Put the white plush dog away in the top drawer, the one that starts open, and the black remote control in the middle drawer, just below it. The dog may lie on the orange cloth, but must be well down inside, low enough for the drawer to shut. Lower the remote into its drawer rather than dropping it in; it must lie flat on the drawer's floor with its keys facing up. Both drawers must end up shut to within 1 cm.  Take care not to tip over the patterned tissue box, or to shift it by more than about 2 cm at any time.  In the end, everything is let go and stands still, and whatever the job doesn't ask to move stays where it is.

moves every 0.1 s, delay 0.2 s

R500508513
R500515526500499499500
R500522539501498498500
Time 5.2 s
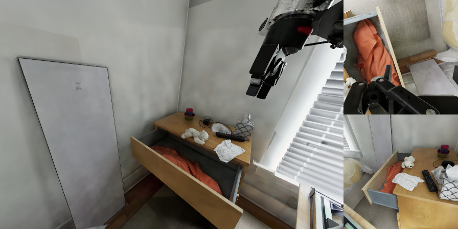C521 R556515319484599497420485442088e663456251

R500520536501498498500
R500521539501498498500
R500521541502497498500
R500522546502497498500
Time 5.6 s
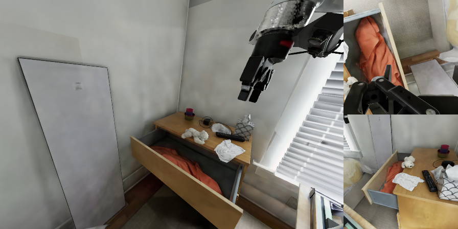C521 R555520327485599496420485442088e660454255

R501516537502497498500
R500517539502497498500
R499517542502497498500
R499518547502497498500
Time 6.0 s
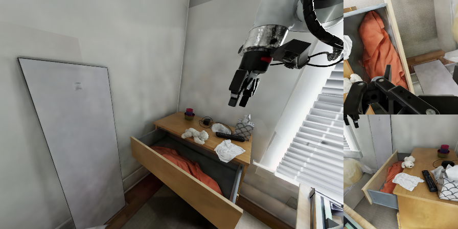C521 R556527337487599496421487440088e654451260

R499514539502498498500
R498516541502498498500
R498517542502497498500
R498519547502497498500
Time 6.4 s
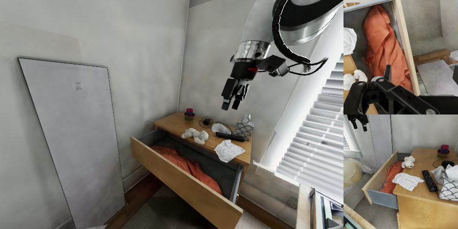C521 R556533346488599496421488439088e649449266

R499515539502497498500
R499517541502497497500
R498518543502497497500
R498520547502497497500
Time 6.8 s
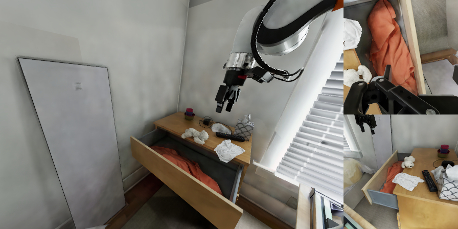C521 R556539356490599496422490438088e643447273

R498516539502497498500
R499518541502497498500
R499519543502497498500
R499522547502497498500
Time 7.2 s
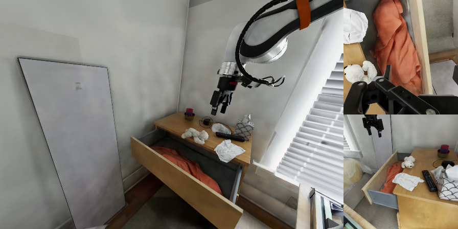C521 R555545366492600497423492437088e637447281

R499517539502498498500
R499519540502498498500
R498520542502497498500
R499523547502497498500
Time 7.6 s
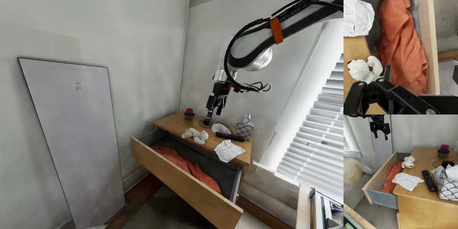C521 R555552376493600497424493436088e631448289

R499518539502497498500
R499520541502497498500
R499521542502497498500
R499524546502497498500
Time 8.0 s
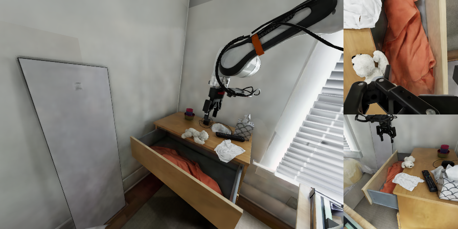C521 R555559385494600497425494434088e626450297

R499519539502498498500
R499521541502497498500
R499522543502497498500
R499524547503497498500
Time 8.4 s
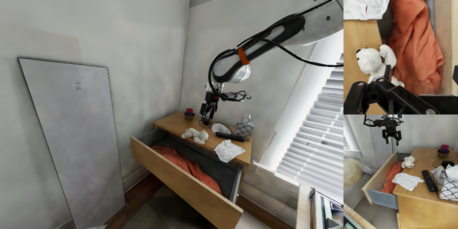C521 R555566394496600497425495434088e621453305

R499519539502497498500
R499521540502497498500
R499522542502497498500
R499523545503497498500
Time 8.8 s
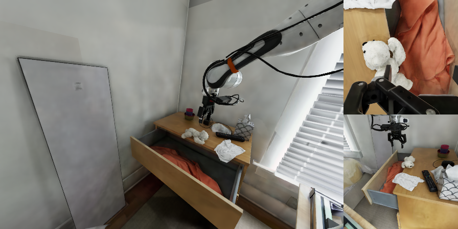C521 R555573404497600497426496432088e616458313

R500520540503498498500
R499518537502498498500
R499515533502498499500
R499512531502497499500
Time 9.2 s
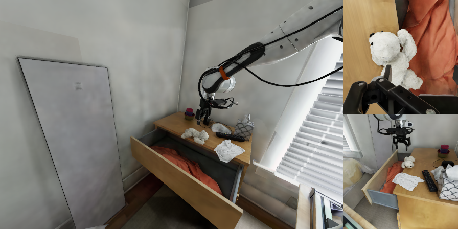C521 R555580413498600498427497432088e612463321

R500510527502497499500
R500508524502498499500
R501506521
R501504519
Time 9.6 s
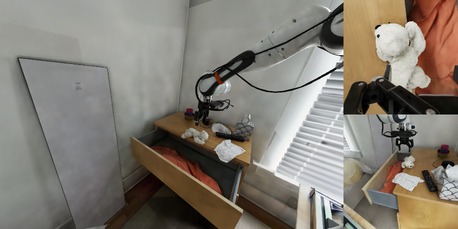C521 R554584419499600498428498431088e610468326

R501503518502498499500
R502503517502498499500
R502503517502498499500
R502502514
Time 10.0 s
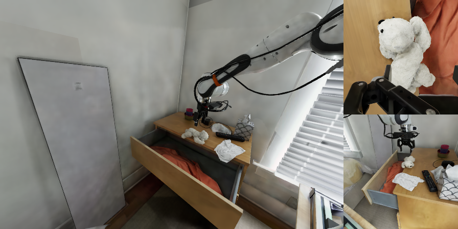C521 R554586422499600498428498431088e609470328

R502501512
R502499510
R502498509
R503497509
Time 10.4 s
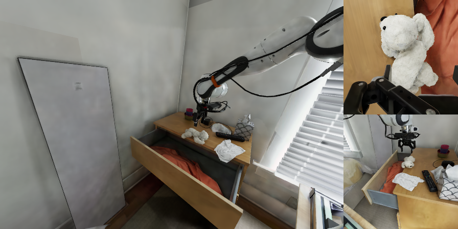C521 R554588424499600499428498431088e608472330

R503497508
R503498507
R502499504
R501500502
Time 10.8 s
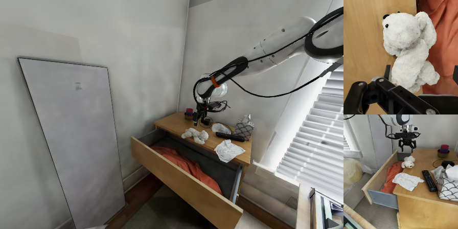C521 R554587425499600500429499430088e608472330

hold
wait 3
R496514502
R492528505500501500500
R491530506
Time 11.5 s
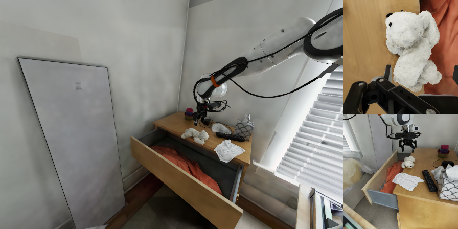C521 R555587426500600500429500430088e608473331

R490538507
R490538506500502500500
R491531504
R492527503
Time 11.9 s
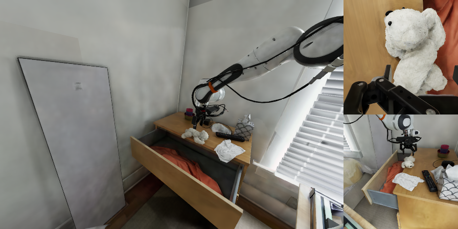C521 R554596427500600500429500429088e606477334

R492523502
R493520501
R493517500
R494514500
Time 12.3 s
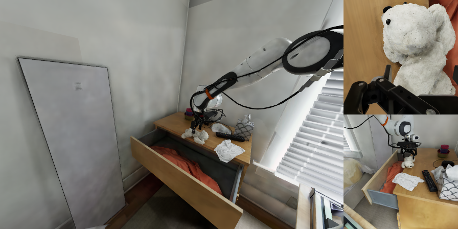C521 R554605428501600499429500429088e604482337

R494512500
R494510500
R494509499
R494510499
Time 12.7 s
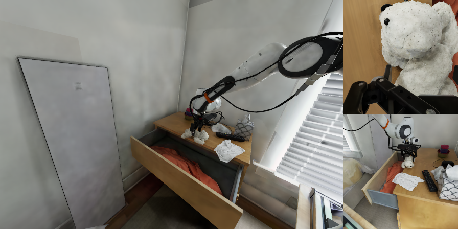C521 R553610428501600499429500429088e603485338

R494509499
R494506499
R494503499
R494501499
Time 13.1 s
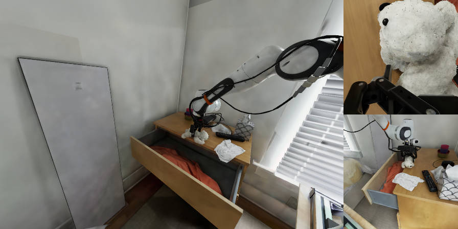C521 R553612428501600500429500429088e603486339

R495500499
R495500498
R497501498
R498501499
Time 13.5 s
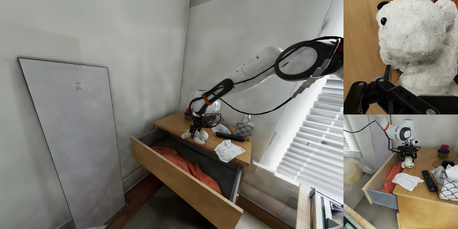C521 R553613428501600500429500430088e602486339

hold
hold
hold
hold
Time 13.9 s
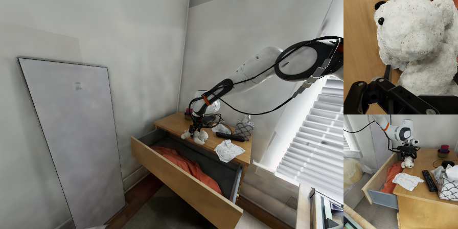C521 R552613428500600500428500431088e602487339

R500500499500500500460
R500500499500500500460
R500500499500500500460
R500500498499500500460
R501501498499500500460
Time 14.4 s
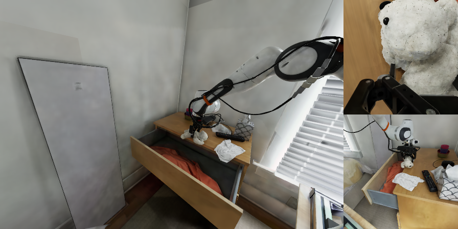C521 R552613429500600500428500431074e602487339

R501502497499500500460
R502502497499500500460
R502502497499500500460
R502502497
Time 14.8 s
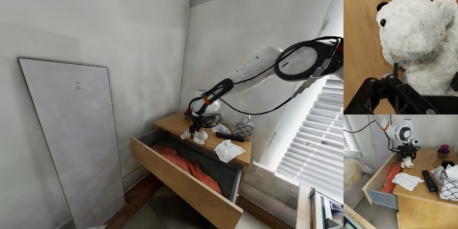C521 R551613429500600500428500431069e602487339

R502502497
R502502497
R502502497
R502495497
R502488497
R502477497
R502465497
R502451497499499499460
R502440497500499499460
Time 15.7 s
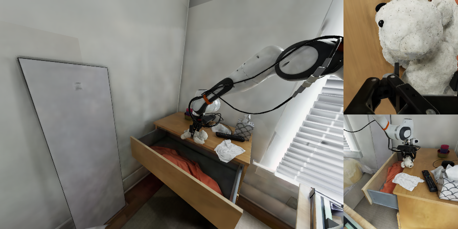C521 R551611429500600500427500431065e603486339

R503449498500499499460
R504463498500499499460
R505478498
R506488498
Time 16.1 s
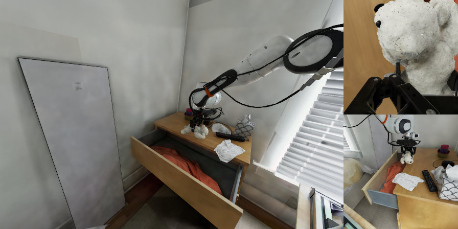C521 R550600429499600500427499431063e604481336

R506492498
R505491499
R505490500
R504491500
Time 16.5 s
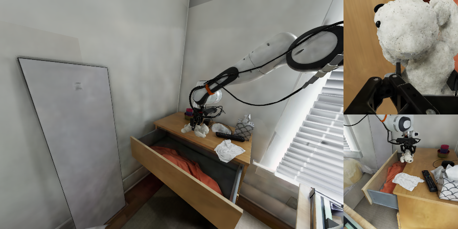C521 R551598428500600499427499431062e605480335

R504493500
R503496500
R502500500
R502502500
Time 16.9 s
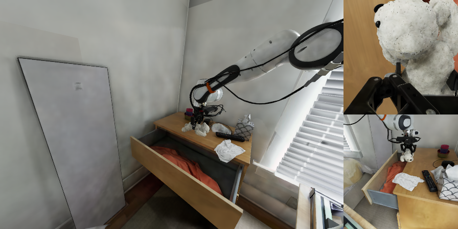C521 R551595428500600499427499431062e605479335

R501502501
R500502501
R499501502
R499501502
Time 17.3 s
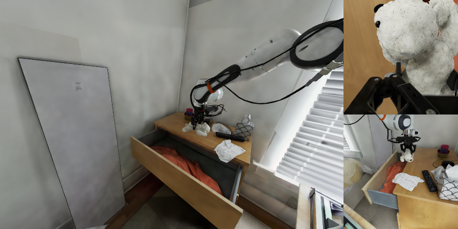C521 R552595428501600499428500431062e605478334

R499501502
R499500502
R499501502
R499501502
R493500488502496500490
R488499474503493499490
R484498461504490499490
R487496465503492499490
R489494461503491499490
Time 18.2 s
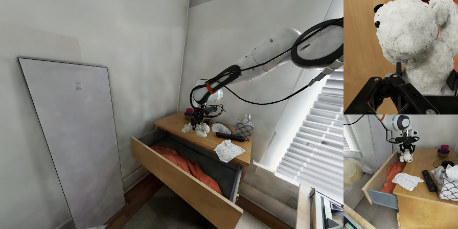C521 R550596425502600501431502428062e605477333

R490493460504491499490
R489493455504489499490
R492494463503492500490
R491495461503491500490
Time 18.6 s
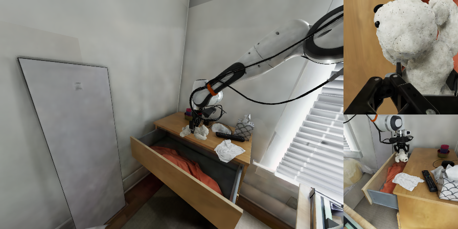C521 R545596415504600504439505421061e603472327

R490497460504490499490
R488499456505489499490
R490499465504492500490
R490507466503493500490
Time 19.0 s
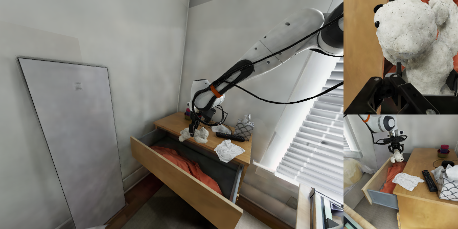C521 R542595404506600507449509414061e603468321

R492515468503493500490
R492521470504494500490
R493531475503497500490
R494539482
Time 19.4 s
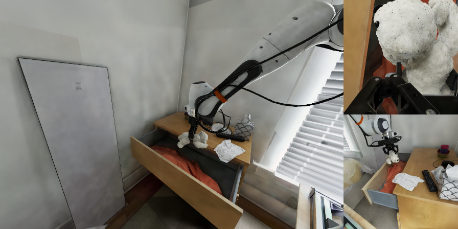C521 R538598394506599511460512409061e602466318

R495546490
R496537497
R497539502501502502490
R496541505501502502490
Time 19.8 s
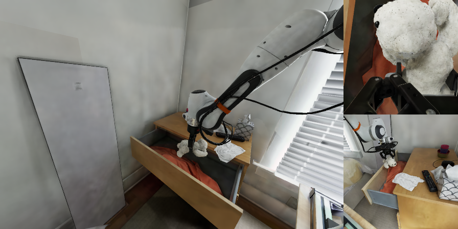C521 R538608387507599512463513408061e599468318

R496546506501503502490
R495537506501503501490
R494540507502503501490
R492542509502503501490
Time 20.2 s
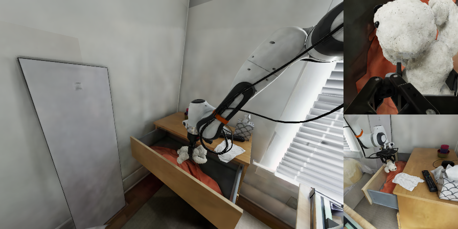C521 R539620386506599511463513408061e596474322

R492547509502503501490
R492539509502503501490
R492542509502503501490
R492544509502503502490
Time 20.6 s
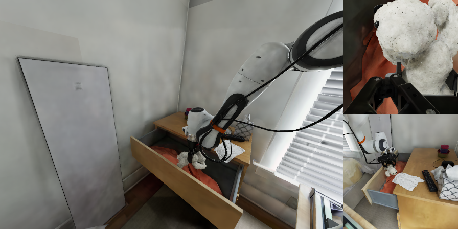C521 R539631386507599511463513408061e591480325

R492549509502503502490
R492539509502503501490
R492536509501502501490
R491532509502502501490
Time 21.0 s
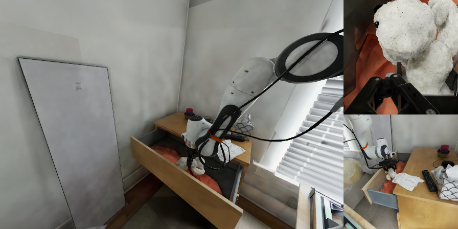C521 R539642386506599511463513408061e587488328

R491528508502503502490
R492526507502503502490
R493519507502503501528
R494514506501503501528
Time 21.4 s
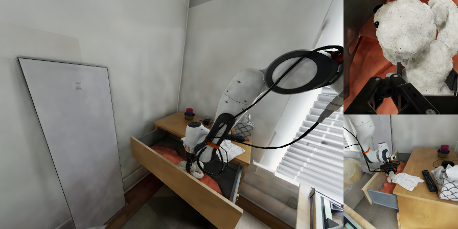C521 R539650386506599512463513408061e585495330

R495512506501503501528
R496511505501503501521
R495509505501503501512
R495507505501503501500
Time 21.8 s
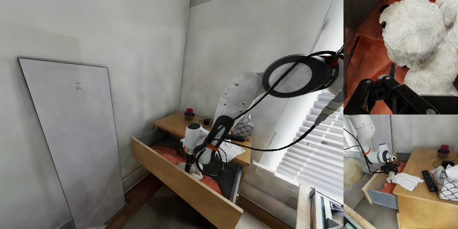C521 R538652387506599512463513408081e584497331

R495505504
R496504503
R498502501
hold
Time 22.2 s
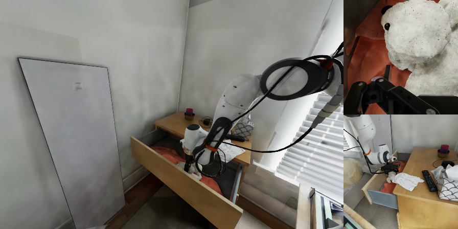C521 R538654388506599512462514409089e583499331

hold
hold
hold
R499495496
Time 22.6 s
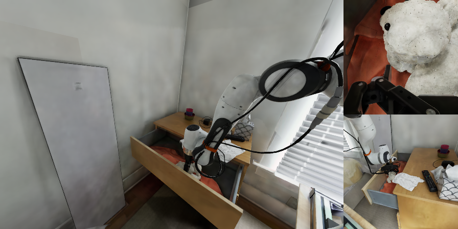C521 R537655388506599513461514409089e583499331

R498491494
R497468491
R496445488
R497424483497500501500
R501412476494500500500
R508431476494500499500
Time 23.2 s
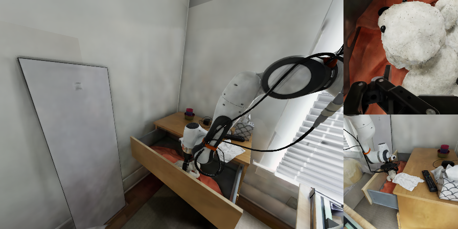C521 R534649389504599514461515409089e584496330

R510433471489500501500
R510435466484499503500
R510452470486499503500
R511466478490498502500
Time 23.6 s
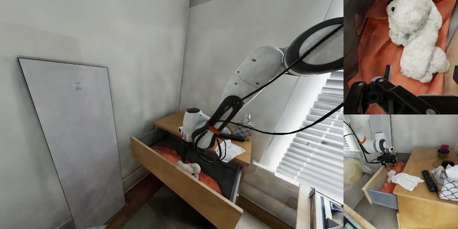C521 R531628385502599511460511409089e591481326

R512483482493498500500
R510494482494498499500
R508498483495498499500
R507497485495498500500
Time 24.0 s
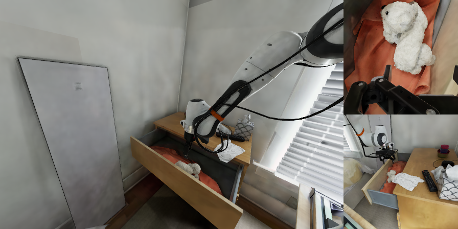C521 R531619383500600504459504409089e598475325

R506495489497499500500
R505494494
R504495498
R501497499
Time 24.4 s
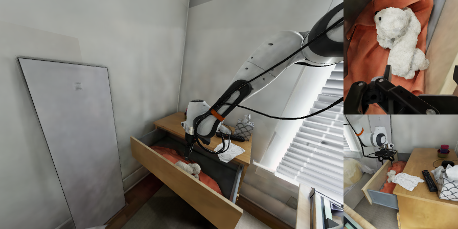C521 R533619379500600500460500408089e598474325

hold
hold
R499502501
R499502501
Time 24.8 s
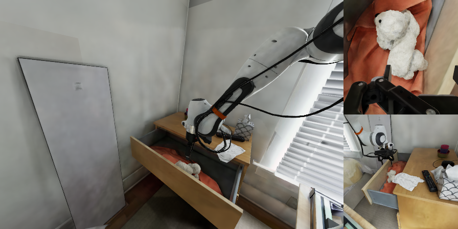C521 R534617378500600500460500408089e599472324

R499502501
R499502501
R499502501
R499502501
R499502501
R499502501
R495502487503503495483
R492502473506506491483
R490502465507507488486
R489501458509508486479
R491499458511509485483
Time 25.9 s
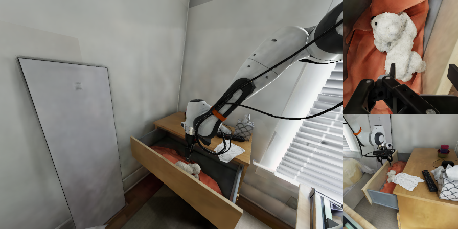C521 R532618374504600501458503409074e597473321

R494498465511509485486
R494497467512509485479
R493496468513509485484
R492497474513508486487
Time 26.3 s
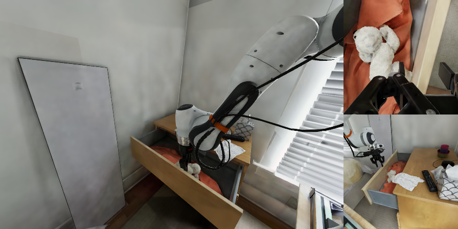C521 R529620359518598507452515414053e589473312

R492502472514509485479
R493507471514510483483
R494508481513508486483
R497516483514507487479
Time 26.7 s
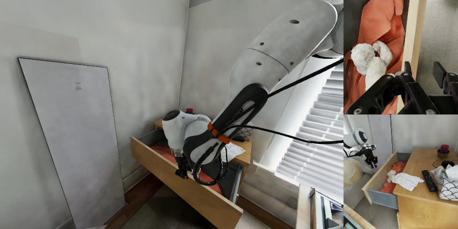C521 R528619346533594512448529420035e584474304

R501522484516505487488
R504523486515504488490
R508529488516502489494
R512533492516501491500
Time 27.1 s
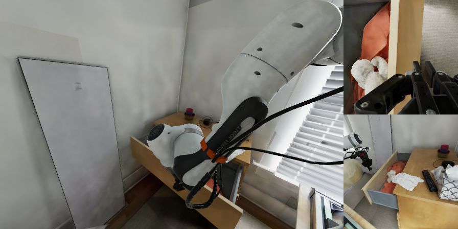C521 R528623336546587518447543427012e577479298

R516536495516500491500
R511527500513499493500
R512527501513499494500
R512528502513499494500
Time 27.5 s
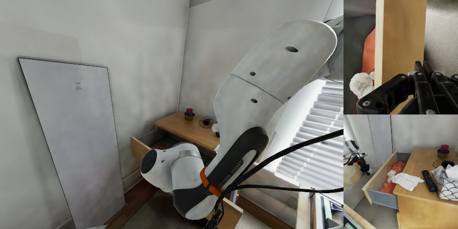C521 R534633329555580525450555433008e570486293

R516532501514499493500
R511526502513498494500
R512529502513498494493
R512531502514498494493
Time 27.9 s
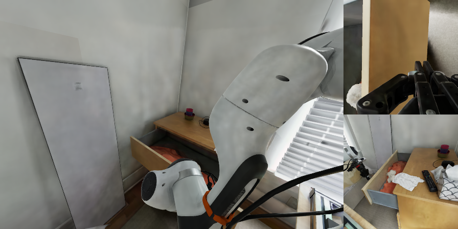C521 R540642326560574530454563438008e566493290

R515534502515498494495
R509527504513498495500
R509531507511497496500
R508534511509497498500
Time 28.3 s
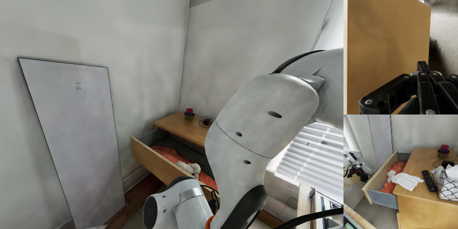C521 R546651323564567536458571443001e562502286

R509537513508497499500
R509542516506498500500
R508546517505497501500
R507547517505497502500
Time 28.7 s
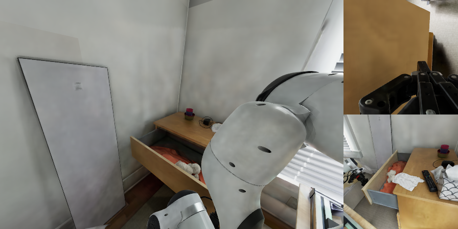C521 R552661323567563539461575446001e559511284

R504536518504497502500
R502525519504497502500
R499514520504498503500
R498507520503498503500
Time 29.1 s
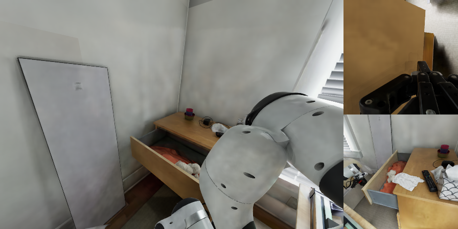C521 R557672325568562540462576447001e558520284

R498504520503498503500
R500503519502498503500
R503503520502497502500
R506503521502497502500
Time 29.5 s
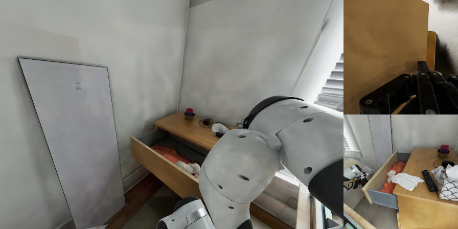C521 R558674329568561541462576448001e558523286

R512502527502497501500
R518501533502497501500
R525501542502497501500
R530500548502497501500
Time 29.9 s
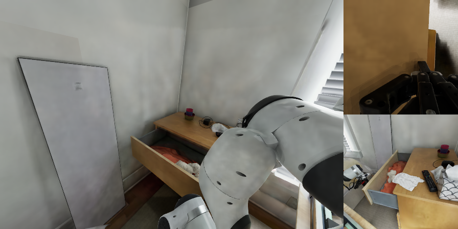C521 R559674331567562540461576448001e558523287

R534499552502497500500
R535498554502497500500
R534497553501497500500
R534497552501497500500
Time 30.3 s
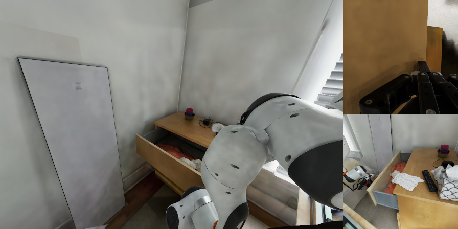C521 R566675341566562541460576449001e558522291

R533497551501497500500
R532497550501496500500
R531497549501496499500
R531497550501496499500
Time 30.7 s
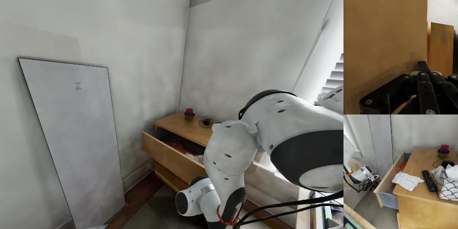C521 R576675353567563541459576450001e559523297

R531497549501496499500
R532497550500496500500
R531497549500496500500
R528497546500496500500
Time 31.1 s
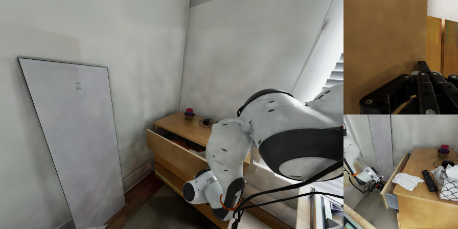C521 R585675365567562541459576450001e560524302

R521497536501496499500
R517497531501496499500
R513498527501496499500
R511499524500496499500
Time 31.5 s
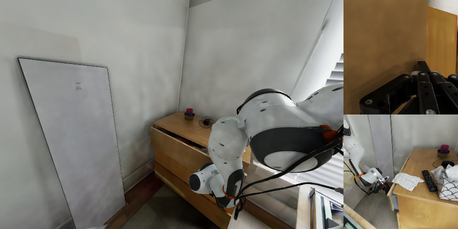C521 R593675375566563541459576450001e562525307

R508499520500496500500
R508499521500496500500
R508499521500496500500
R508499521500496499500
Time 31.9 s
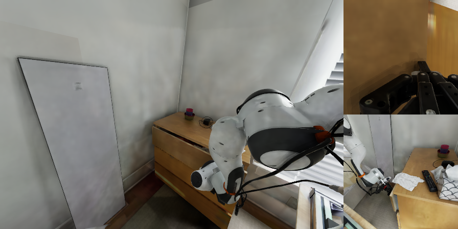C521 R595675379566562541459576450001e563526309

R507499520500497499500
R507499520501497499500
R507499520501497499500
R507499520501496499500
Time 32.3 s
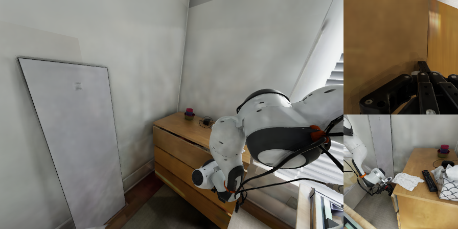C521 R597675381566563541459576449001e563526310

R506499519501496499500
R505499517500496499500
R504499516500496499500
R503499514500496499500
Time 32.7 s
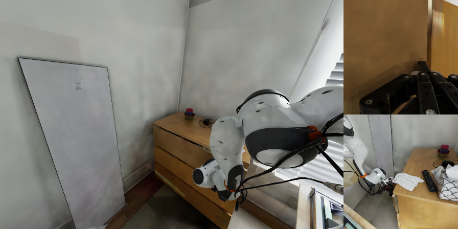C521 R598675382566563541459576450001e563526311

R502499514501496500500
R502499513501496500500
R502499513
R501500510
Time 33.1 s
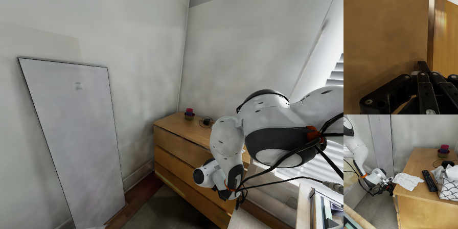C521 R599675383566562542460576449001e564527311

R499500506
R499500504
R500500504
R500500504
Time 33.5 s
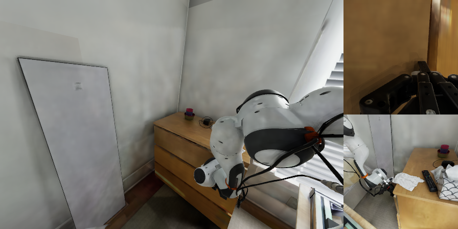C521 R599675385565563543461576448001e564527312

R500499504
R500499504
R500499503
R500499503
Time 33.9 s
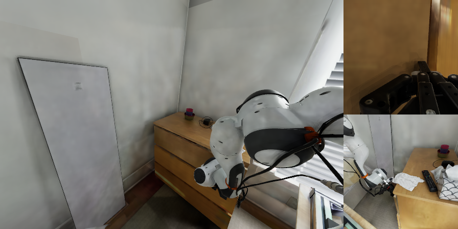C521 R599675385565563543461576448001e564527312

R500499503
R500499503
R500499503
R492501493501500499526
R485503483501500499526
R486514477504501497540
R490523472508501494540
R494533470509502492540
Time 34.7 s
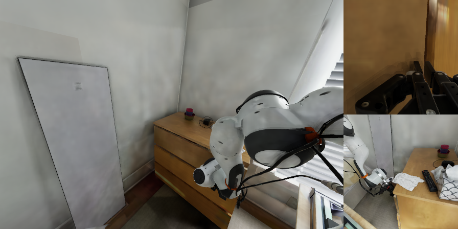C521 R597675385564563544461576448017e563528311

R496540470509502492540
R497543475506502494540
R498542481504502497540
R499535487502503498533
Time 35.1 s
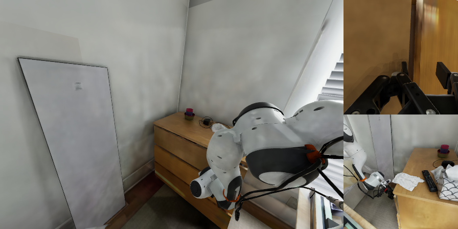C521 R596682381568555549466582454051e562537307

R500528489501504499524e508524507
R501520491500504499516e507515510
R502515492499504500507
R503510494499504500500
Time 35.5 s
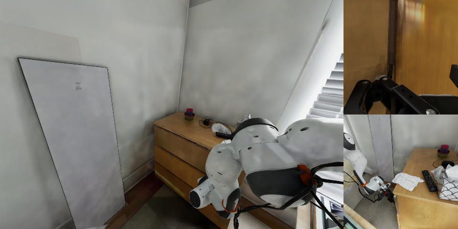C521 R597692381568552551469584456085e564547306

R504507494499503500500
R505506494499503500500
R506505495e505500512
R507505497e506500514
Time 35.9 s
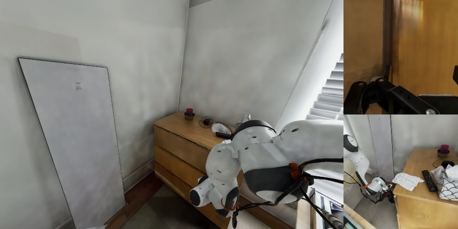C521 R598694383568553550467584456089e566550309

R509504498
R509503498500503499500
R508502497500503498500
R506503495500503498500e505501510
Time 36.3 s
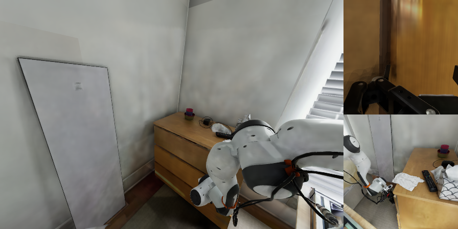C521 R599696384568554550467583456088e567551312

R500500500500500500500
hold
hold
hold
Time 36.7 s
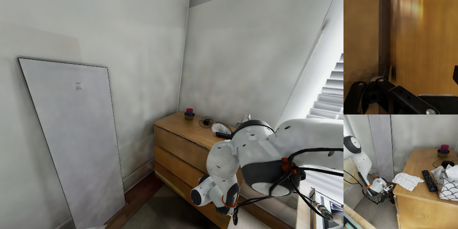C521 R600697385568553551467584456089e568551313

hold
R503507495498503499500
R506515491497504498500
R504515489497504498500
R502515486497504498500
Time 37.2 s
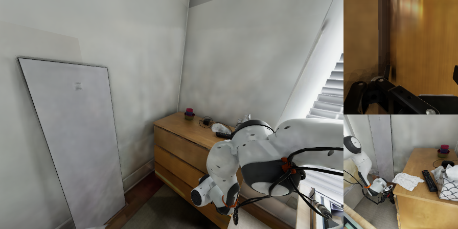C521 R600697385568553551467584457089e568551313

R499514483496503499500e507506510
R497514480496503500500e506504510
R494514476496503500500
R491514473496503501500
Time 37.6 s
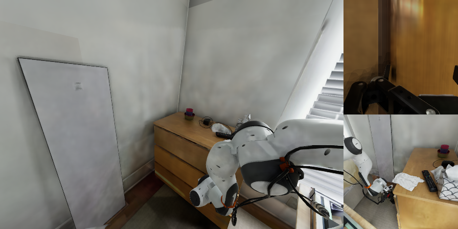C521 R600697386569551551468585458089e569552314

R487514467496503502500
R483514462496503502500
R477514455496503502500e498497498
R473514450496503503500e497496496
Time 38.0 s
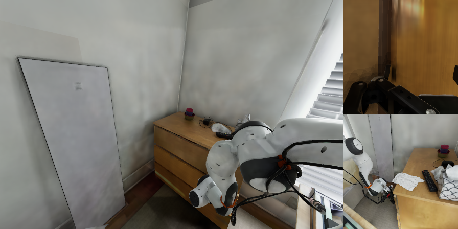C521 R600697385570550551470586458089e569552315

R466513441494503504500
R460513434492503506500
R465513440492503506500
R463512437491503507500
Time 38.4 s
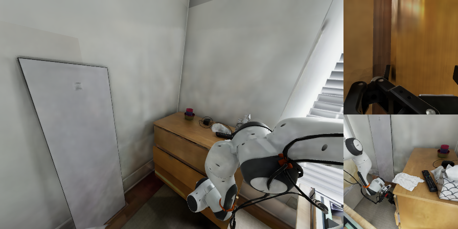C521 R596697380571548552471586459089e569552314

R461512434490502508500
R467512442490502507500
R464512438490502507500
R461512434489502508500
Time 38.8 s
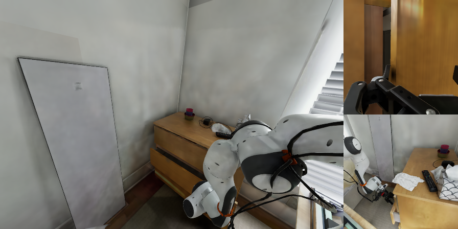C521 R590697372570551550468585457089e567549313

R466512441490502507500
R463511437489502507500
R460511433489503508500
R466511440490503507500
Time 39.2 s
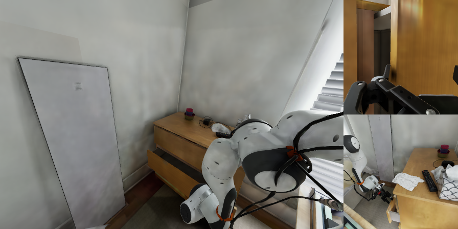C521 R584697364568555548466582454089e566546311

R463511437489502507500
R460511433489502507500
R466511441490502507500
R463511437489502507500
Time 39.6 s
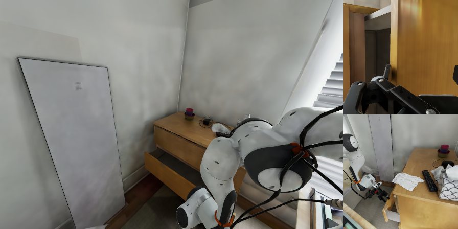C521 R577696356567558546464580451089e564544309

R461510434489502507500
R466510441490502507500
R464510437489502507500
R461510434489502507500
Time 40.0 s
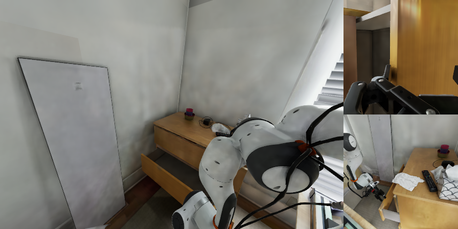C521 R571696348565562544461577449089e563542307

R467510442490502506500
R468508443490502506500
R470506446490501506500
R474506450491501505500
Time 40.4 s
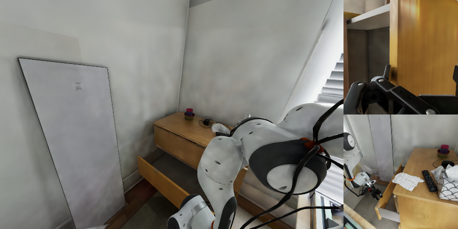C521 R564696340563566541459574446089e562540305

R476506453491501505500
R481500460492501504500
R486493466493502503500
R491474472487504505500
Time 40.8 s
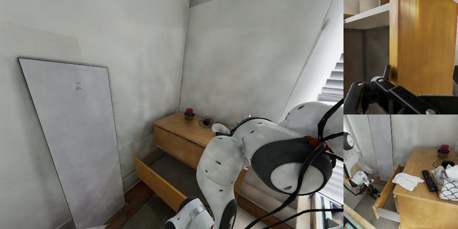C521 R560696334562568540457571444089e562539304

R495455478482505506500
R503438487477506507500
R511427496474506507500
R517423501473505507500
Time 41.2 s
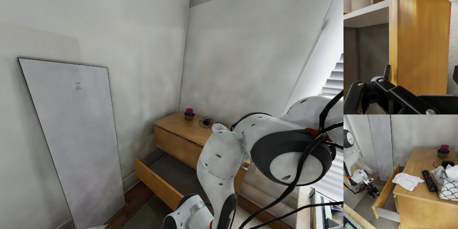C521 R557693334558574535453565440089e563533308

R519423502473504507500
R519425500474503508500
R516427497475502509500
R514428497475502509500
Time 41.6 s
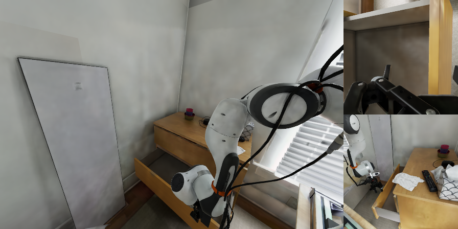C521 R560676344554583516446548431089e572513324

R512428497476502509500
R506446489482501507500
R503462481488499504500
R499477471492498501500
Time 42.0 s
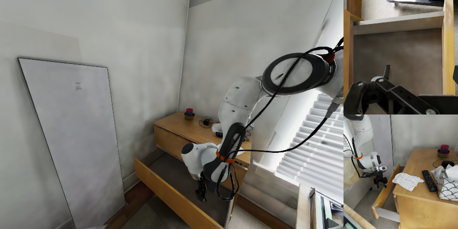C521 R565659353546589497440528425089e587498335

R495486466493498500500
R493489467494498500500
R494489472495498500500
R496489479496499499500
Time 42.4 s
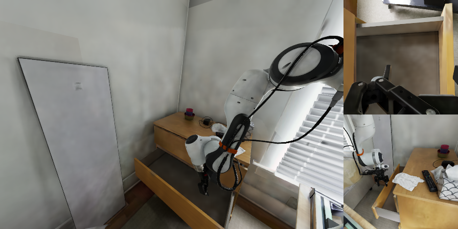C521 R566654353543590492439523424089e593492337

R498490488
R501492496
R502496501
R502500502
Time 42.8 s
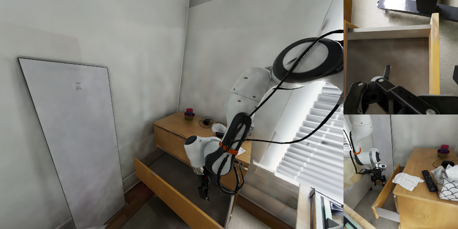C521 R564652346544589489440520422089e592491335

R501502502
R501503501
R501503502
R500503502
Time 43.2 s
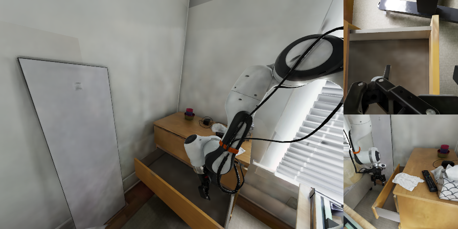C521 R565650346544589489440520422089e593490335

R500503501
R499503501
R499503500
R499503500
R499503500
R498502500
R498502501
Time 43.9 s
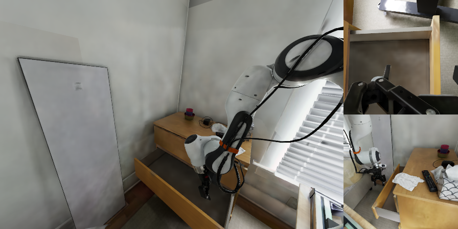C521 R565651347544589489440520423089e593490335

R497501501
R497501502
R498501501
hold
hold
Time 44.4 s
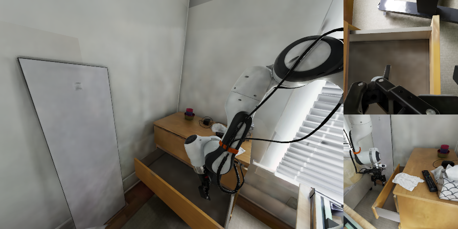C521 R565651347544589489440520423089e593490335

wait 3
R499477502500500503500
R499453504499499506500
R500431505498500508500
R504414504498500509500
R510430501499500506500
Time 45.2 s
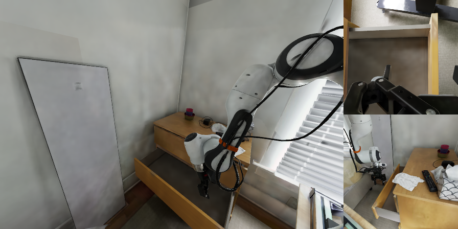C521 R563647348541590488440517422089e595487334

R515429498499499505500
R515428494499499505500
R516422497498499506500
R518416502498499507500
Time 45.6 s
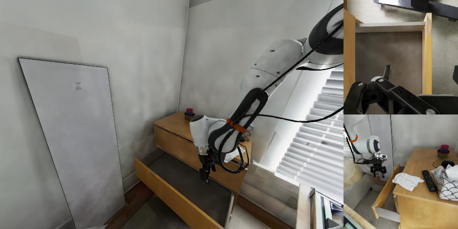C521 R561628351533593486438510422089e606473329

R525415512499499507500
R530418518499499508500
R538428527500496506500
R543437534500494504500
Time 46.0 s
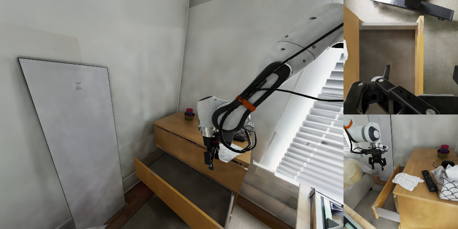C521 R562606355524596483438502421089e616460317

R543454534501493502495
R539468532500493501495
R535478531500493500500
R524486520499495500500
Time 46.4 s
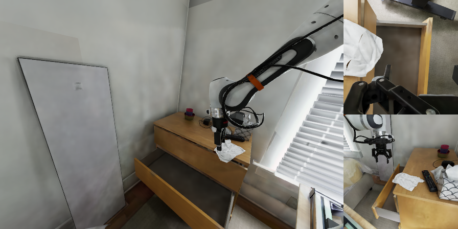C521 R573589367520597485443499418085e623453306

R523489523500496499500
R525490528500495499500
R530490534500494499500
R526492529500495498500
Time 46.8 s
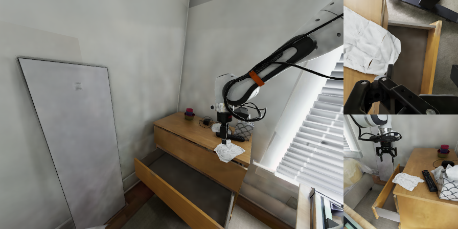C521 R580585375519597486447498415083e626452305

R527494531500496498495
R527495533500495498495
R529495538500494498500
R524496531500495498500
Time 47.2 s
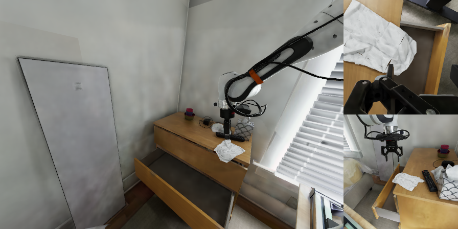C521 R587583384519597487451498413080e627453307

R525497532500495498500
R526497534500495498500
R529496538500494498500
R524496531500496498500
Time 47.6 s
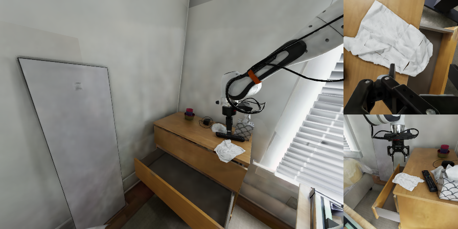C521 R594582393518598489455498411078e629454310

R525496532500496498500
R526496534500495498500
R529495538500494498500
R524496531499495498500
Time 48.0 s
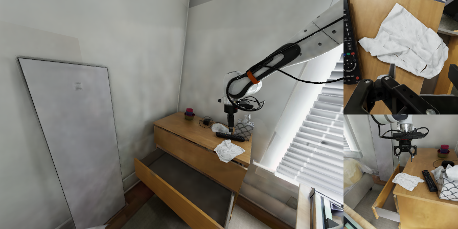C521 R601581402518598490459498409078e630455315

R525497533499495498493
R525497535499495498493
R527496537500495498495
R523497532500496498500
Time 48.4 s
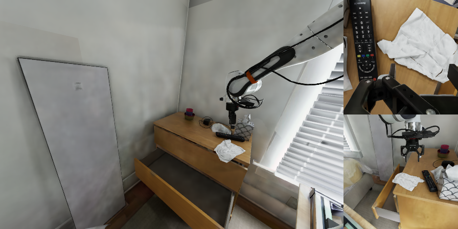C521 R608580412518598491463498407074e632457319

R522497528500496498500
R519497525499496498500
R517497522499496498500
R515497520500497498500
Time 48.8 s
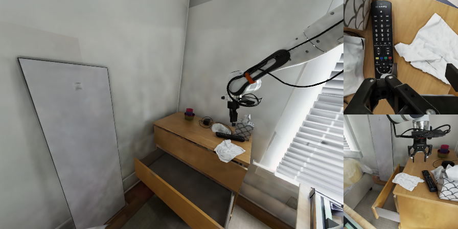C521 R614580421518598492467499406071e633460323

R514497517500497498500
R512498514500498497500
R511498512499498497500
R511498511499498497500
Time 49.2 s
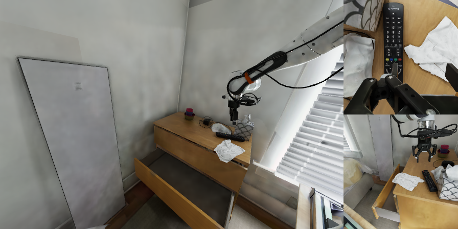C521 R617579426517598493470499405071e634462326

R511497511500498498500
R511497511
R510497508
R508498506
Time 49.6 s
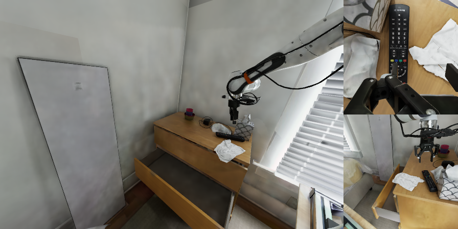C521 R619579428518598493471498404071e634463328

R506498503
R505499502
R505498502
R505498502
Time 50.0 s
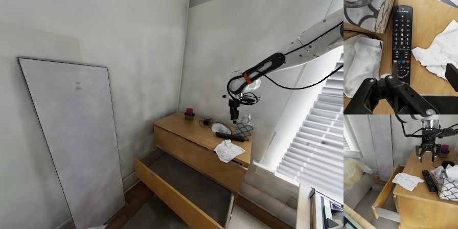C521 R620579430517598493471499404071e635463328

R504498502
R503499501
hold
hold
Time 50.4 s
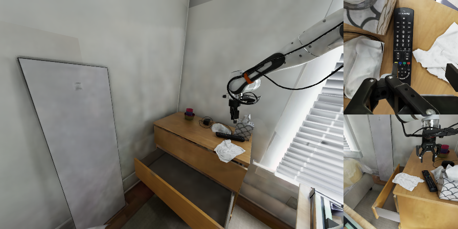C521 R621578430519598493472499404071e635463328

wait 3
R493512506
R487525512500502501500
R483532516
R481541519502503502500
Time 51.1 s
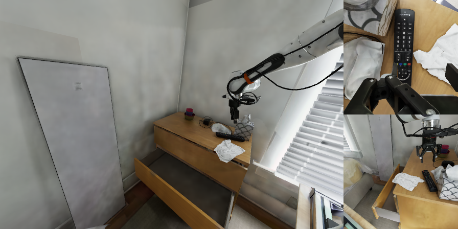C521 R621579430520598493472499404071e635464330

R480545522503503502500
R483542521503503502500
R488544518503502502500
R492544515503502501500
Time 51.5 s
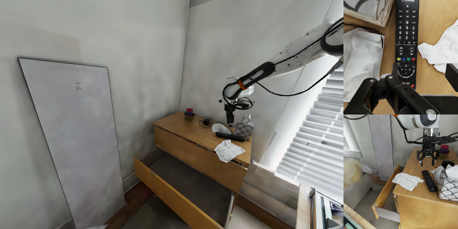C521 R616590434518598492470497404071e633470336

R495537511503501501500
R497533508503501501500
R497528507503501501500
R498524506503501500500
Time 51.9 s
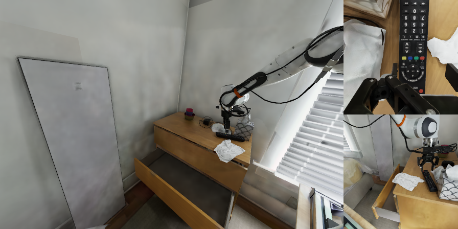C521 R615603436517598491470497405071e633477342

R498520506503501500500
R497517505503501500500
R497513505503501501500
R497511505503501501500
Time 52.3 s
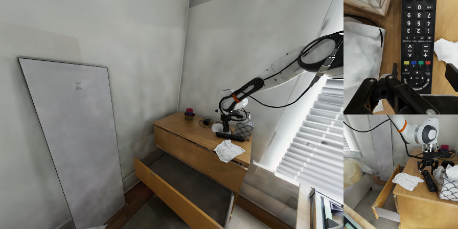C521 R615610436517598491470497405071e632481345

R498510505503501501500
R498510505503501500500
R498511505503501500500
R497510505503501500500
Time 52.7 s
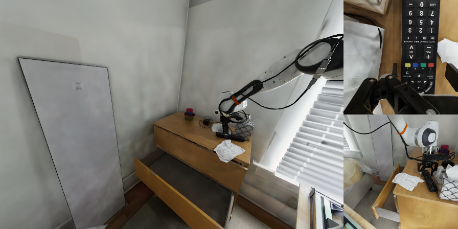C521 R615613436517598491470497405071e632482346

R497508505503501501500
R497505505503501501500
R497502505503501501500
R497501504503501501500
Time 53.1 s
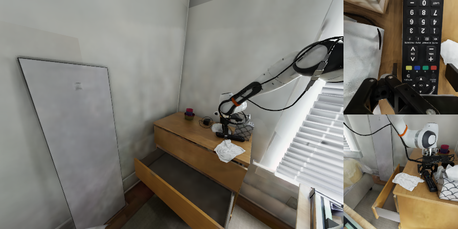C521 R616616436517598491470497405071e632484347

R497501504503501501500
R497501502
R498501500
hold
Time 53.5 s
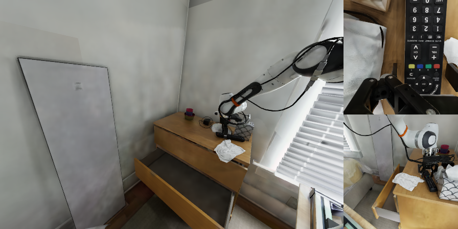C521 R615616437517598493469498405071e632484348

R500500498
R501500498
R501500498
R501500498
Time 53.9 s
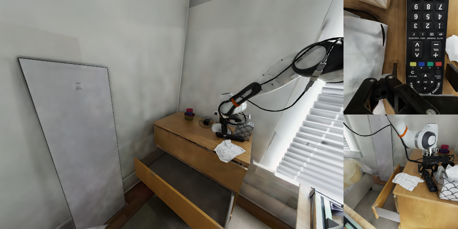C521 R615616438516598494469499405071e632484348

R500499498
R500499498
R500498499
R500498499
R500498499500500500460
R500498499500500500460
R500498499500500500460
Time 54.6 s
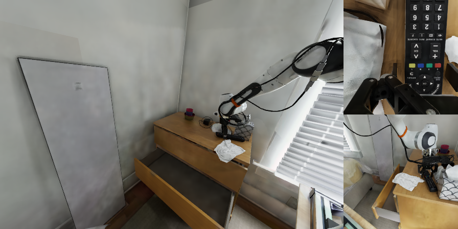C521 R615617438516598494469499405070e632484348

R500498499500500500460
R500498499500500500460
R500498500500500500460
R500498500500500500460
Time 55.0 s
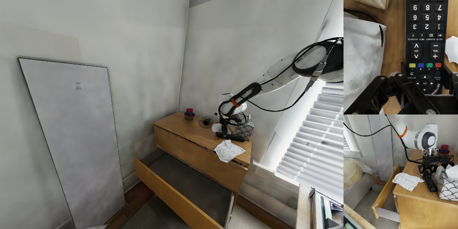C521 R615617437516598494469499405051e632484348

hold
hold
hold
hold
R500494499
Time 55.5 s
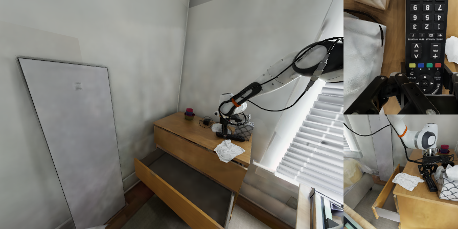C521 R615616437517598494469499405051e632483347

R500488498
R499477496
R498468493
R497457488
R496449484
R497460485
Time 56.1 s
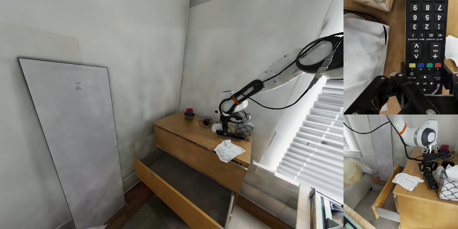C521 R615610438517598496469501405051e632480345

R497475487
R499490489497501502490
R499500491497501502490
R498504493497501502490
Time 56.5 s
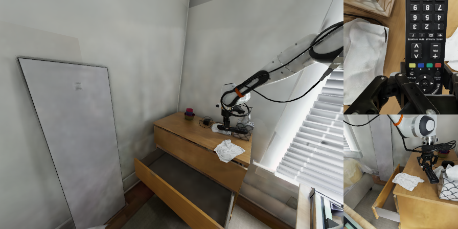C521 R614599436518598497470503405051e632474340

R498503495497501502490
R497501498
R498500500
hold
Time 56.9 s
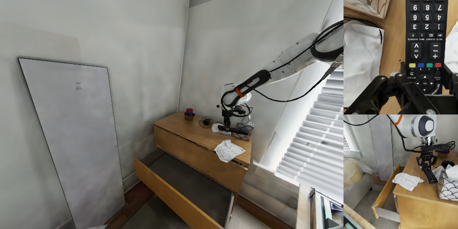C521 R614599434518598495469501405051e632473339

R499499502
R499499503
R500499503
R500500503
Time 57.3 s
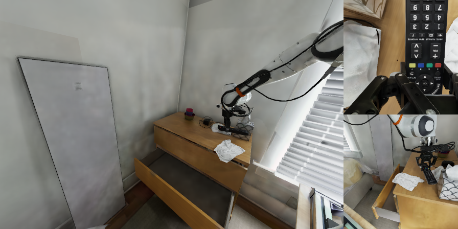C521 R614599433517598494468499405051e633473339

R500501503
R500502502
R500502501
R500503501
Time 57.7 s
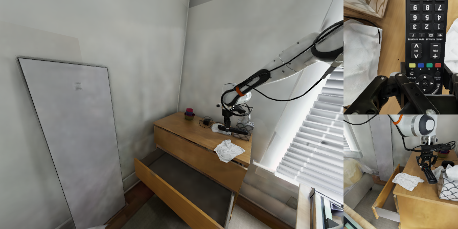C521 R614598434517598494469499405051e633473339

R500502501
hold
hold
hold
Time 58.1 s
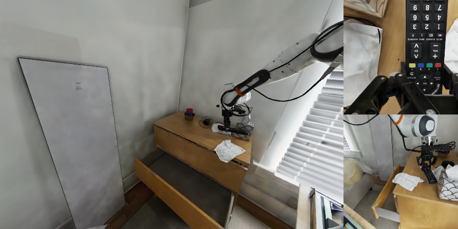C521 R614599434517598494469499405051e633473339

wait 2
R491499487500502500490
R482498475500503500490
R474497463500505500490
R478495465501505499490
R478492460502506499490
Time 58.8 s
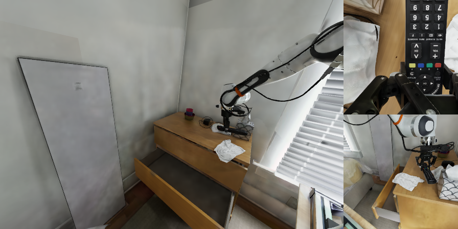C521 R611600432516598493469498405051e632473339

R478490458502506499490
R476490454503507499490
R481491462503506499490
R481492461503506500490
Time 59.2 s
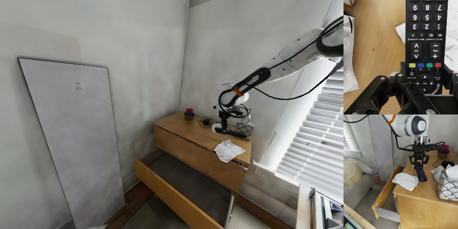C521 R603599423516598490465497406051e630470336

R480492459504507500490
R477493456504507500490
R482494463504506500490
R481493461503506500490
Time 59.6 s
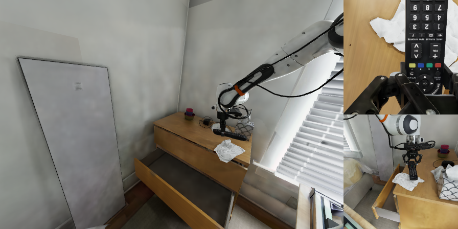C521 R596598413516598490461497408051e628466331

R480492460503507500490
R477492457503507500490
R482493464504506500490
R481493462504506500490
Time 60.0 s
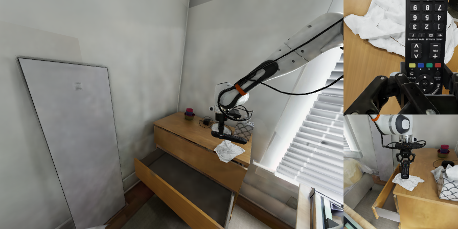C521 R589597404516598489457496410051e626463326

R481493461504507500490
R478493457504508500490
R483494465504506500490
R483494463504506500490
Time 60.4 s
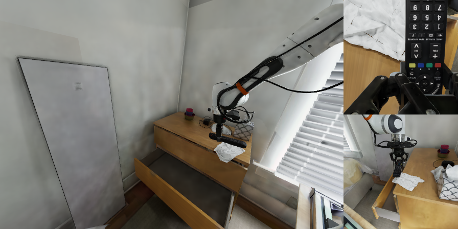C521 R582596394516598488453497412051e624460322

R482494462504507500490
R479494458503508500490
R484495465503506500490
R483499465504507500490
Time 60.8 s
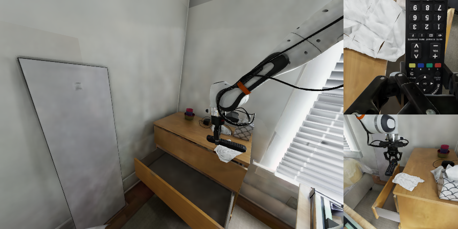C521 R575596384515598488450497414051e622458317

R483504464504508500490
R480508460504509500490
R485506467503507500490
R486514470503506500490
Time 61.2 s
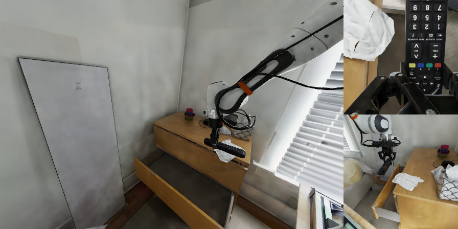C521 R568596374515598487446497416051e621457314

R488522473504506501490
R487531473503506501490
R490528478503505500490
R494535484503503500490
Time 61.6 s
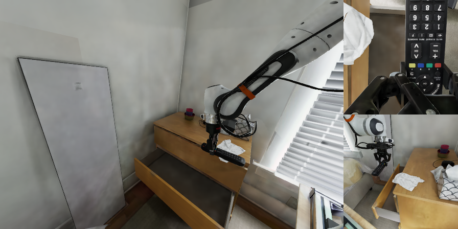C521 R562600366515598487442498419051e618457314

R496541491503502500490
R499548494504502500490
R501540496503502499490
R502542498503501499490
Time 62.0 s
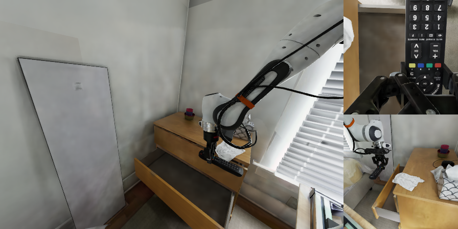C521 R559609361514598486440497420051e615460318

R501543501503501500490
R500547505504501500490
R500539505504501500490
R500542504503501500490
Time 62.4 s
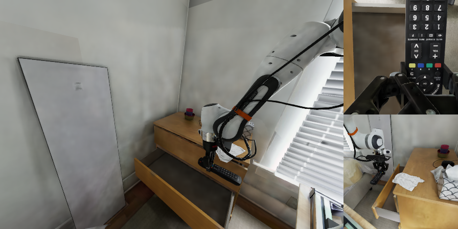C521 R560621359514598486440497420051e611466324

R499544504503501500490
R499548504503500500490
R499540504503500500490
R498542503503500500490
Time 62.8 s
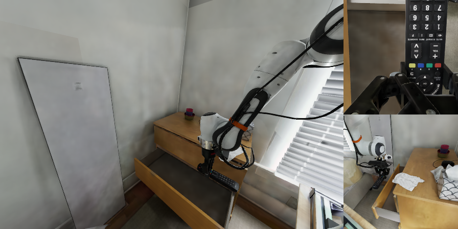C521 R560633360514598486439497421051e607474331

R498544504503501500490
R499548504504501500490
R499540503503501500490e478530508
R499542502503500500490
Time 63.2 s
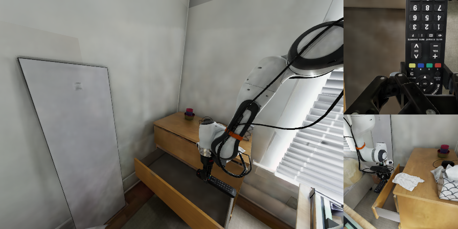C521 R561645360514598486439497421051e602482336

R498543503503500500490
R498547503
R498539502
R499542502
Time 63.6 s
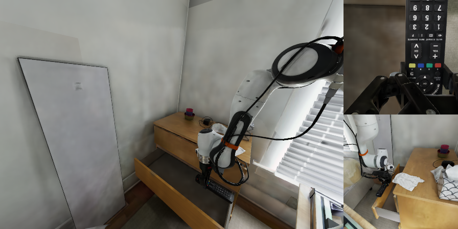C521 R561657361514598487439498420051e597492339

R499544503
R499548503
R499540503
R499542502
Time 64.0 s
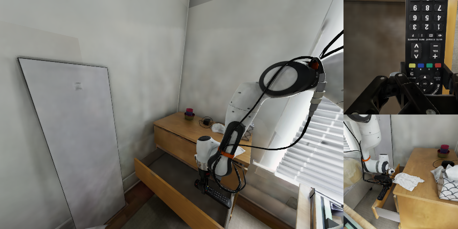C521 R561669361514598486439498421051e594502342

R499544503
R499548504503500500490
R499538503503500500490
R499541503503500500490
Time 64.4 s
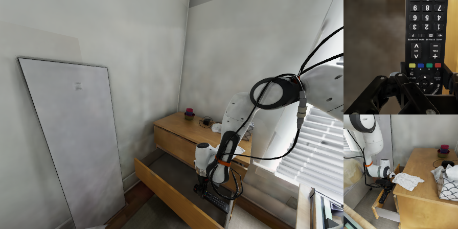C521 R562681362514598486439498421051e591513344

R499543503503500501490
R499547504503500501490
R499552504503500501490
R500555504503499501490
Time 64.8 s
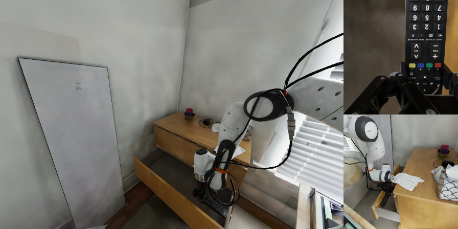C521 R562692362515598486439498421051e590524345

R499556504503499501490
R499555504503499501490
R499552504503499501490
R499546504503498501490
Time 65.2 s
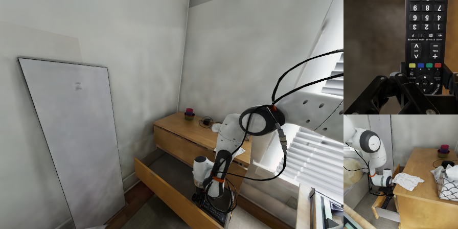C521 R563706362515598486438498422051e590538344

R499539504502498500490
R499529504
R499523503
R499519502
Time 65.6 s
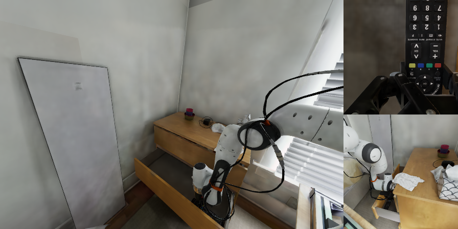C521 R563719363514598487438499422051e592551342

R499516500
R499515499
R499513497
R499512496
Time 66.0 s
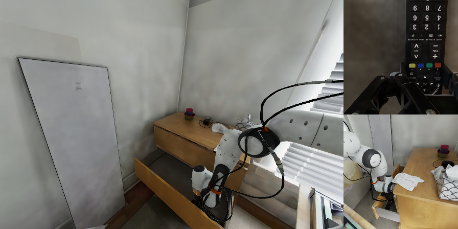C521 R563724364514598489438499421051e593557341

R499512496
R499511496
R499508496
R500506496
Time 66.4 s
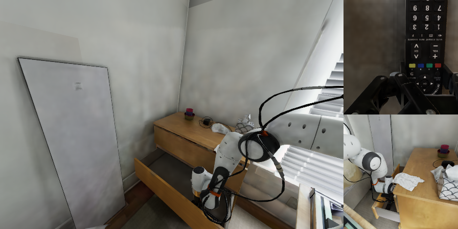C521 R563727364514598489438500421051e594560340

R500504495
R500503495
R500503495
R500503495
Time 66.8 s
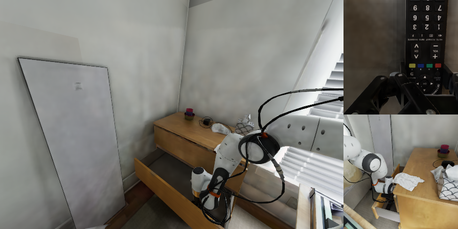C521 R563728364514598489438500421051e594562339

R500503495
R500503495
R500503496
R500503496
R500503496
R500503496
R501503496
R501503496500500500519
R501503496500500500519
R501503496500500500519
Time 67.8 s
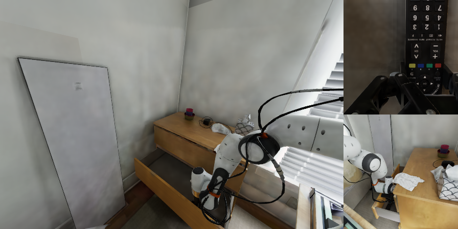C521 R562728364514598489439500421051e594562339

R500502498500500500512
R499499503
R499497505
R499497505
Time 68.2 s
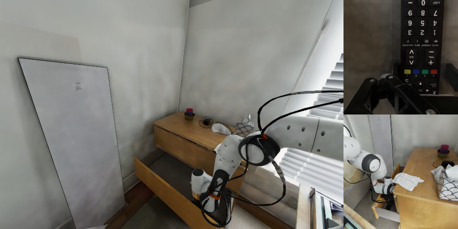C521 R563729362515598488439500420070e593562338

R499497505
R499497505
R499497505
R499497505
R499497505
R499475505
R499452505
R500430505
R503413503
R507425500
R510422496
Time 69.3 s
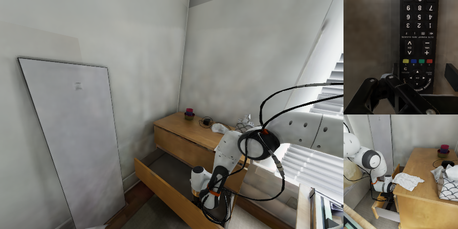C521 R560722364513598489440499420070e592556340

R512420492
R511419487501502491500
R508418485502503483500
R505420481502503476500
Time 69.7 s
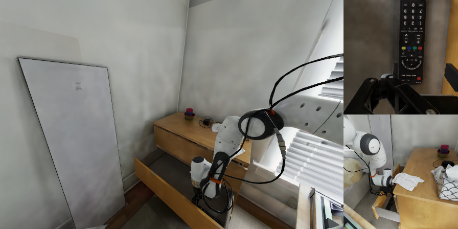C521 R559704365514598488440499420070e589538343

R501422480503503473500
R503441485503502480500
R508460493503502488500
R515478500502503494500
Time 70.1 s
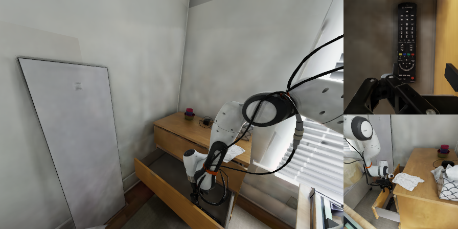C521 R556686360533594488441511420070e581522337

R521487504501504497500
R520489505501504498500
R515489503501503498500e503487500
R508489501
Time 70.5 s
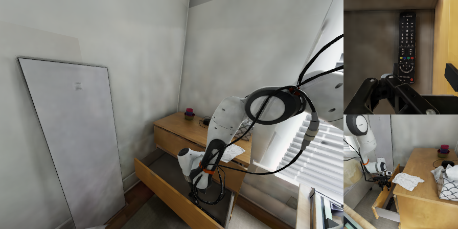C521 R557681358539591489442516420070e578518333

R503490499
R499492498
R499496498
R498499498
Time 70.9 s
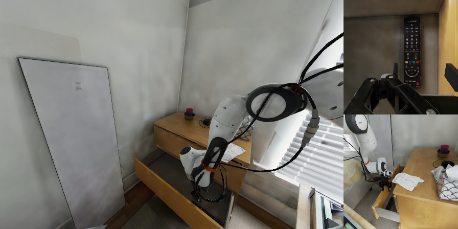C521 R560679359540591489440517422070e579516334

R498502499
R498503500
R499503501
R500503502
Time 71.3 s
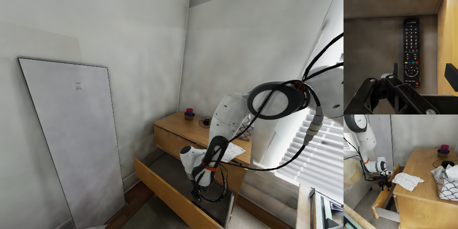C521 R560677358540591489440517422070e579514333

R500503502
R500503502
R500503502
R499503501
R499503501
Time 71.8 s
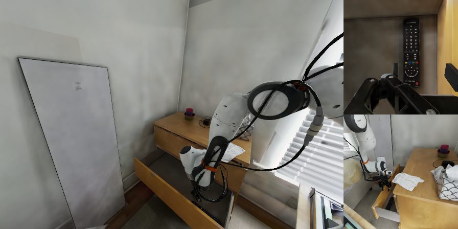C521 R560677358540591489440517422070e579514333

R499503501
R498503501
R498502502
R498502502
R498501501
R493501488505500497479
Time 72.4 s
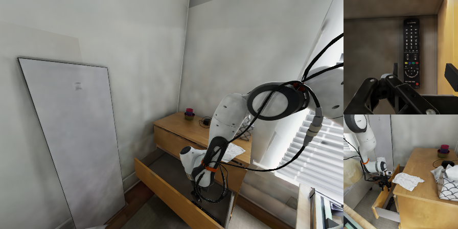C521 R560678358540591489440517422070e578515333

R488500474510500493479
R486500469512500491482
R484498461514499489471
R486497460516499487479
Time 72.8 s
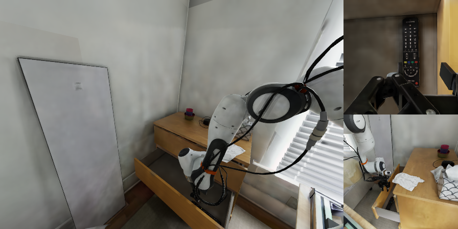C521 R557679356542590493440522423053e575515329

R490496469514499488480
R490497470516500487469
R490499471518500486478
R493501480514500488480
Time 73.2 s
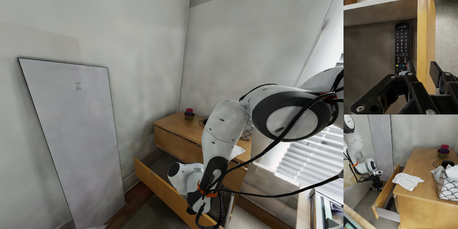C521 R551679342552585506444539427028e565517313

R496516487514499489482
R500530494514499490491
R503529501512500492493
R506537508510499494500
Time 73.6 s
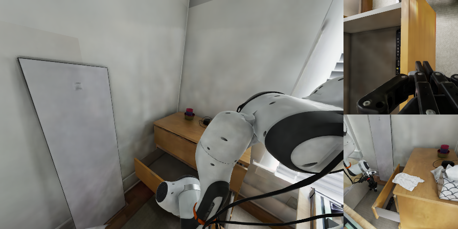C521 R548680333560578518449554433004e560523301

R508541513509499495500
R508540516508499495500
R509530518506499496500
R508519518505499497500
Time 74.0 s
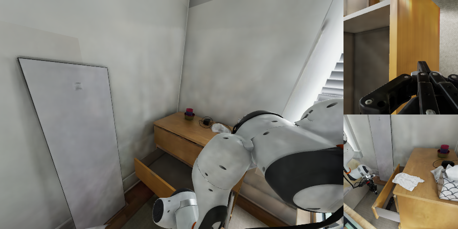C521 R550690333564573525452562438001e559535296

R508507517503499497500
R508500516503500498500
R508496515
R510496514
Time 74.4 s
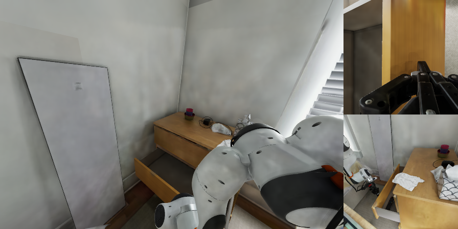C521 R552697337565571528454565440001e560544296

R512497515
R515498516
R520498522
R526498529
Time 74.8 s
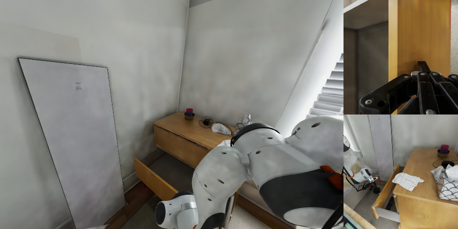C521 R553697340565571528454566441001e561545297

R533498538
R539498545
R543497550499498498500
R545496552499497498500e509492534
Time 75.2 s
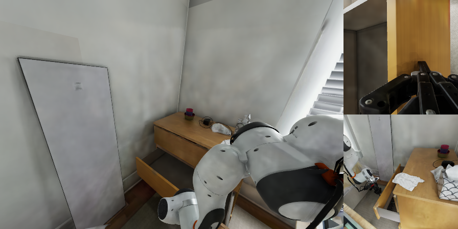C521 R556697344565571528452567442001e561545299

R543496549498497498500
R542496547498498498500
R540495544498498498500
R538495541498498499500
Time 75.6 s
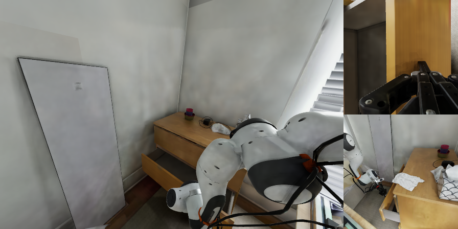C521 R566698357565570529453567443001e563545306

R538495541498497499500
R538495541498497498500
R538495541498497498500
R538495541498498498500
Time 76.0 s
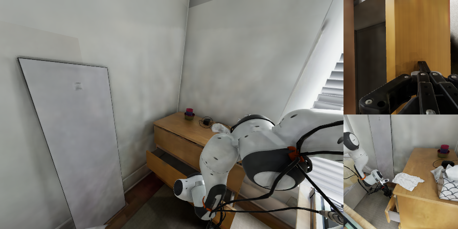C521 R574698369565570528453567443001e566545312

R536495538499498498500
R533496534499498498500
R526496525499497498500e511496521
R522497520498497498500e511496520
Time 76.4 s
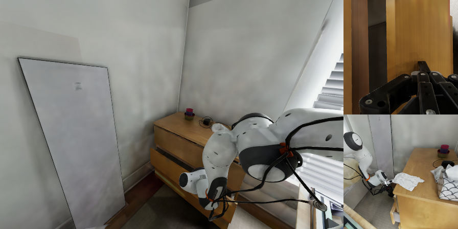C521 R582698379565570528452567443001e568545317

R519498516498498499500
R517498514
R514498511
R514498510
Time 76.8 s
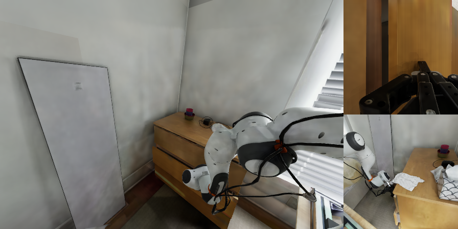C521 R587697385565570529454567442001e570545321

R514498511
R514498511498498499500
R515498512498498499500
R516498513498498499500
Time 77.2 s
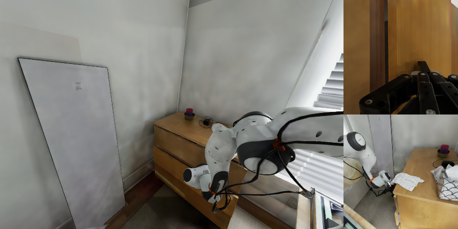C521 R588697386565570529453567443001e571545322

R516498513498498498500e511497517
R516499512498498498500e511497518
R514499510
R512499508
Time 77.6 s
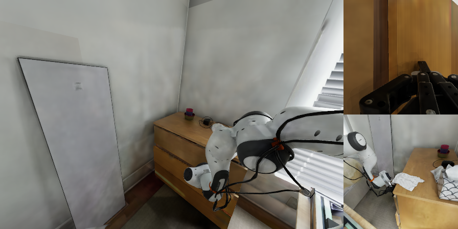C521 R589697388565570529454567442001e572545323

R510499505
R508499503
R507499502
R507499502
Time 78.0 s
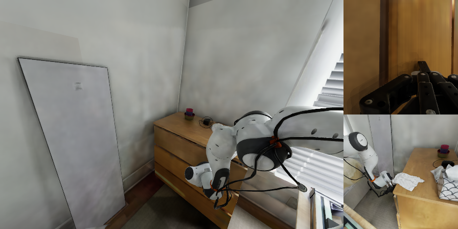C521 R590697390565570529454567442001e573545325

R507498502
R507497502
R506496501
R505496501
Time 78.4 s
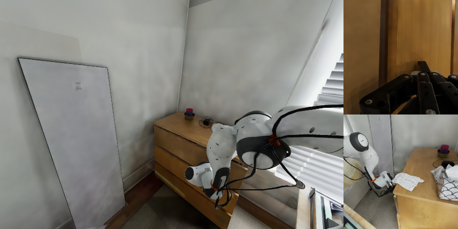C521 R591698390565570529455566440001e574545326

R505496501
R505496501
R505496501
R505496501
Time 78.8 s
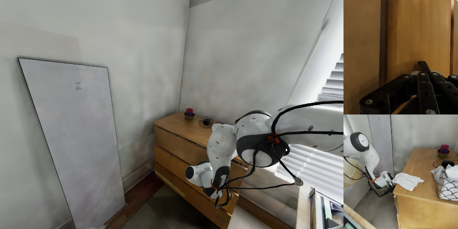C521 R591698390565571528454566440000e575545327

R505497501
R505497501
R505497501
R505497501
R496494490501500499530
R487491478501500499530
R478488467501500499528
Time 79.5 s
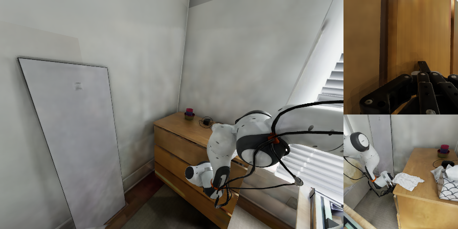C521 R591698390565571528454566440002e574545327

R478488470500499500519
R469477460499499501540
R463467452499499502531
R460452447499500502540
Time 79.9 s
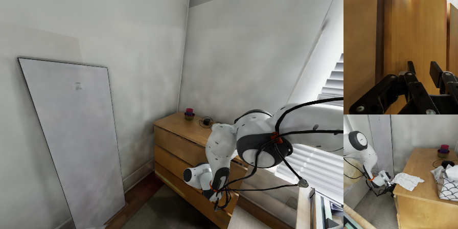C521 R588695385567568529456568442030e572542324

R459441444499500502540
R470453455498500502540
R482469466498500502533
R493486476497501502524
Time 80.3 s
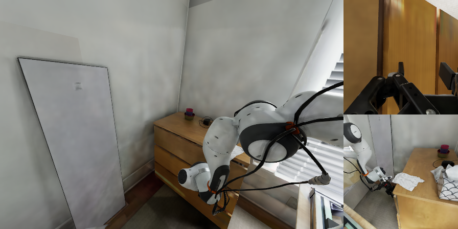C521 R578683376567568530456569442060e567532319

R498498481497501502516
R497504484497501503507
R494505485498501503500
R492504487498501504500
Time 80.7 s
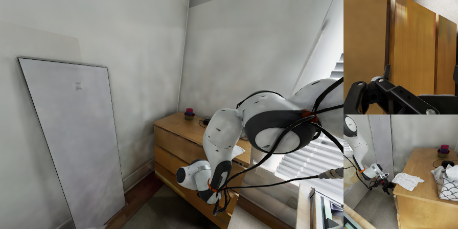C521 R577677372568567530457569442089e566524316

R491503490498501503500
R494501494
R496500498
hold
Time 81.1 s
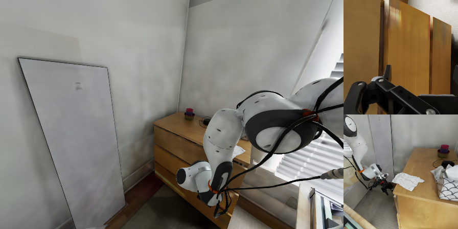C521 R576678369566569529455567441089e566524316

hold
hold
R501500502
R501500502
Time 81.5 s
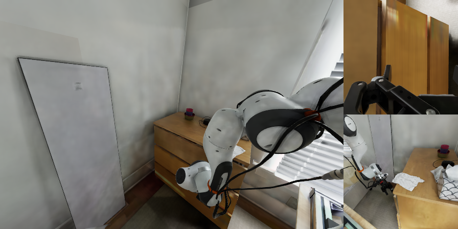C521 R575678368566570528454567441089e566523316

R501500502
hold
hold
hold
hold
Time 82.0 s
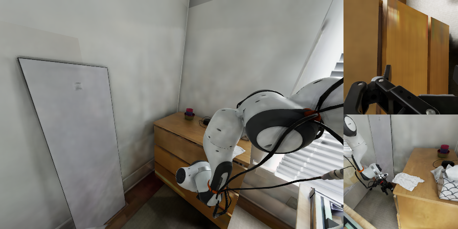C521 R575678368566570528455567441089e566523316

hold
hold
hold
hold
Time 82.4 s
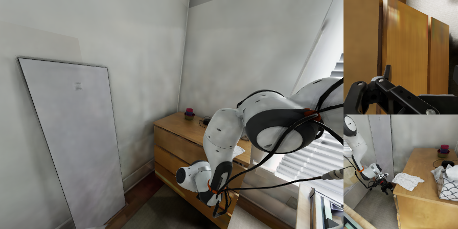C521 R575678368566570528455567441089e566523316

hold
hold
hold
hold
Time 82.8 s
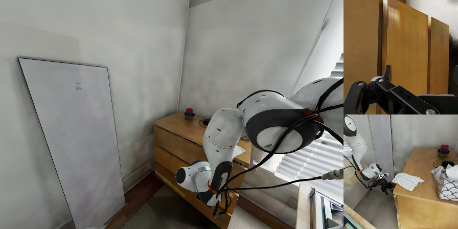C521 R575678368566570528455567441089e566523316

hold
hold
hold
hold
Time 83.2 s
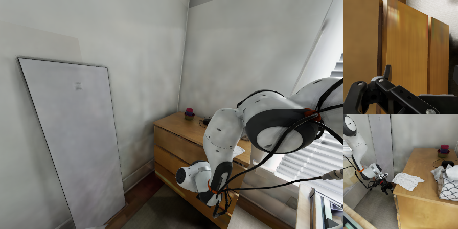C521 R575678368566570528455567441089e566523316

done
